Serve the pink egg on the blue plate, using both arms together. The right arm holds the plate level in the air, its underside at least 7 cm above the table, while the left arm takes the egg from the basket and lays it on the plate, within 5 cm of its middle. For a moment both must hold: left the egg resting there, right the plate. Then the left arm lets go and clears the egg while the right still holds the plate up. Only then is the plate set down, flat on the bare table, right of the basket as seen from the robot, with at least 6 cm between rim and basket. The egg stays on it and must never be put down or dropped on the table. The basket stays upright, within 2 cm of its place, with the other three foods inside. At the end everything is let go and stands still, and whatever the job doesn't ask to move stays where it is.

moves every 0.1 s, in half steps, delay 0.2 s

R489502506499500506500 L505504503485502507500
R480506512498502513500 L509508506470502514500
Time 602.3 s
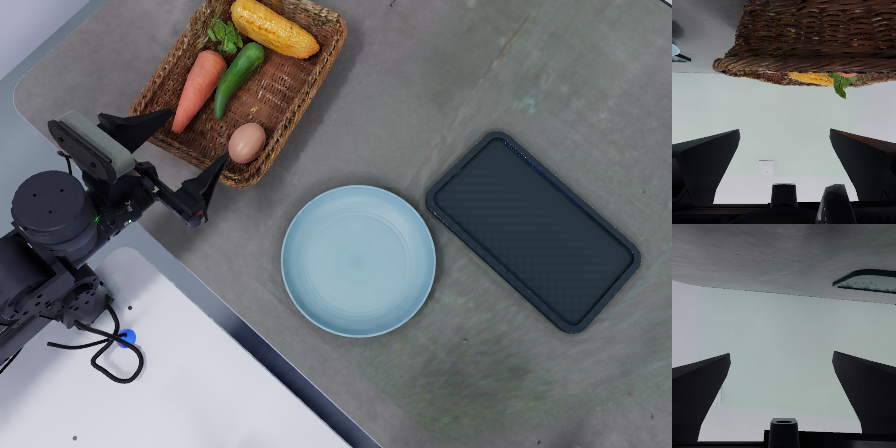C575 R569653223567529569426512567088 L453648326562521576422500563088

R463512521497506529490 L512506508462504515492
R452514527497508539490 L514508508460504516492
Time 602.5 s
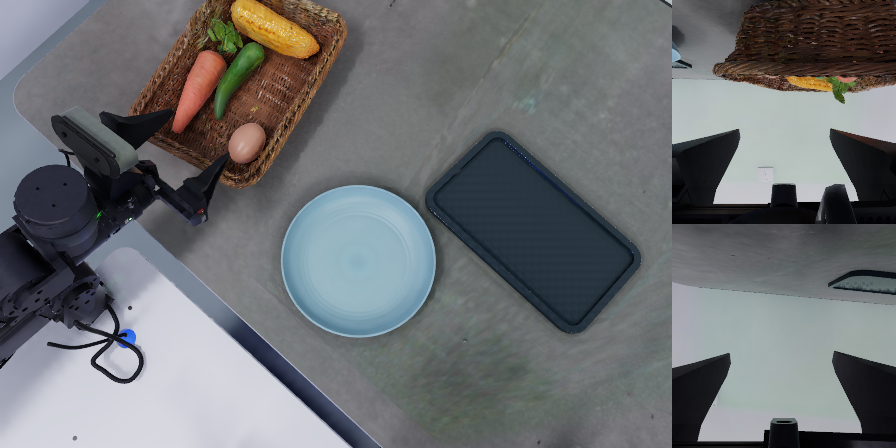C575 R568653224565531569425511565088 L453650326561528574422501563088

R436516538495510552485 L513512506458506516491
R427522544495514558490 L513512506457506518495
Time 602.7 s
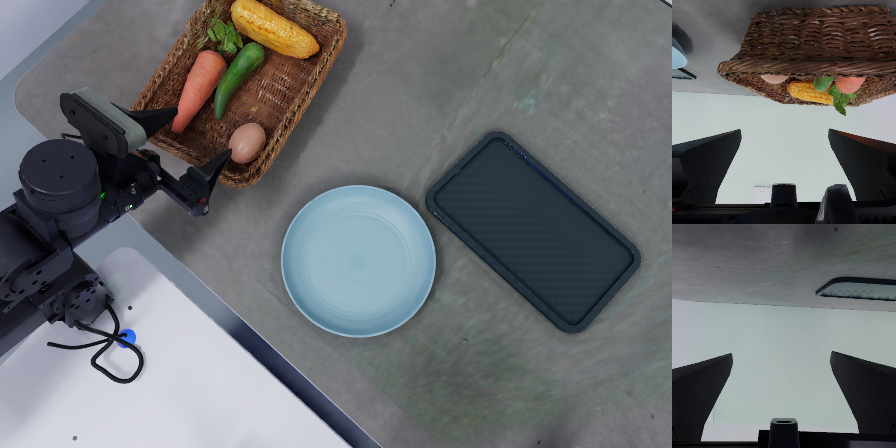C575 R563655227561538569424506564081 L454650327559541570423505563083

R419524548495516562485 L513512504457504518493
R417524548496516564490 L511512504457504518500
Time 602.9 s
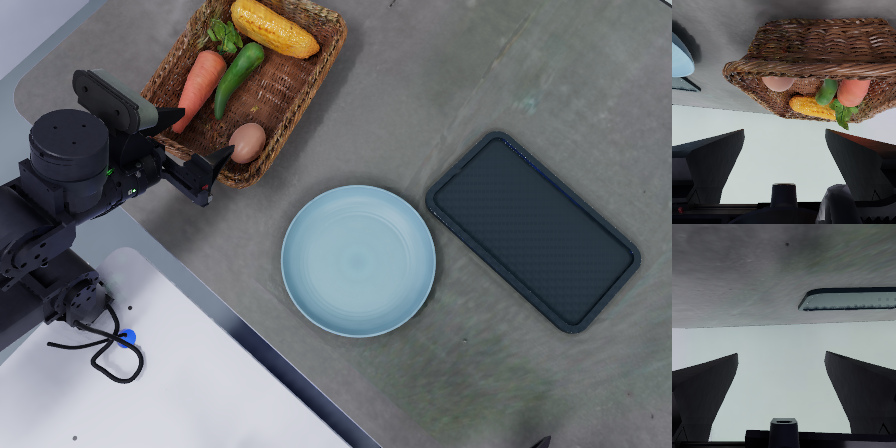C575 R556656231554550567424496565072 L455652328557553562423509563078

R416524548496516566485 L511514504457504518494
R412526551494512566489 L511514502457504518500
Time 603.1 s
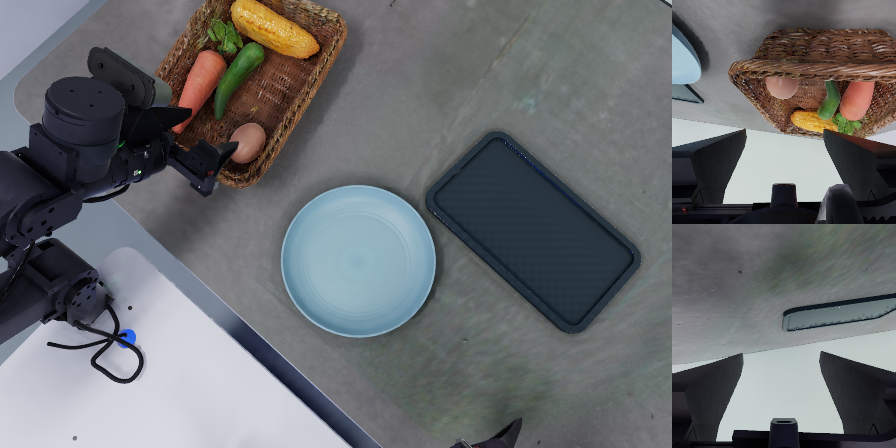C575 R548658236546561564428483567063 L457653329554565553423514562074

R410526552492510565485 L511514502457506518493
R408524552492510565490 L509514502457506520495
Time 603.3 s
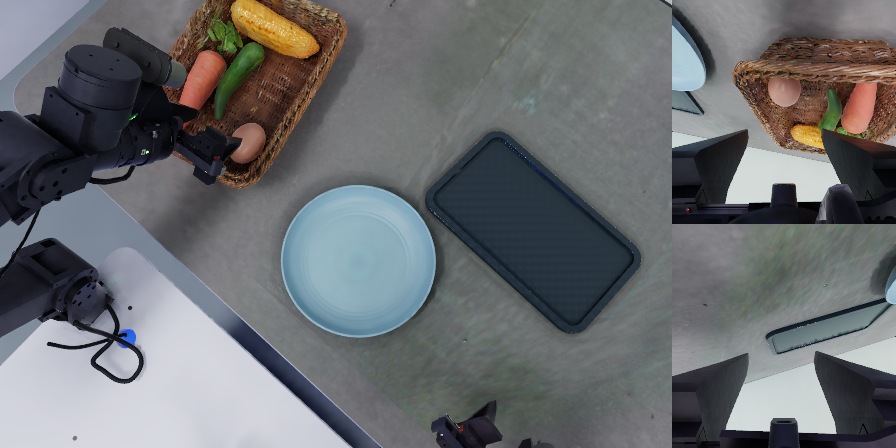C575 R540660241534571562435470570053 L458655330550575543422518560070

R408524552492510565485 L508514500455506521493
R408524552492510565490 L508514499455506521495
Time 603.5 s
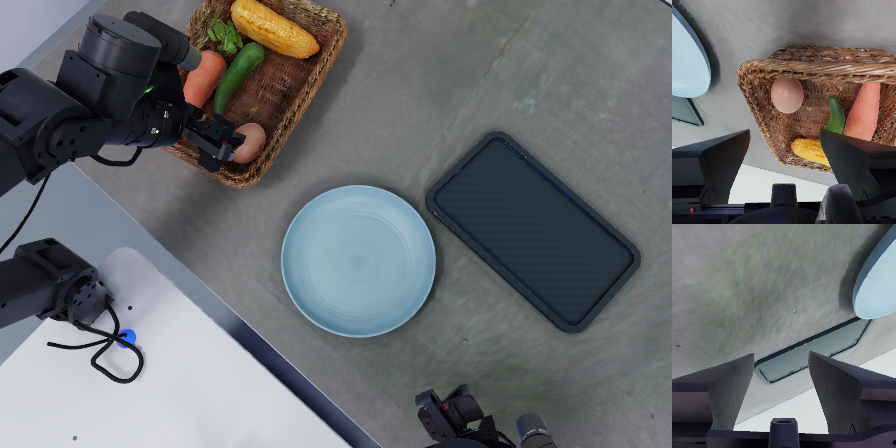C575 R531663246520578559443460572044 L459656331546583531422521558066

R417520548494508556488 L506514499455506519493
R429516542495506548493 L506512499455506519500
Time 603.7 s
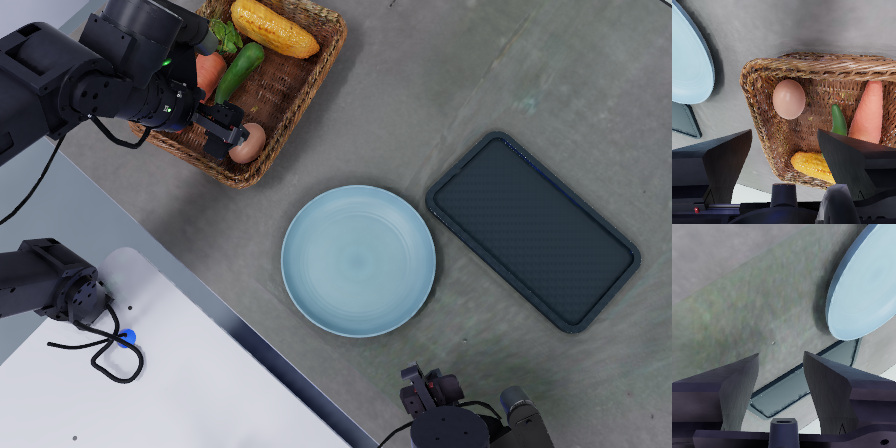C575 R522665251505582556454452575035 L460657331540590519421524556062

R451510532496506533493 L506512497457506518494
R468506522497504525500 L505510495459506518500
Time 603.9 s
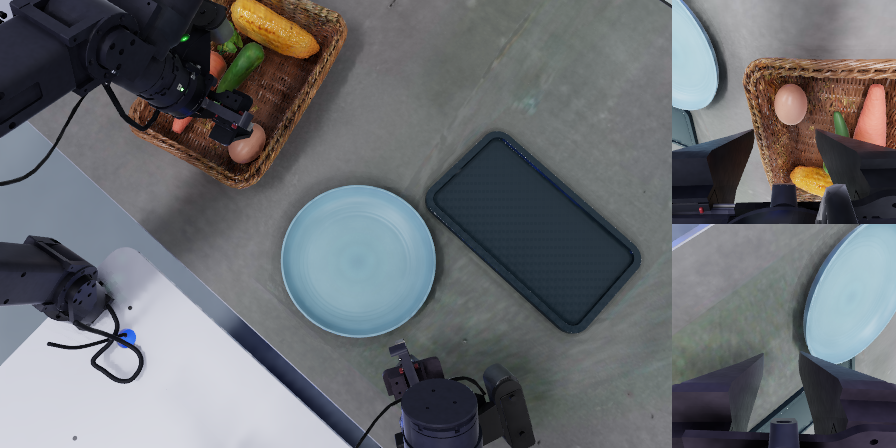C575 R515667255492583555464446577027 L461659332535593506420527553058

R484504511498504513500 L500506492472504511500
R495502505 L496504491487502505500
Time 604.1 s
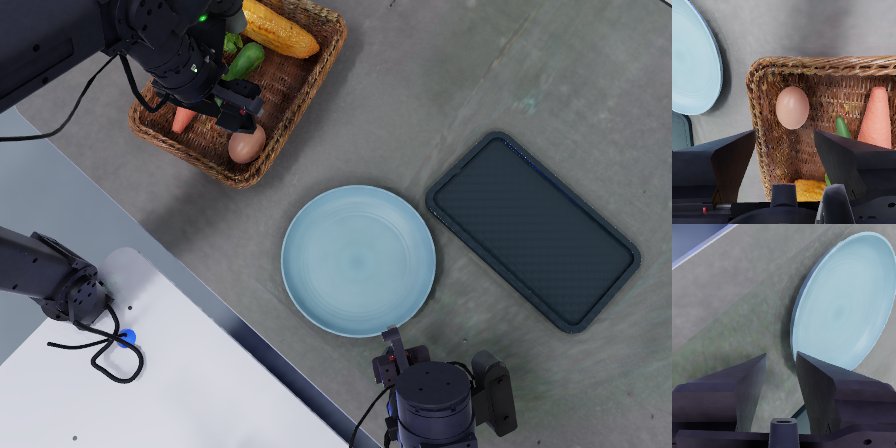C575 R510668258484583554471444578024 L462660332530595493419529551054

L496500491
R504504499 L497500494
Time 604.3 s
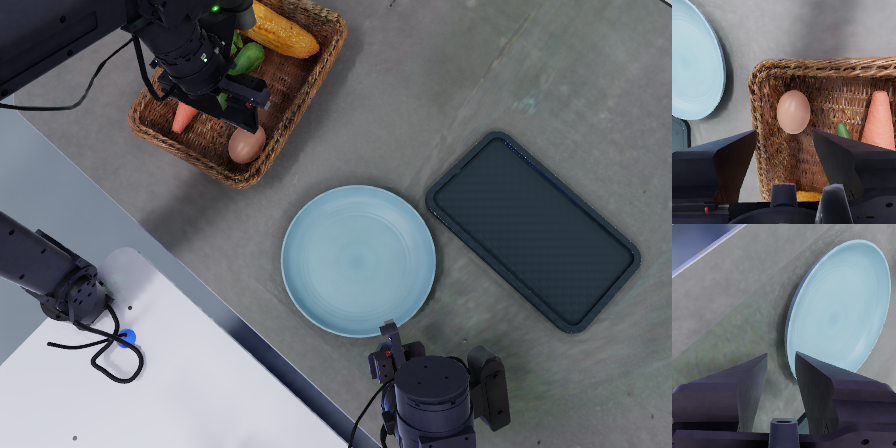C575 R509668259481582554473443578023 L462660332526595486418530549053

R504504499 L497500496
R504504501 L497500496
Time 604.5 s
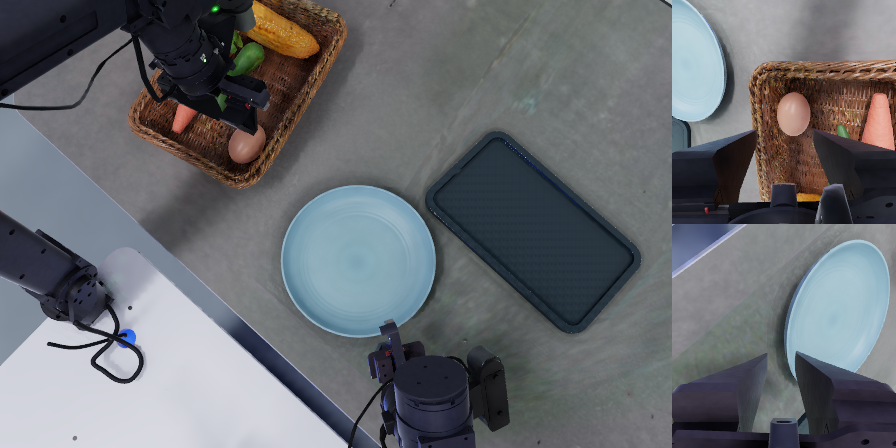C575 R509668259481582554474443578023 L462660332526595485418530549053

R504504499
hold
hold
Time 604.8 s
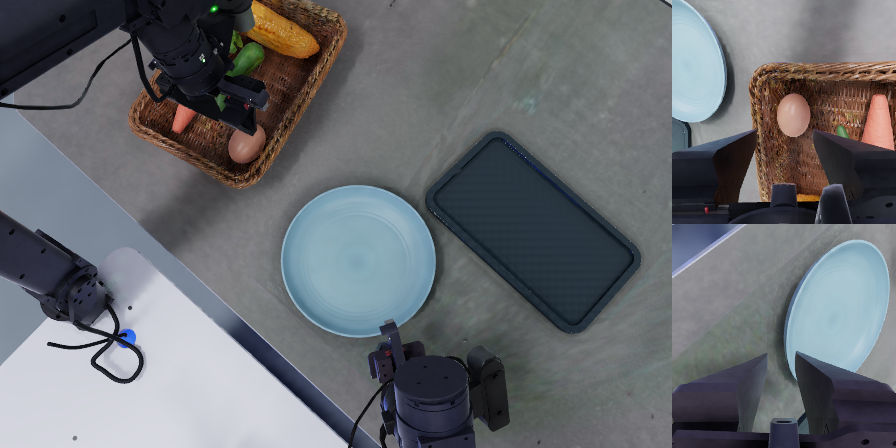C575 R509668259481582554474443578023 L462660331526595485418530549053

hold
hold
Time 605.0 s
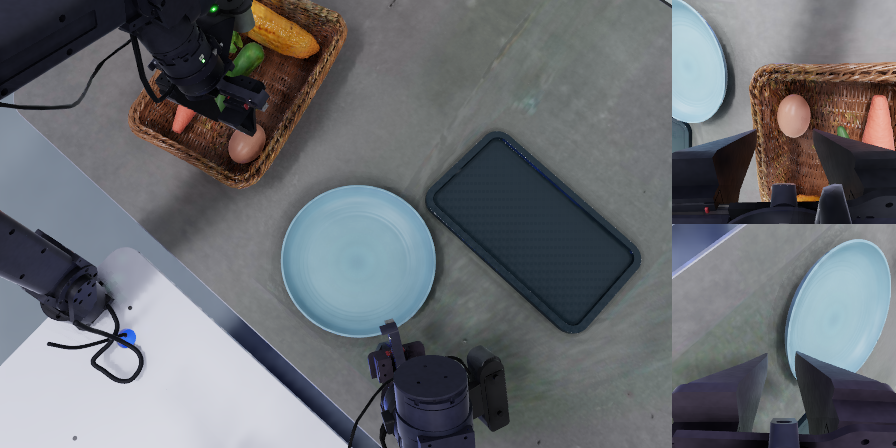C575 R509668259481582554474443578023 L462660331526595485419530549053

hold
hold
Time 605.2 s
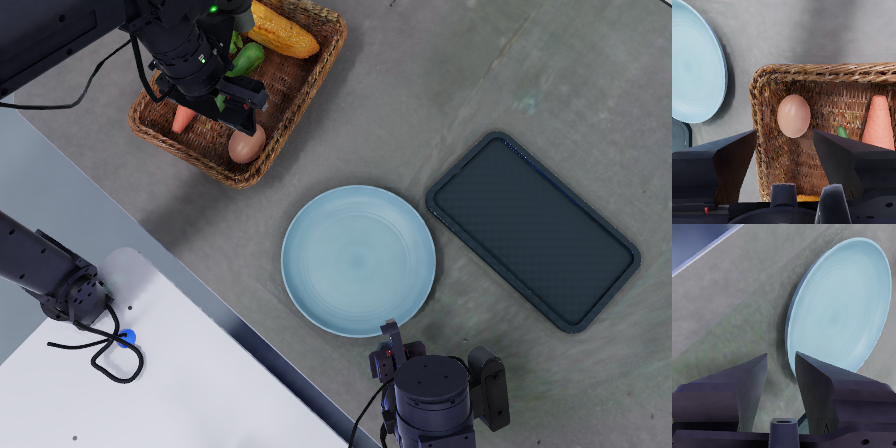C575 R509668259482582554474443578023 L462660331526595484419530549053

R497508507
R494516513
R488526523
R483532530
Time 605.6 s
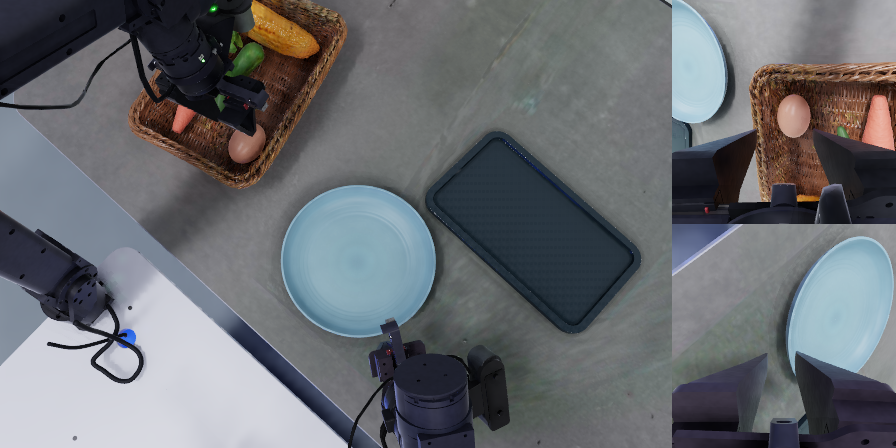C575 R509669259482583553474444579023 L462660331526595484419530549053

R486532531
R489532530
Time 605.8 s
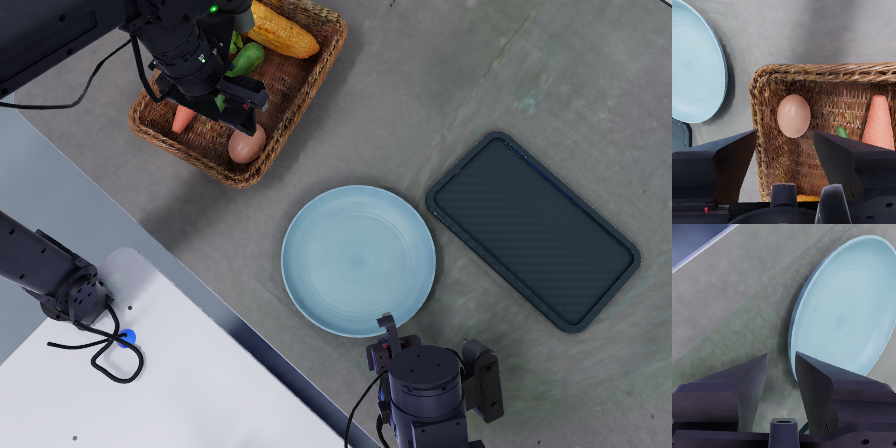C575 R508672261482583552474445579023 L462660331526595484419530549053

R492522524
R493514516
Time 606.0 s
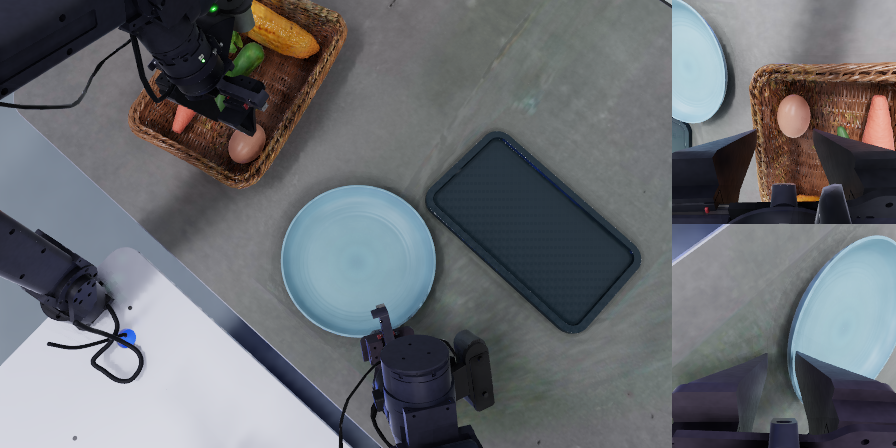C575 R507676264482583552474445579023 L462660331526595484419530549053

R496504509502498500477
R497500505502498500477
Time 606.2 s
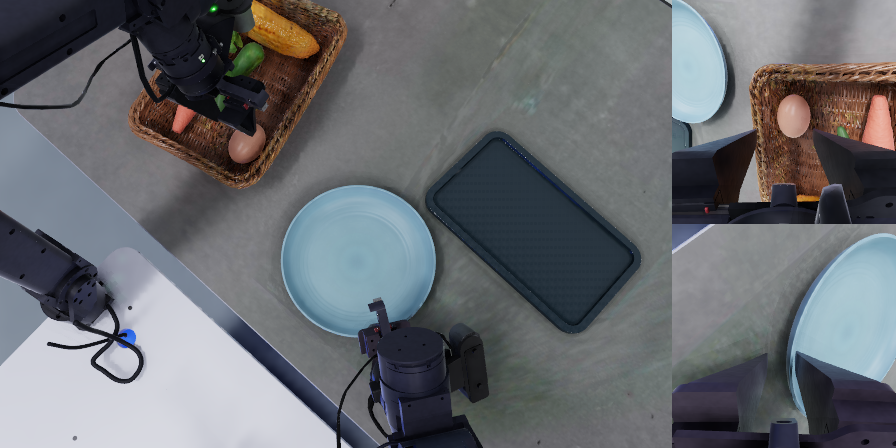C575 R506678265482583553474444579023 L462660331526595484419530549053

R498500500502498500490
R499504494498498500494
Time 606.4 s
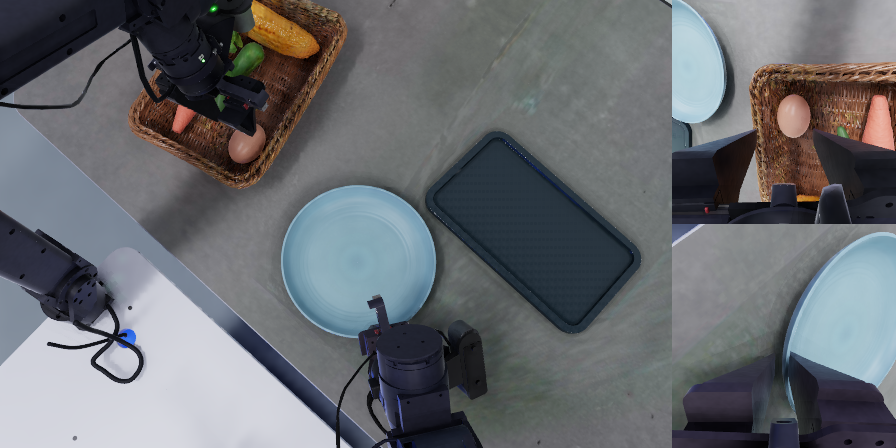C575 R506678267482583554474443578008 L462660331526595484419530549053

R497504494498500500494
R499504494498500500494
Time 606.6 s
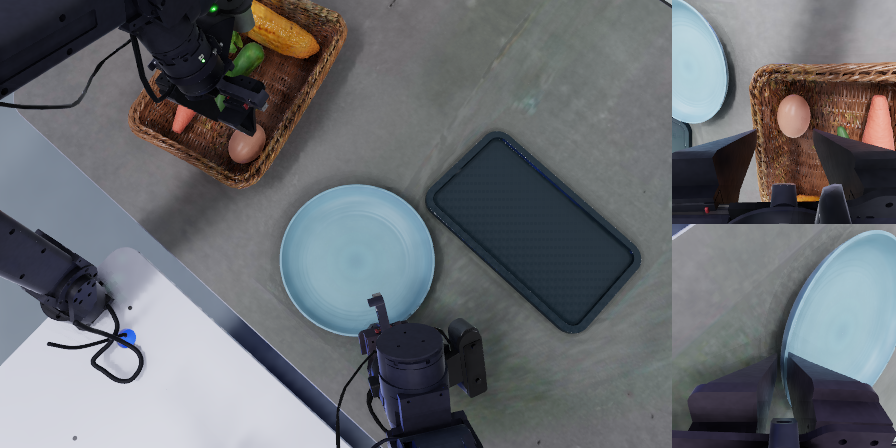C575 R506678267482582554475443578006 L462660331526595484419530549053

R497494496
R497484496
R496462501
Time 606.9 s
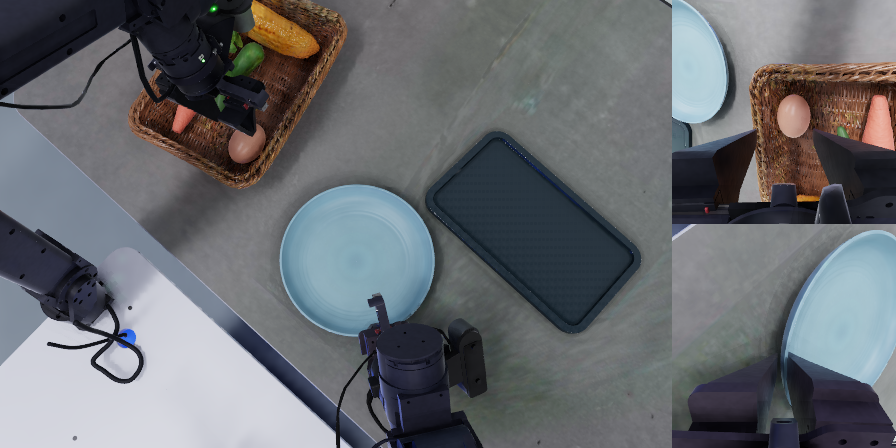C575 R506678267482582554475443578006 L462660331526595484419530549053

R493446507
R489426516
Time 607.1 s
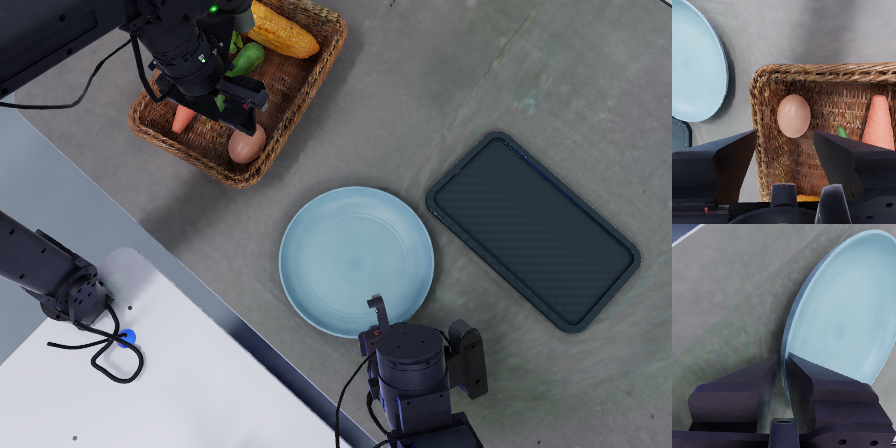C575 R506676266482583553474444579006 L462660331526595484419530549053

R486416523
R484422523
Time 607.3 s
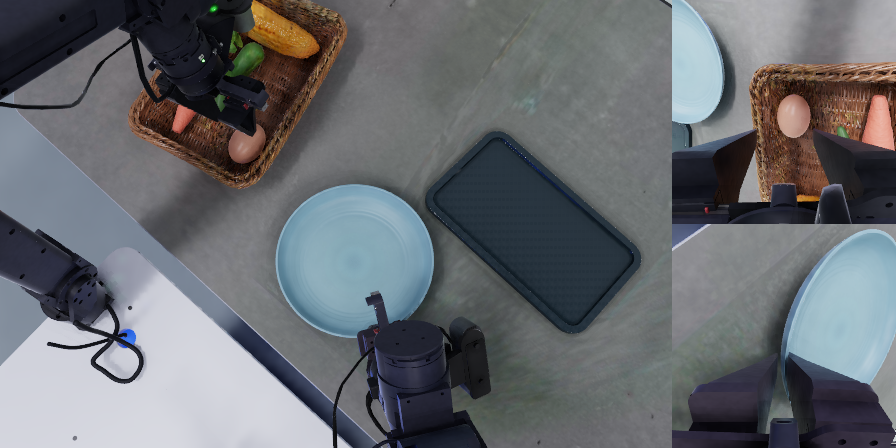C575 R505671267482583552474445579005 L462660331526595484419530549053

R484436521
R486454515
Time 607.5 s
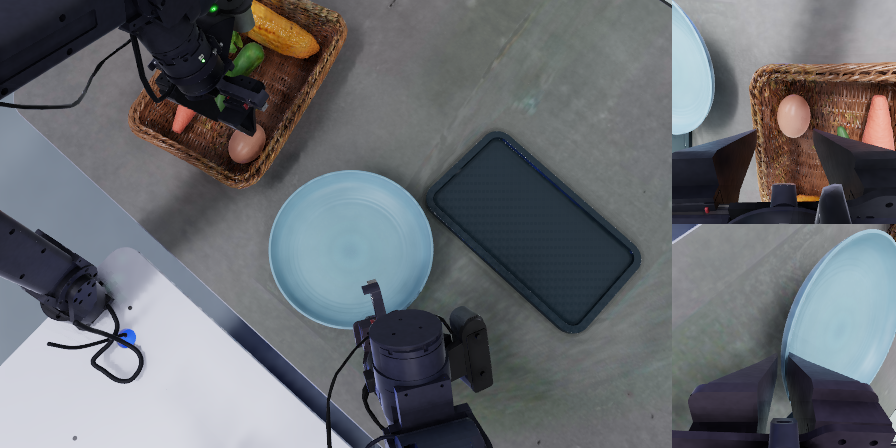C575 R504663269482583553474444579005 L462660331526595484419530549053

R490466514
R496480509
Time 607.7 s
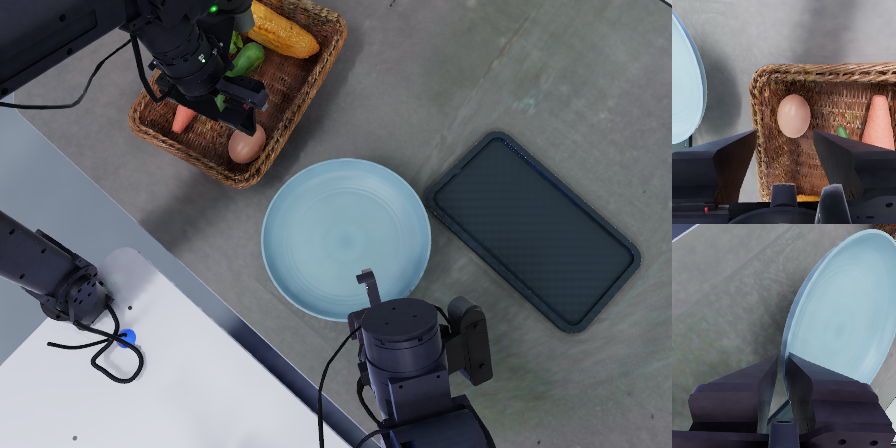C575 R502658270482583553473444579005 L462660331526595484419530549053

R498488509
R498490509
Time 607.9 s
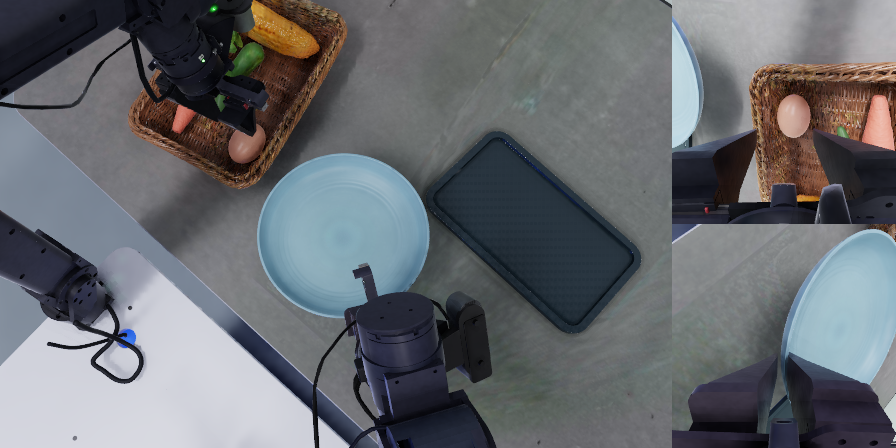C575 R502656271482583552473445579005 L462660331526595484419530549053

R498490511
R498488511
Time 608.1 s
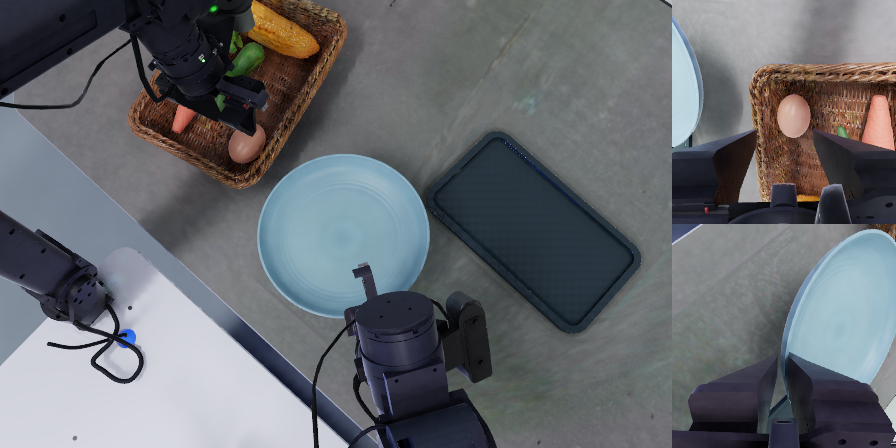C575 R502656271482584551473445579005 L462660331526595484419530549053

R498488509
R498490509
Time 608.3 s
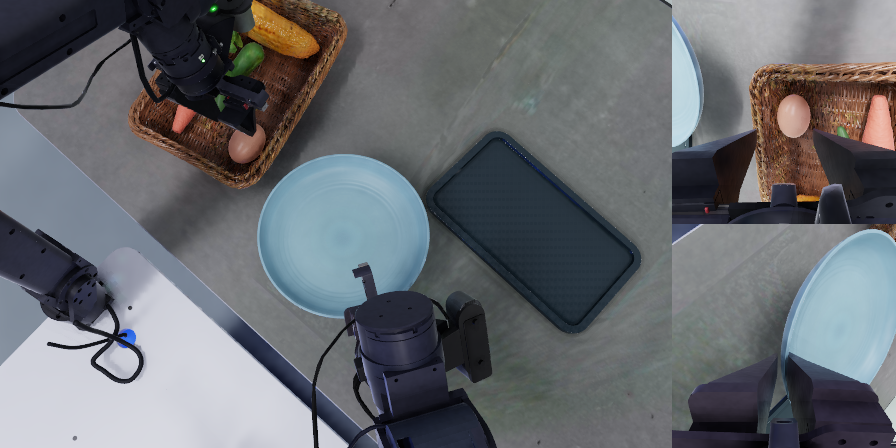C575 R502656271482584552474445579005 L462660331526595484419530549053

R499494506
R499496504
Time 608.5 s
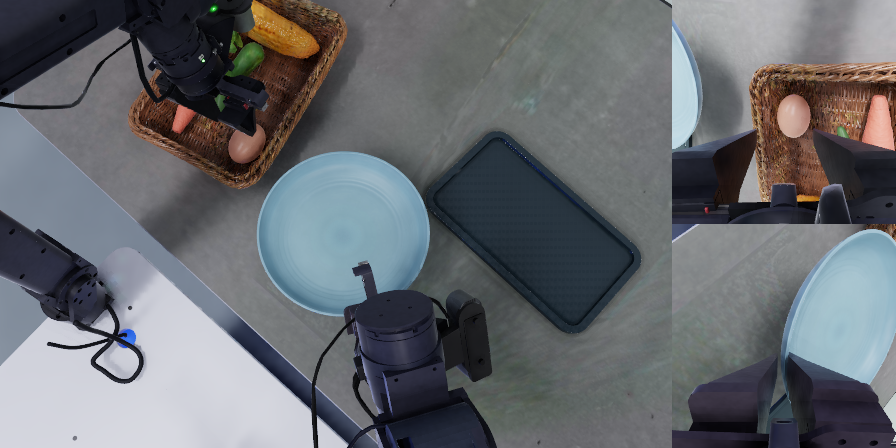C575 R502656271482583552474445579005 L462660331526595484419530549053

hold
hold
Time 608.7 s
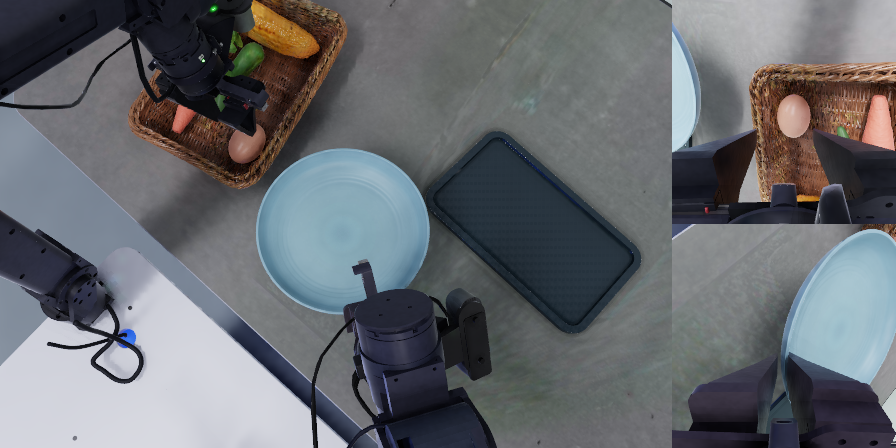C575 R502655272482583553474444579005 L462660331526595484419530549053

hold
L502514498
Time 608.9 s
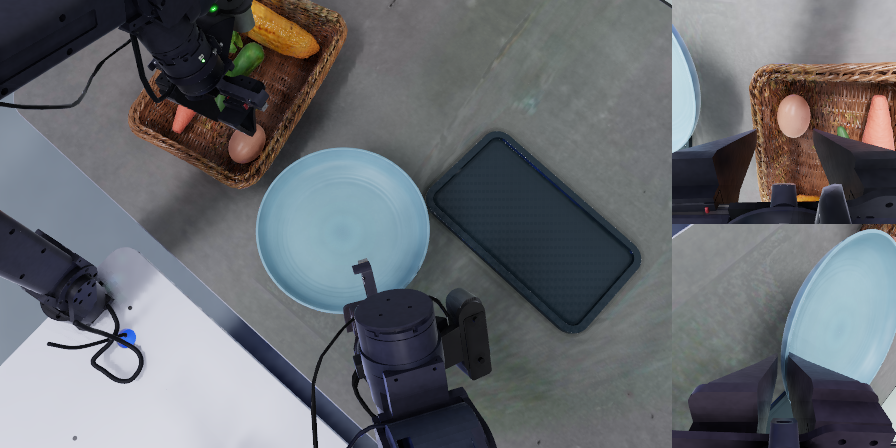C575 R502655272482583553474444579005 L462660331526595484419530549053

R500502500502500502495 L504526497
L506546499
R500506498505500503495 L506556501
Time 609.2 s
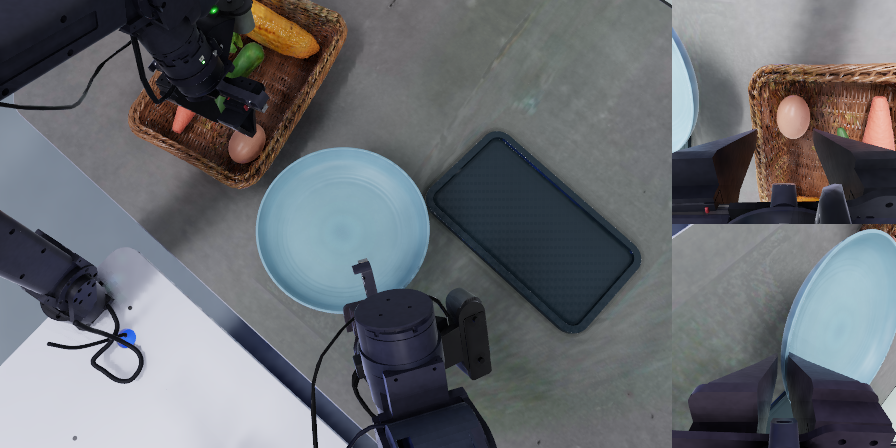C575 R502655272482582554474443578005 L462662331526595484419530549053

R500506498 L506552501
R500506500505500503495 L507540503
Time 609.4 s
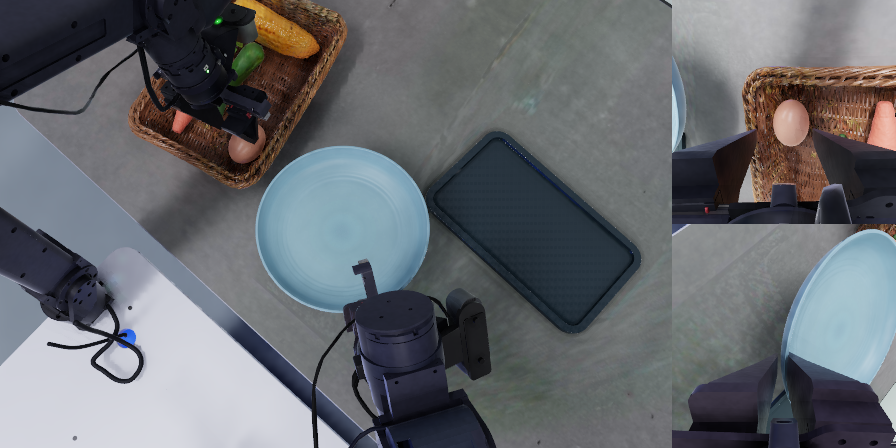C575 R502655272481582555475442578005 L462666330526595484419530549053

R500502500505500505495 L505530503
R500504500505500503495 L502524502
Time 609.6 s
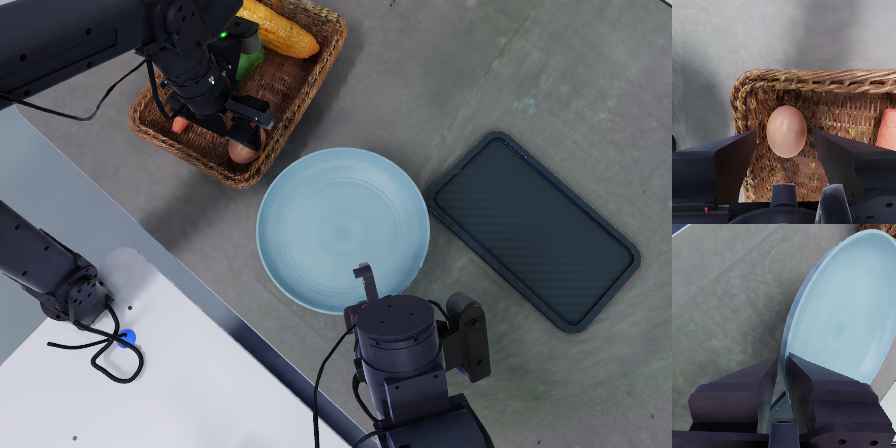C575 R502656272481581555475441577005 L462671330526595484419530549053

L504512501500498500482
L506504499500500500482
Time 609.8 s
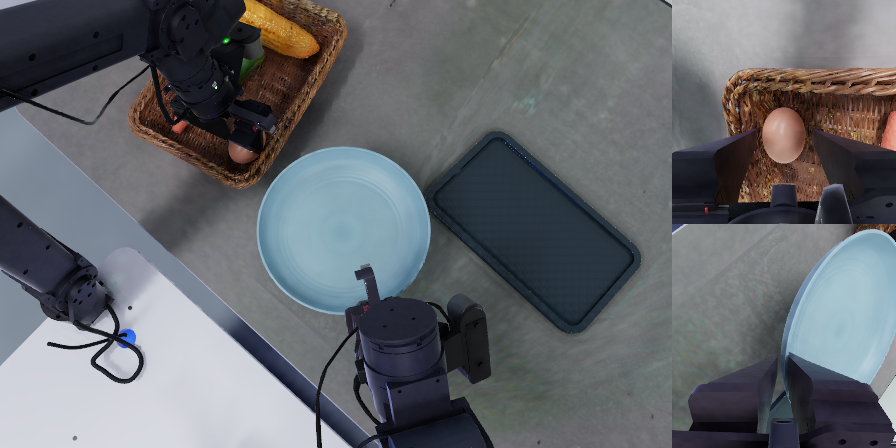C575 R502656272481580557476440576005 L462674330526595484419531549053

L504500499500500500490
L502500500500500500492
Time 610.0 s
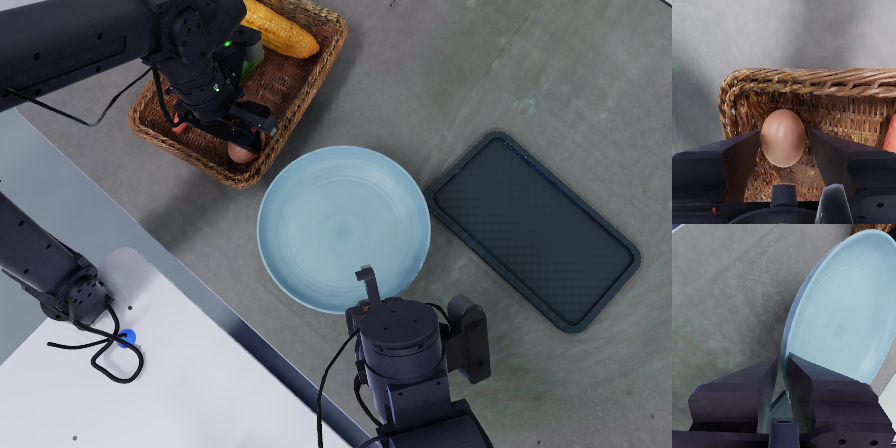C575 R502656272480579557476439576005 L462675330526595484419531549045

L502500500500498500492
L502500500500498500492
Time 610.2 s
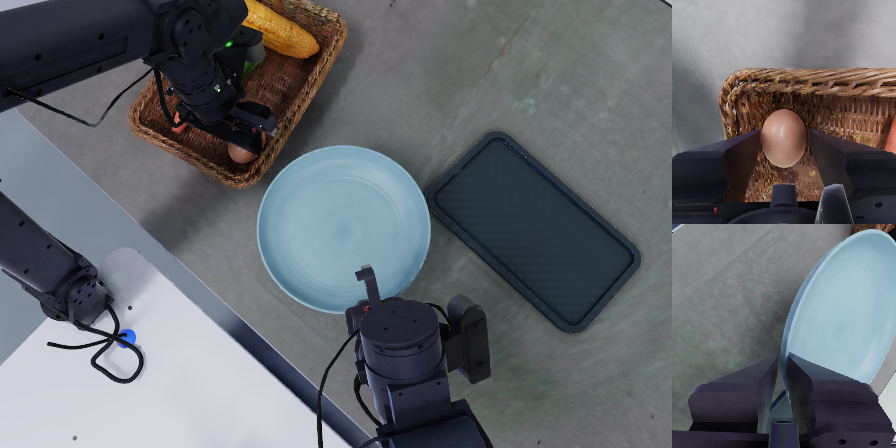C575 R502656272480579557476439576005 L463675330526595484419531549044

hold
L502486500
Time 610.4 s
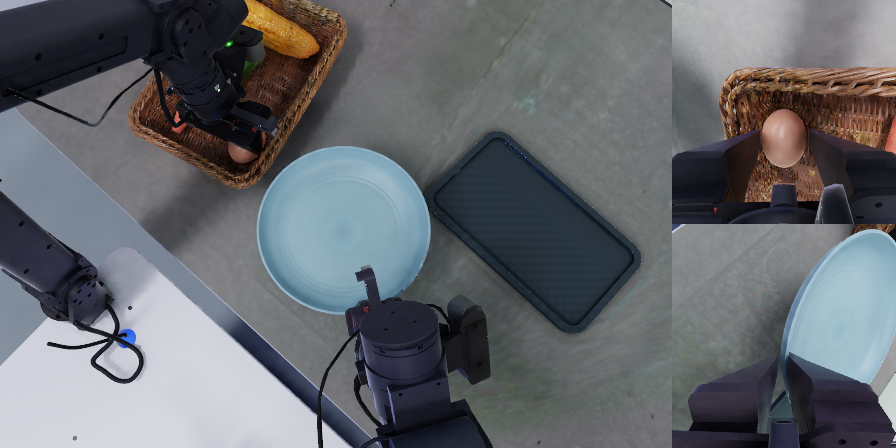C575 R502656272480579557476439576005 L463675330526595484418531549044

L502472500
L503440495
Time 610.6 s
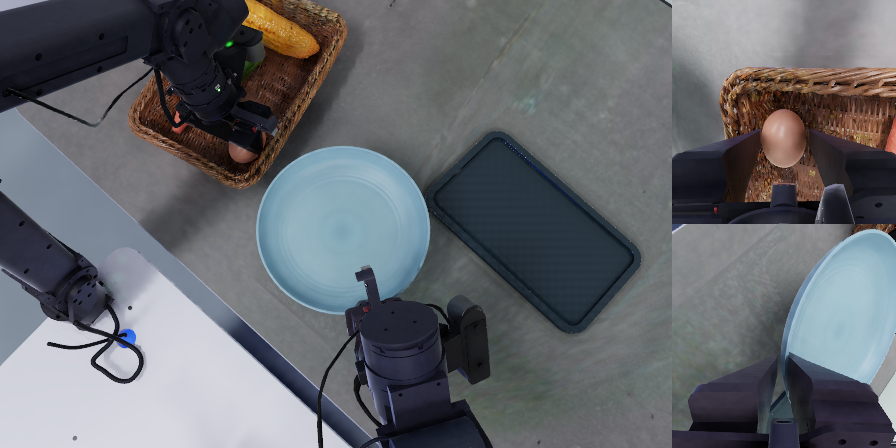C575 R502656272480579557476439576005 L463675330526595484418531549044

L504416491
L516392477
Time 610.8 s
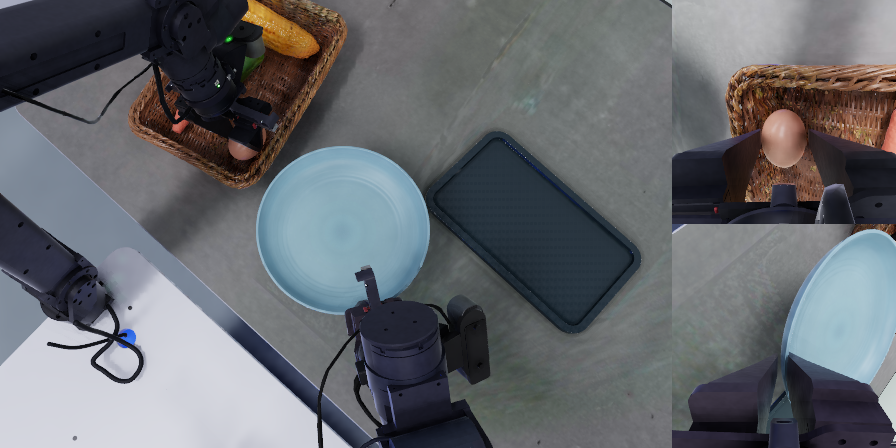C575 R502656272480579557476439576005 L463671331526595484418531549044

L526380463
L543392439
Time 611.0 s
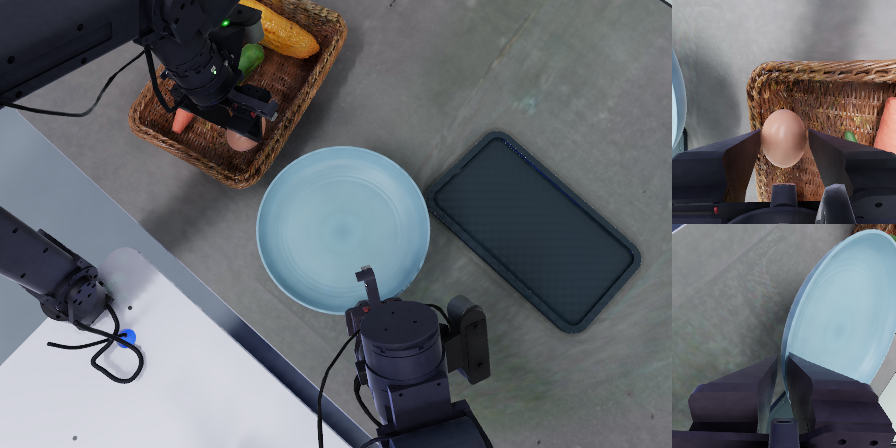C575 R502656272480579557476439576005 L465662331527595485419531549044

L557408422
L572446407497496505490
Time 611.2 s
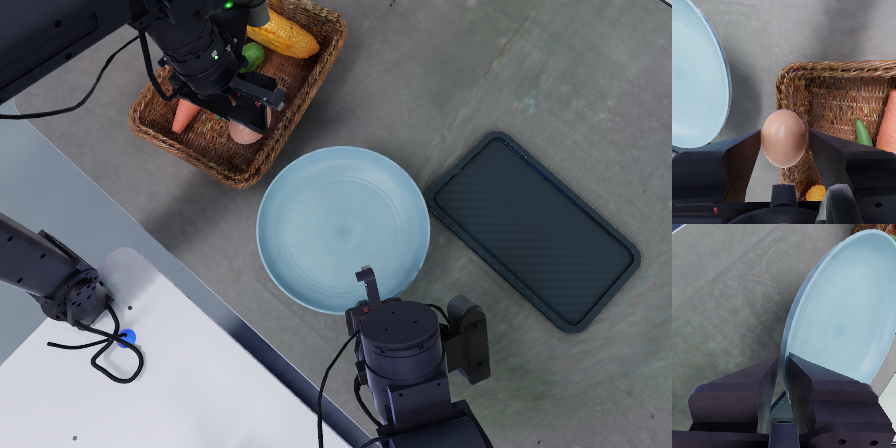C575 R502656272480579557476439576005 L469651327527595485419531550044

L582476403499494504490
L582514407501492504490
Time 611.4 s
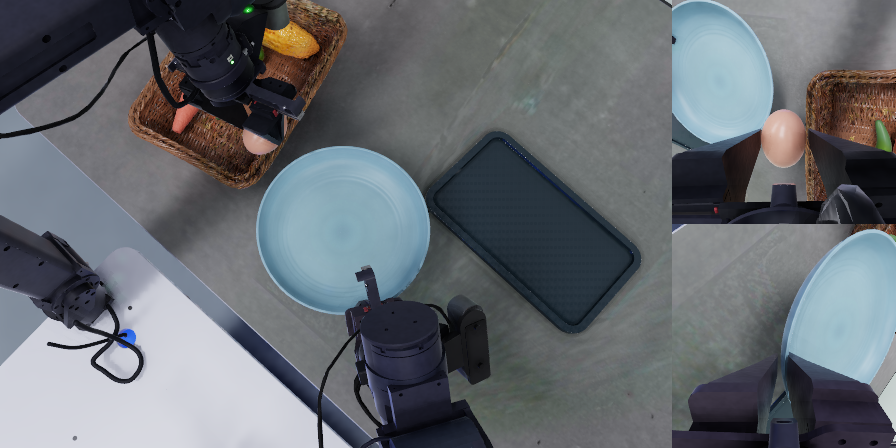C575 R502656272480579557476439576005 L476643319527595484420531551044

L584538417502492500490
L566556441502492500490
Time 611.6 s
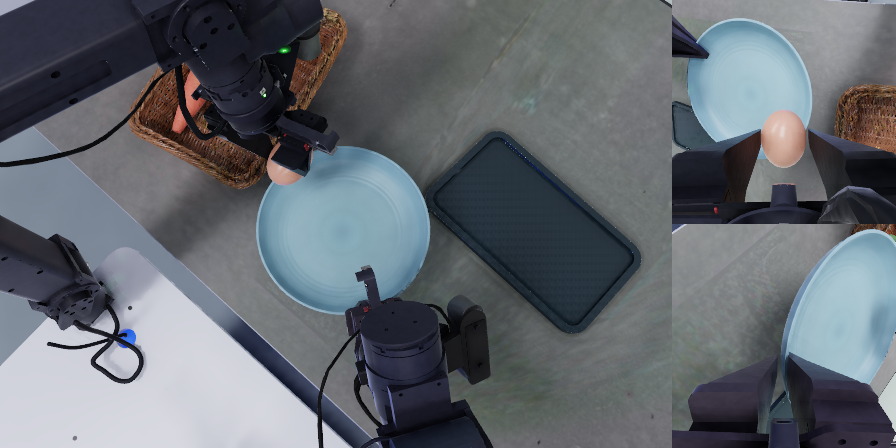C575 R502656272480579557476439576005 L483642308526595483420531551044

L553560459504492499490
L531548482504494499490
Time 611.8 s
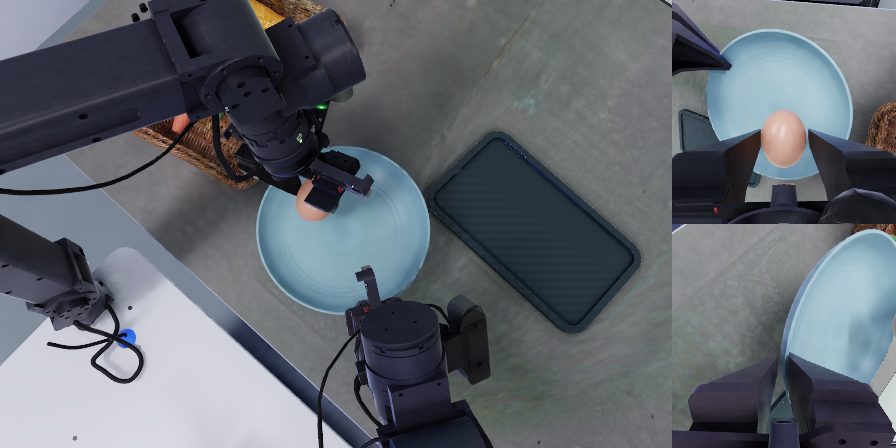C575 R502656272480579557476439576005 L490646300525595482419531550044

L519538494
L509524504
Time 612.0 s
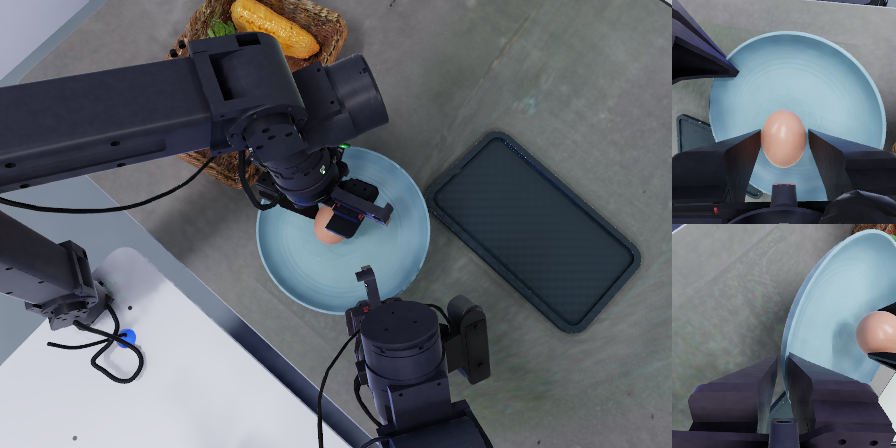C575 R502656272480579557476439576005 L494652296525595483419530549044

L507518505
L503510504
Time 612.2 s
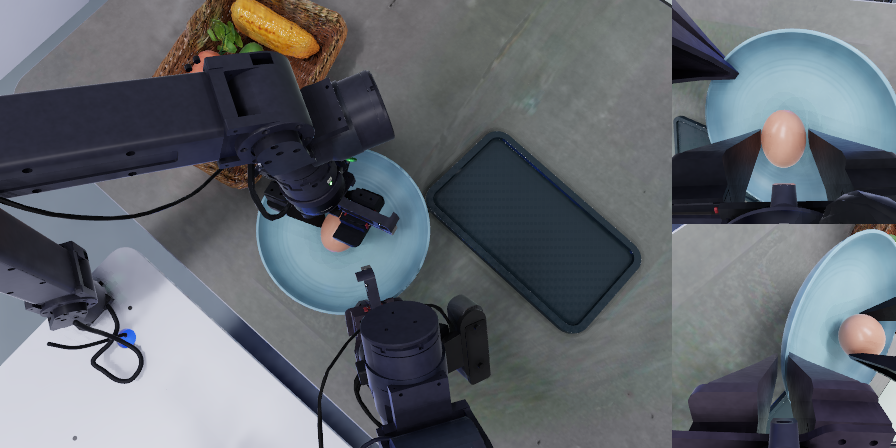C575 R502656272480579557476439576005 L496655295526595483418531549044

L501506504
R498496502 L501504506
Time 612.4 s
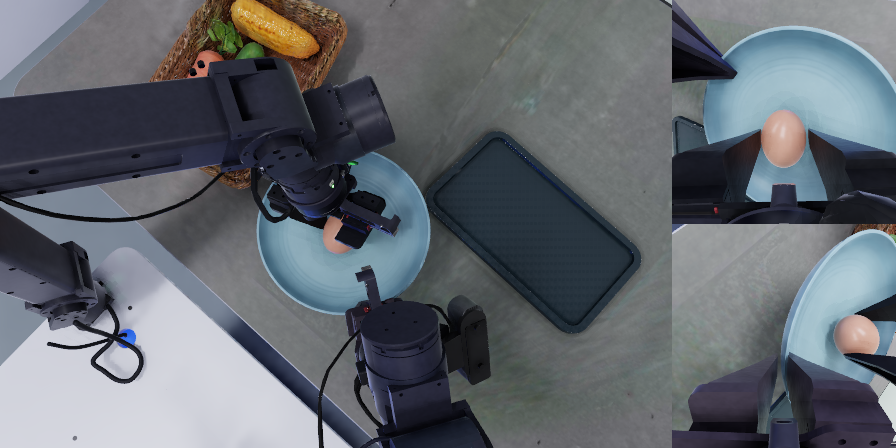C575 R502657272480580557476439576005 L496656295526595483418531549044

R498496502 L501502506
R498496502 L499502506
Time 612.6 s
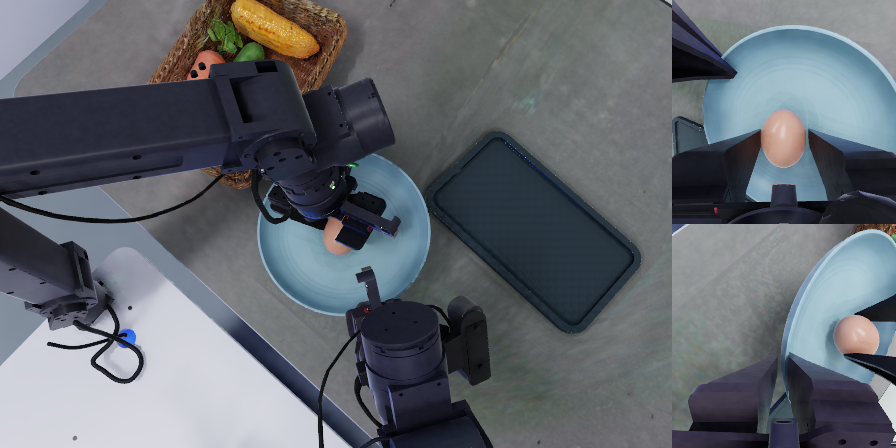C575 R502657272480580557476440576005 L496656295526595483418531549044

R498496502 L499502506
R498496502 L499502506
R498496502 L499502504
hold
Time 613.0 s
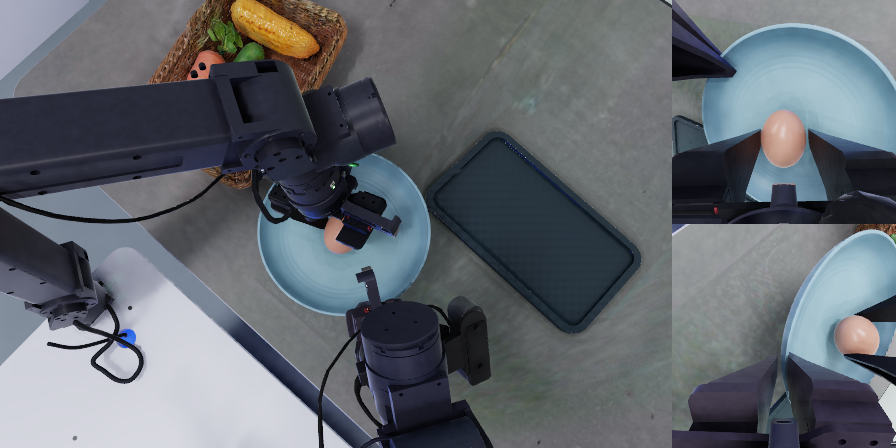C575 R502657272480580557476440576005 L496656295526595484418531549044

hold
hold
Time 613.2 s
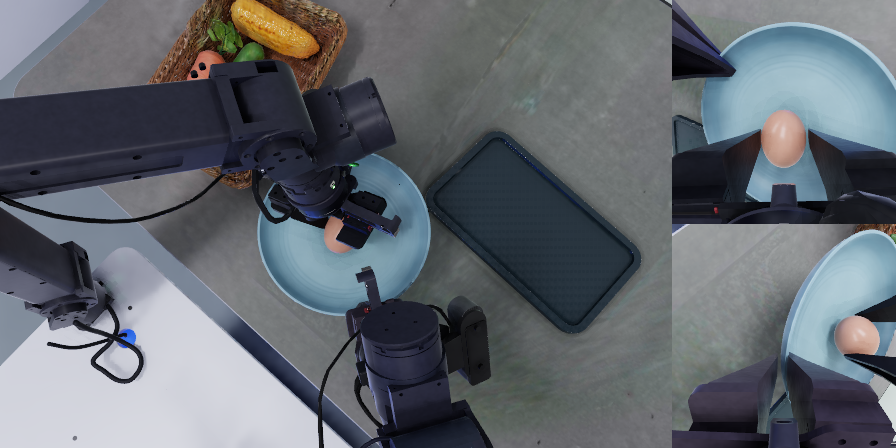C575 R502657272480580557476440576005 L496656295526595484418531549044

L500500502502498502516
L500498502502500502517
L496486501500500500512
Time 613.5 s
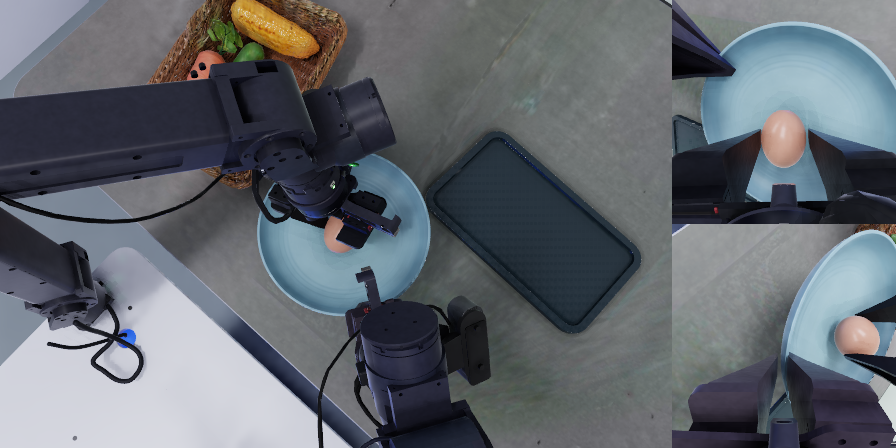C575 R502657272480580557476440576005 L496657296526595485418530549046

R501506496 L495474497
R501506496 L488454500
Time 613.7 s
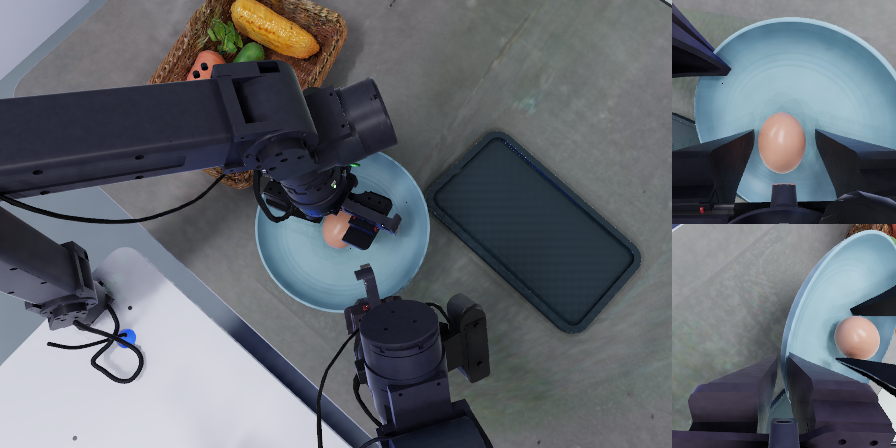C575 R501656272480579558476438575005 L496657296525596486417529549059

R503506495 L482436501
R503506495 L460426495
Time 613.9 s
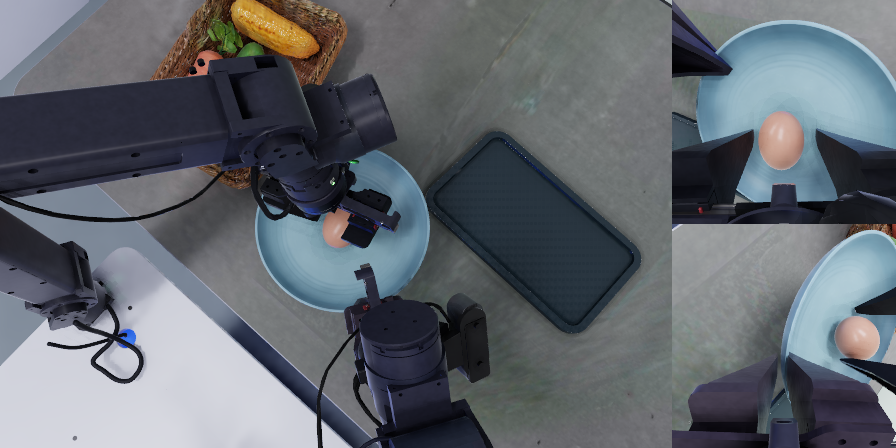C575 R501656272480579558476438575005 L495655297525596486417528548059

R501506496 L442426486
R501504496 L423442472
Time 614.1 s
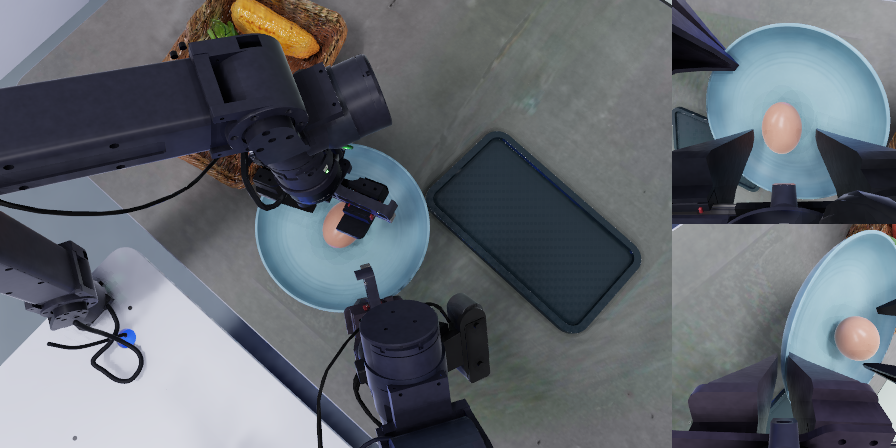C575 R501656272480579558476438575005 L494649298526596487417529548059

R502504498 L413458461
L419474460
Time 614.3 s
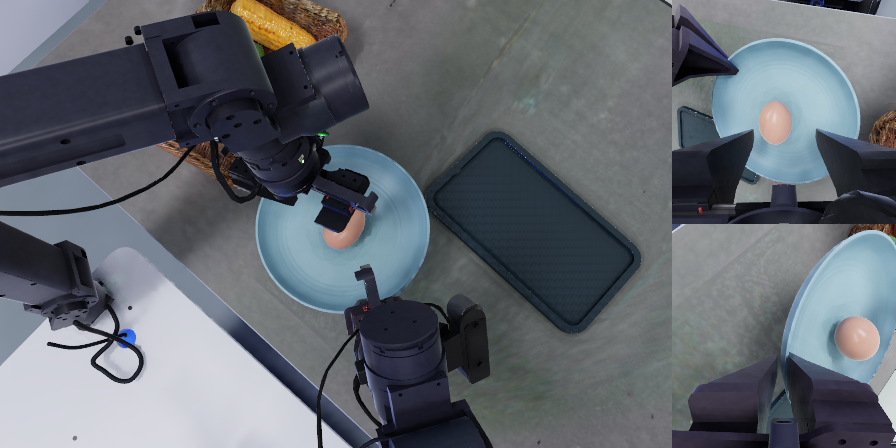C575 R501656272480579558476439575005 L488642297526596488417528548059

L433480466
L454486472
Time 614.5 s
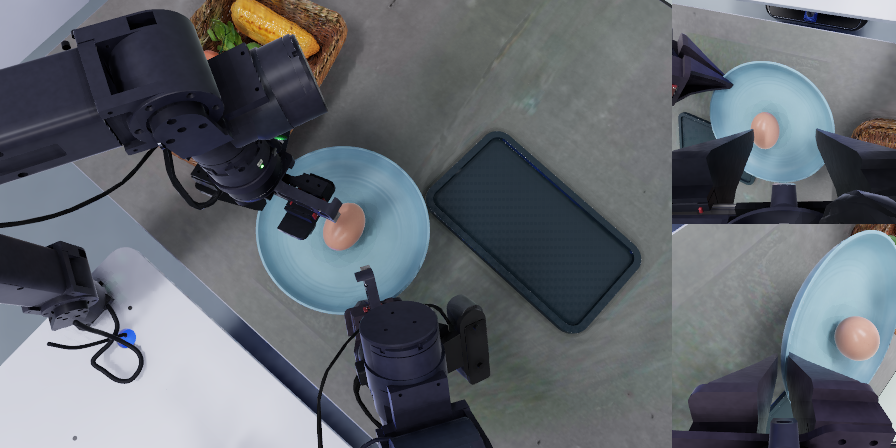C575 R501656272480579557476439576005 L479639295525596488417528548059

L467488478
L485490485
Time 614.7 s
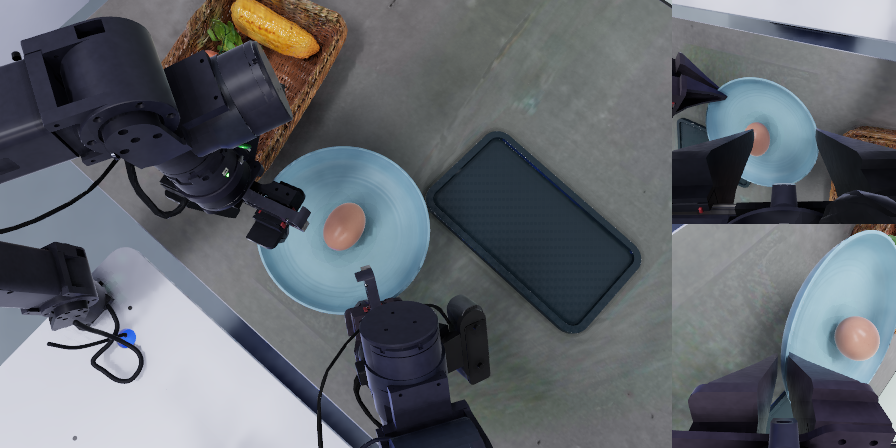C575 R502656272480579557476439576005 L474638292525596488417528548059

L494492489
L500494492
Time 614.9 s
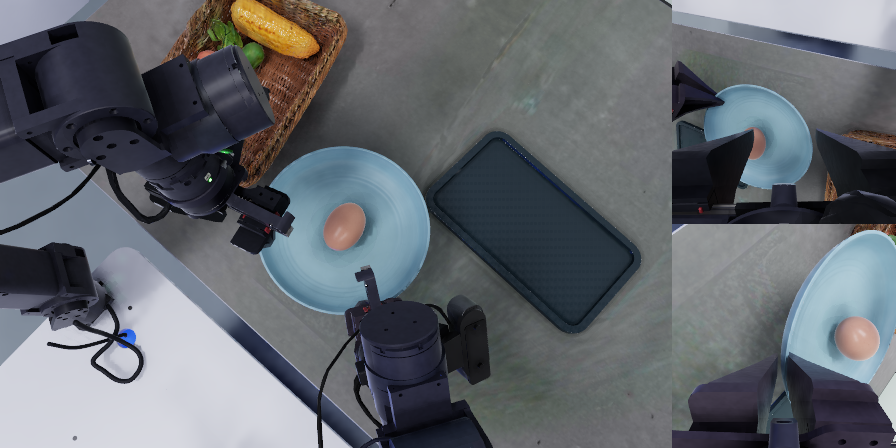C575 R502656272480579557476439576005 L471637291525596488417528548059

L500494492
L500494492
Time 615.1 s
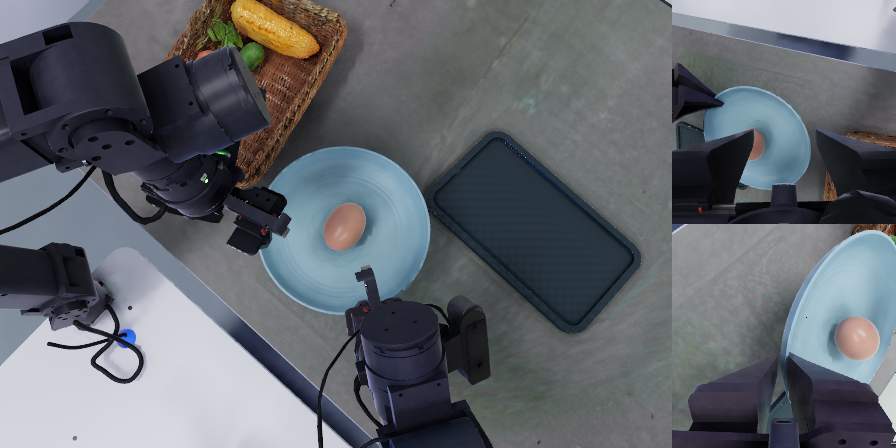C575 R502656272480579557476439576005 L471637291525596487417528548059

L500494492
L501494494
L501496496
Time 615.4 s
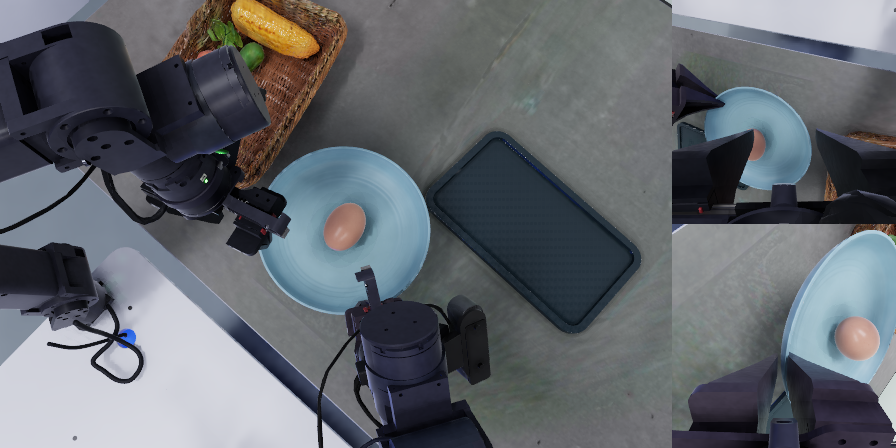C575 R502656272480579557476439576005 L471637291525596487417528548059

hold
hold
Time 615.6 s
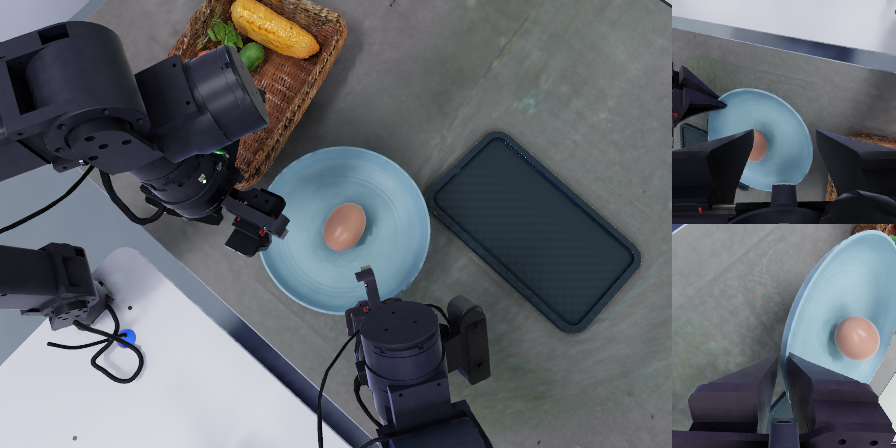C575 R502656272480579557476439576005 L471637290526596486418529549059

hold
R505508495
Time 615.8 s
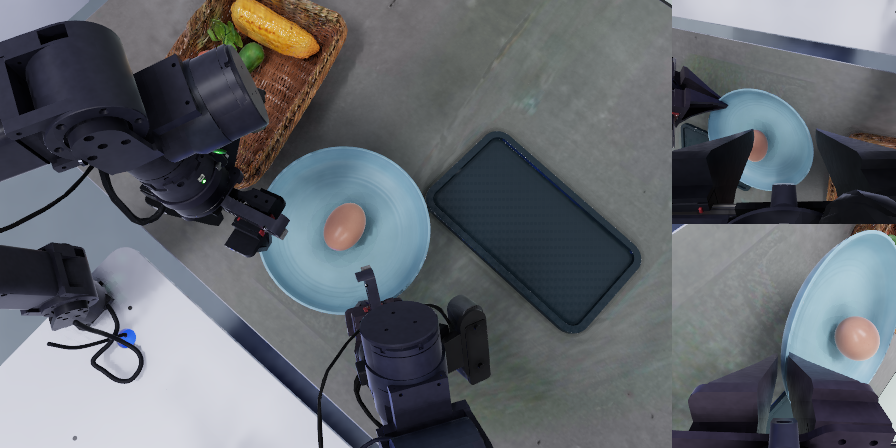C575 R502656272480579557476439576005 L471636290526596486418530549059

R510516490
R521530480
R528538474
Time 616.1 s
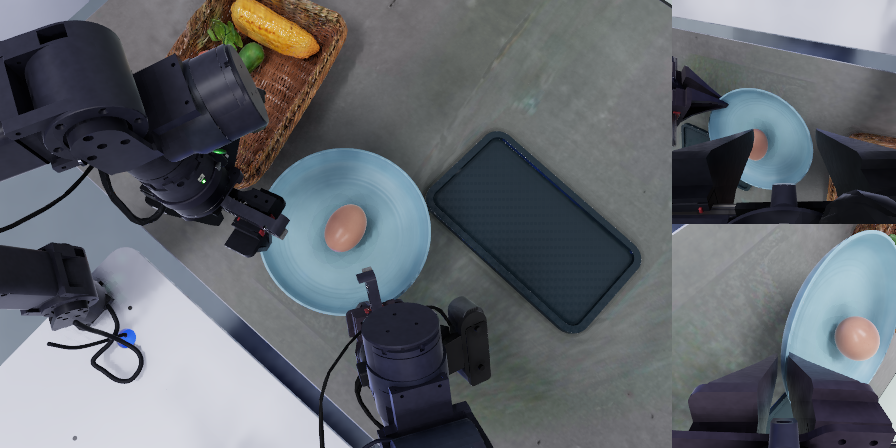C575 R502658271480580557476440576005 L471636290526596486418530549059

R535550467
R538556464
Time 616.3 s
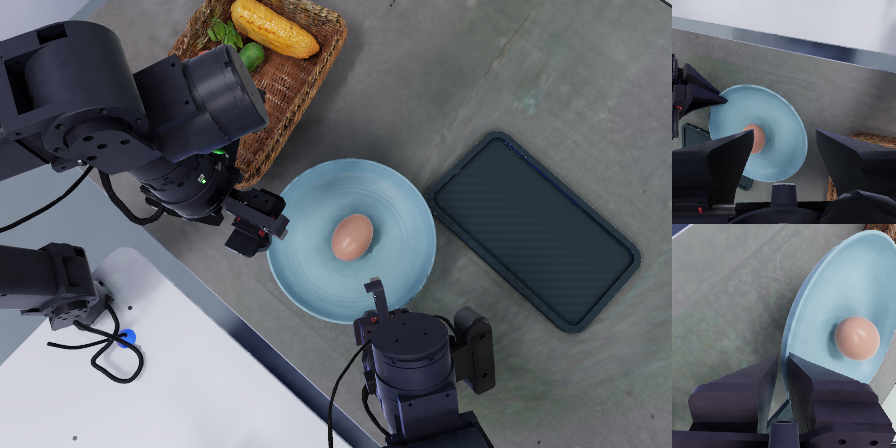C575 R505661269480580557477440577005 L471636290526595486418530549059

R526554475
R514548489
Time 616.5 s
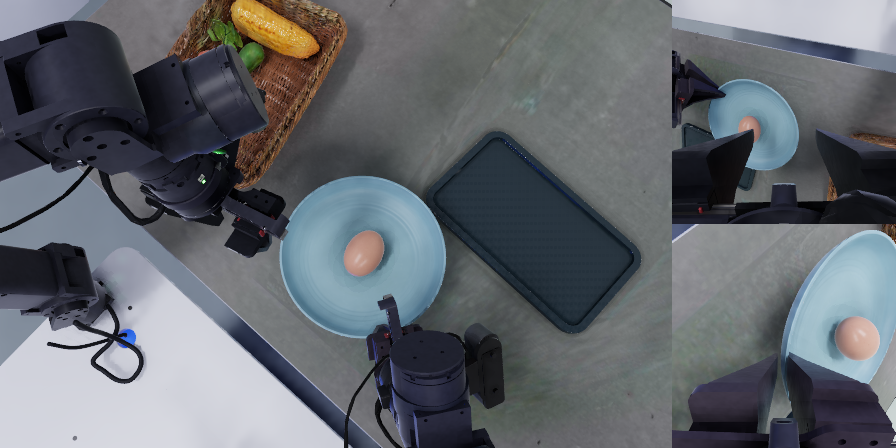C575 R508667265480580556477440577005 L471636290526595486418530549059

R502534502507498503495
R501526504
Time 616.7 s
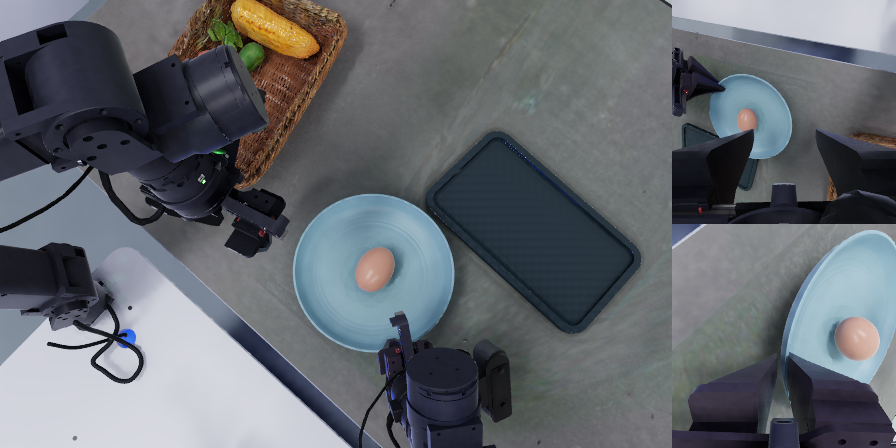C575 R511673262481581556477441577005 L471636290526595486418530549059

R497518507
R497514505
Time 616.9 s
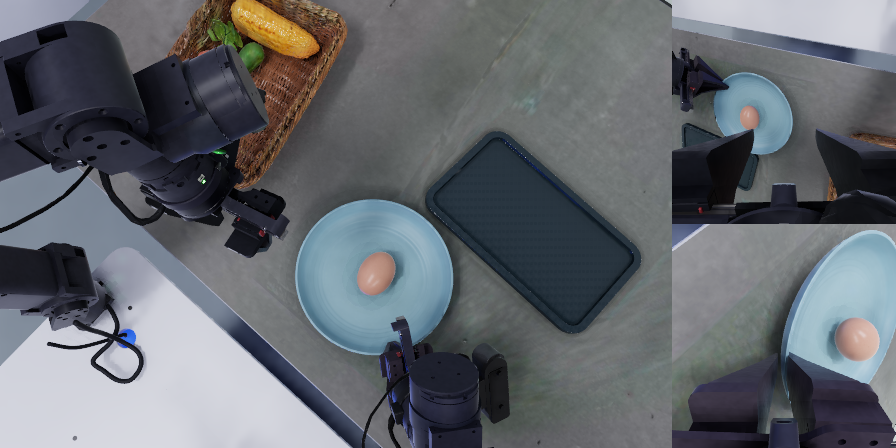C575 R511676261480580557477440577005 L471636290526595486418530549059

R499506504
hold
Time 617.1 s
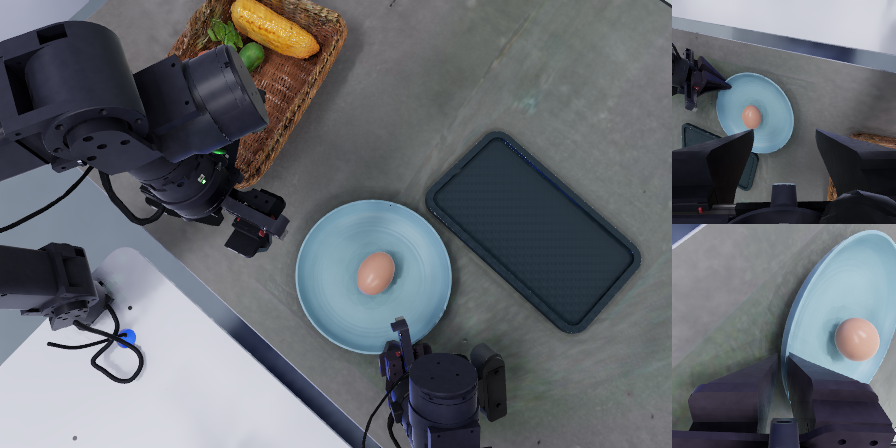C575 R511678262480579558478439576005 L471636290526595486418530549059

R499502496
R499502496
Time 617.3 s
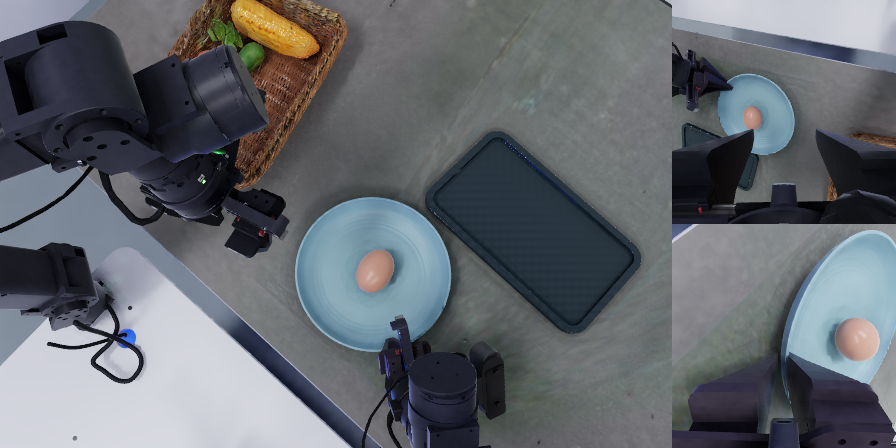C575 R511678262479578559478438575005 L471636290526595486418530549059

R499502496
R500502498
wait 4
R500500498498500500516
R500500498498500498516
R502490491500500498514
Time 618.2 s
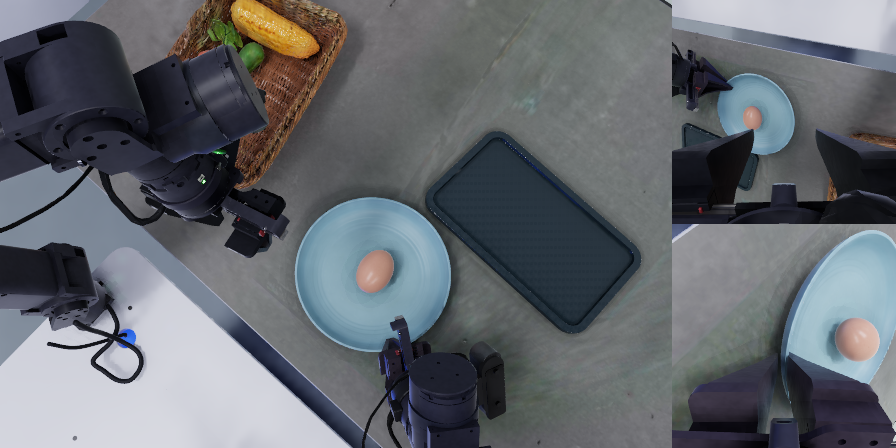C575 R511678262479578558477438575006 L471636290526595486418530549059

R506480487
R511466473500500498505
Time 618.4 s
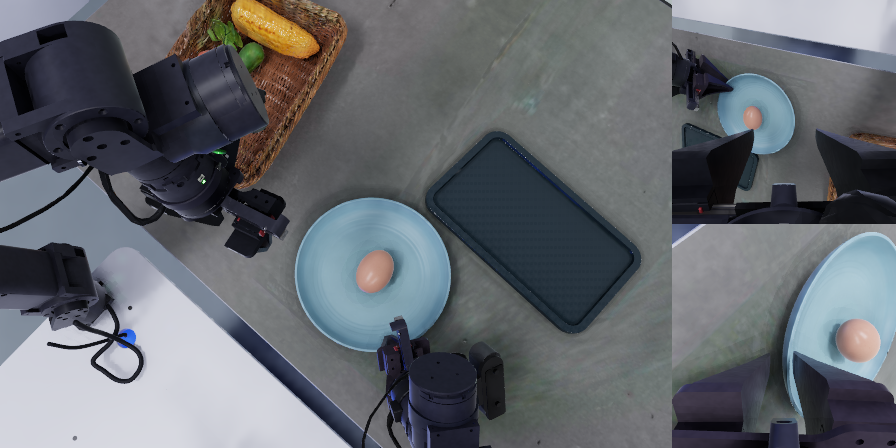C575 R511678262479579558477438575020 L471636290526595486418530549059

R515458461
R516454454498500498505
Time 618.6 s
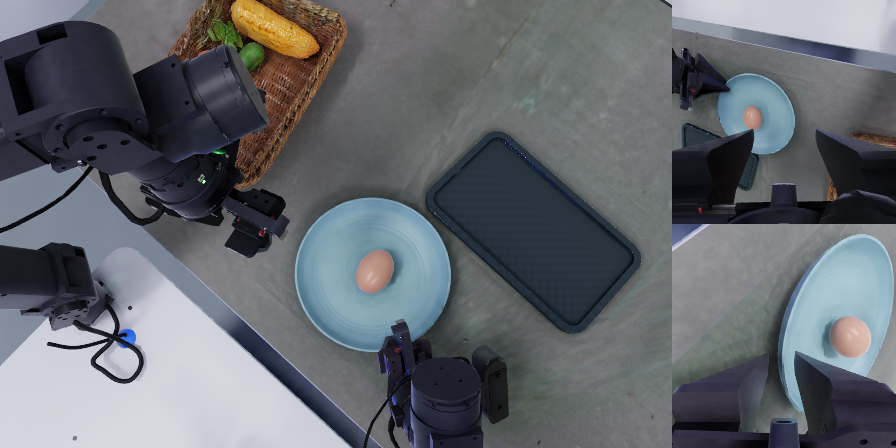C575 R511675261479578559477437575022 L471636290526595486418530549059

R513458453
R511470461
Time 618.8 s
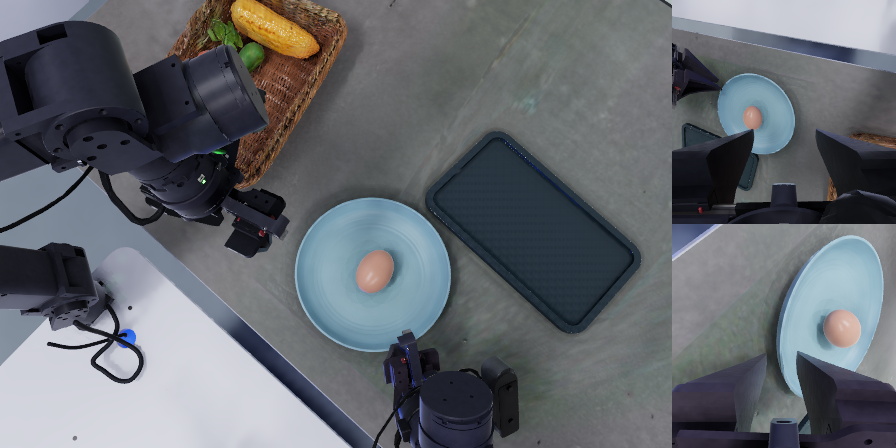C575 R513670258479578560477437574025 L471636290526595486418530549059

R509480472
R504490487
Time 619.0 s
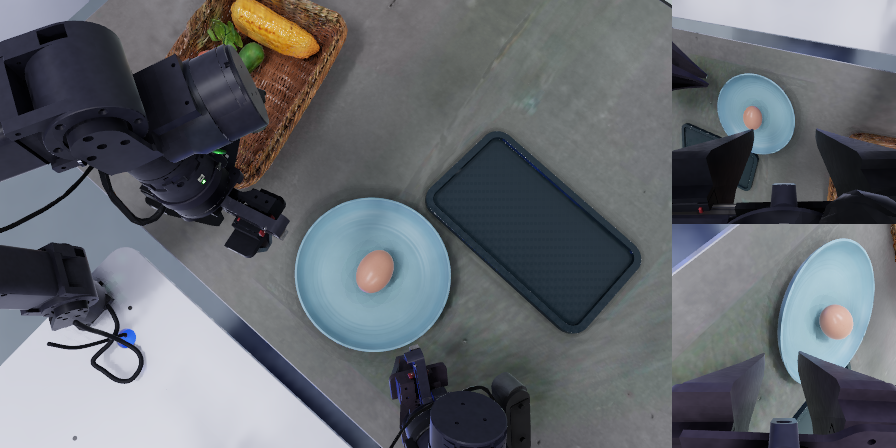C575 R514666254479578560477437574027 L471636290526595486418530549059

R502494498
R502496500
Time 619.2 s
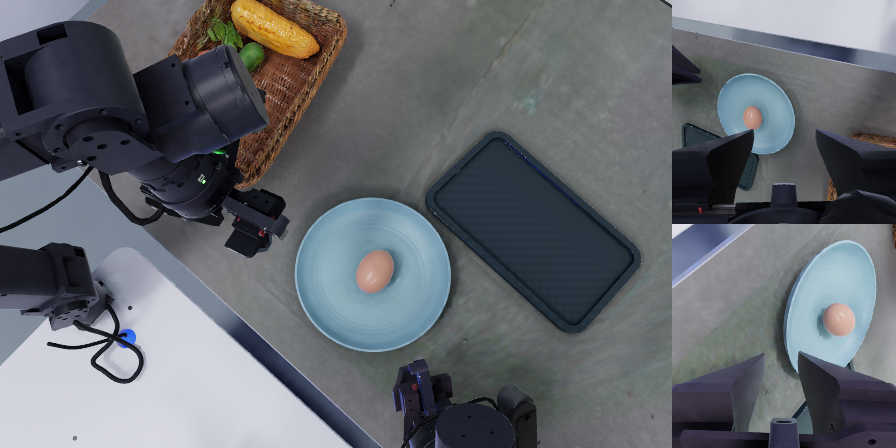C575 R514664251479578558477438575028 L471636290526595486418530549059

R500496502
R500496502
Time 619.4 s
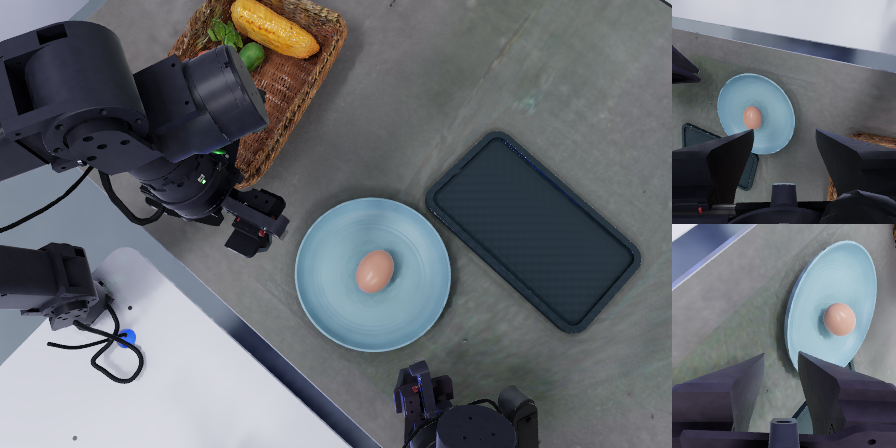C575 R514664251479579558477438575028 L471636290526595486418530549059

hold
hold
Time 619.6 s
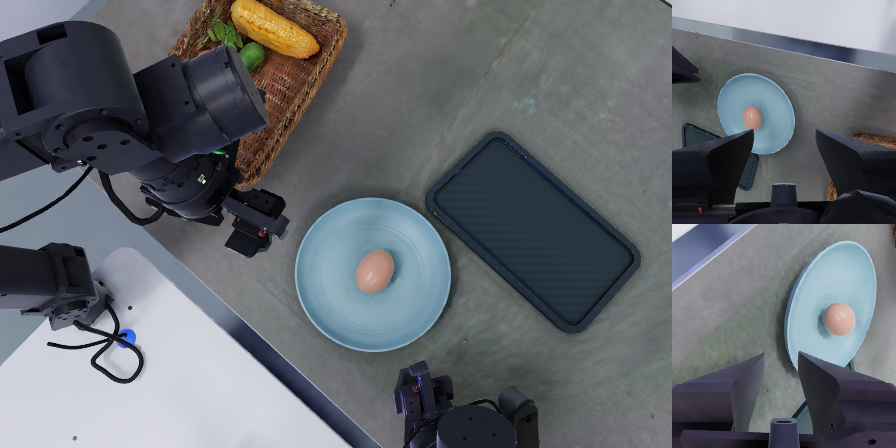C575 R514664251479579558477438575028 L471636290526595486418530549059

hold
hold
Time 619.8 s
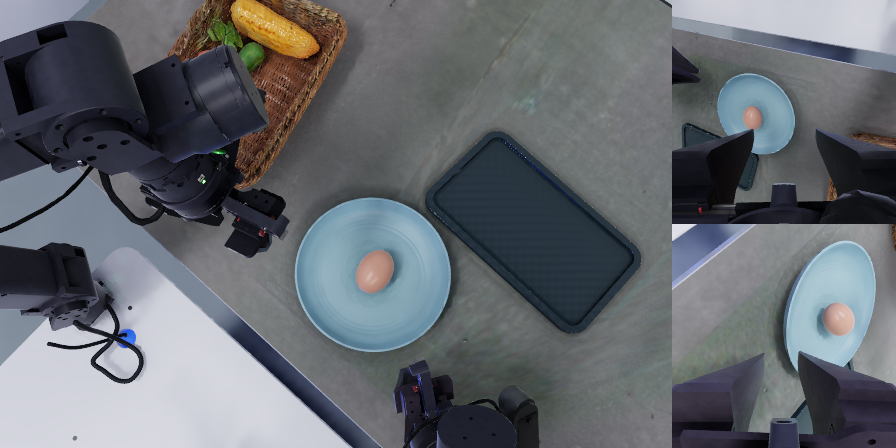C575 R514664251479578558477438575028 L471636290526595486418530549059

hold
hold
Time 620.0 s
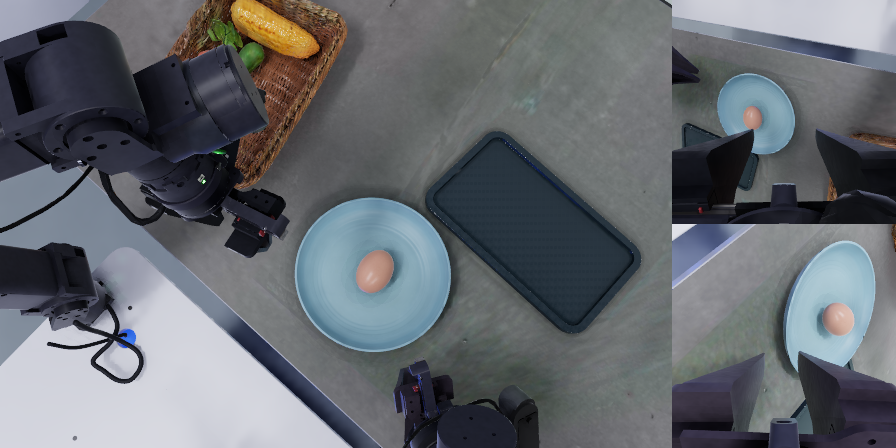C575 R514664251479578558477438575028 L471636290526595486418530549059

hold
hold
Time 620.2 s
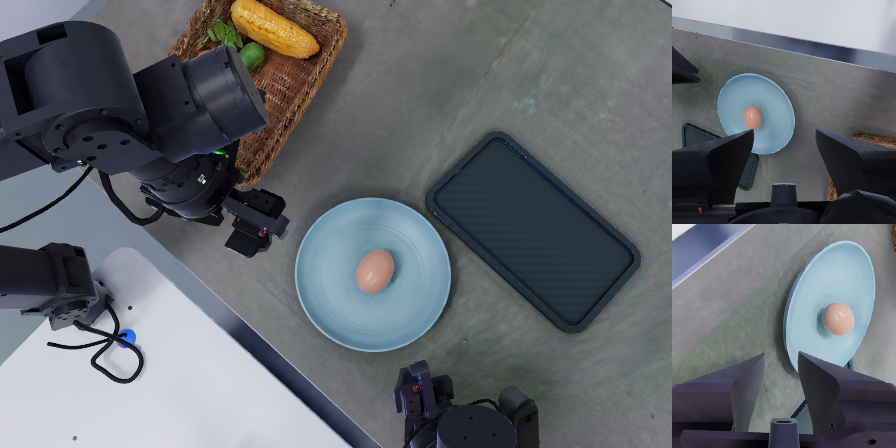C575 R514664251479578558477438575028 L471636290526595486418530549059

hold
hold
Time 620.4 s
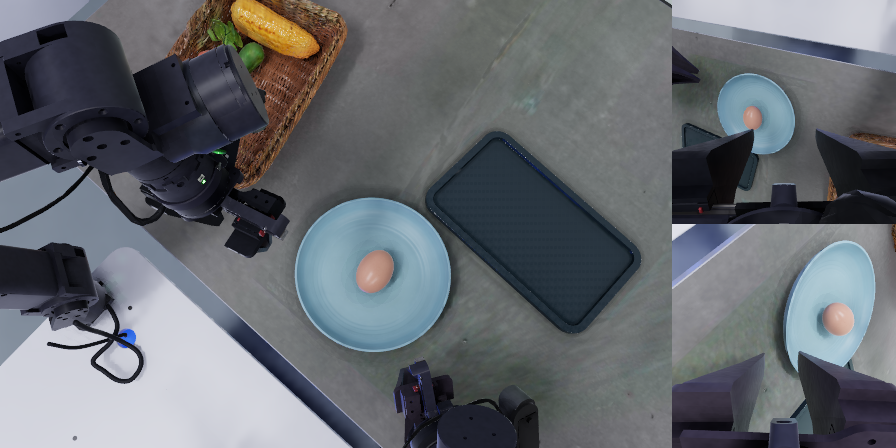C575 R514664251479578558477438575028 L471636290526595486418530549059

hold
hold
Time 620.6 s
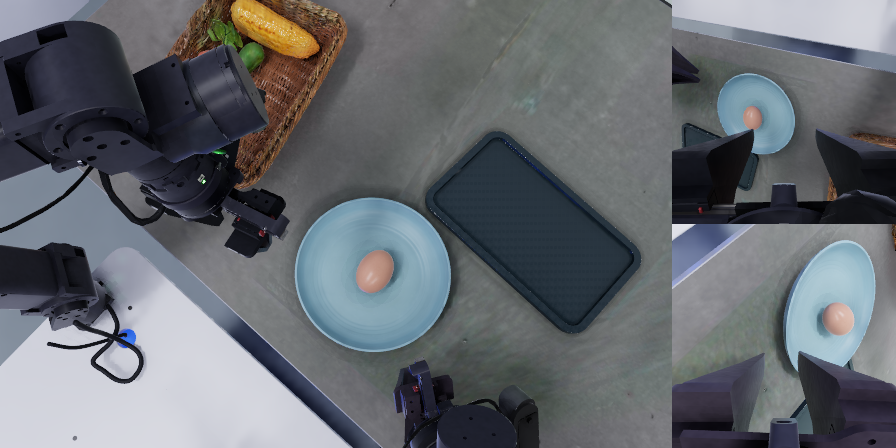C575 R514664251479578558477438575028 L471636290526595486418530549059

hold
hold
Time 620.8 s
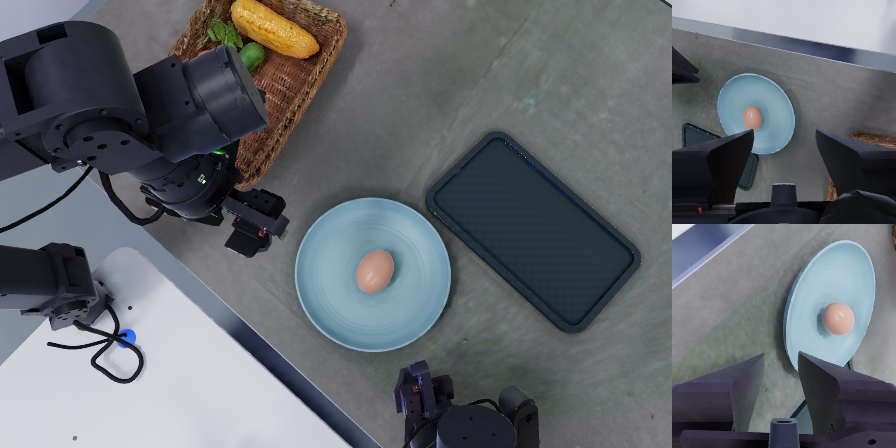C575 R514664251479578558477438575028 L471636290526595486418530549059

done
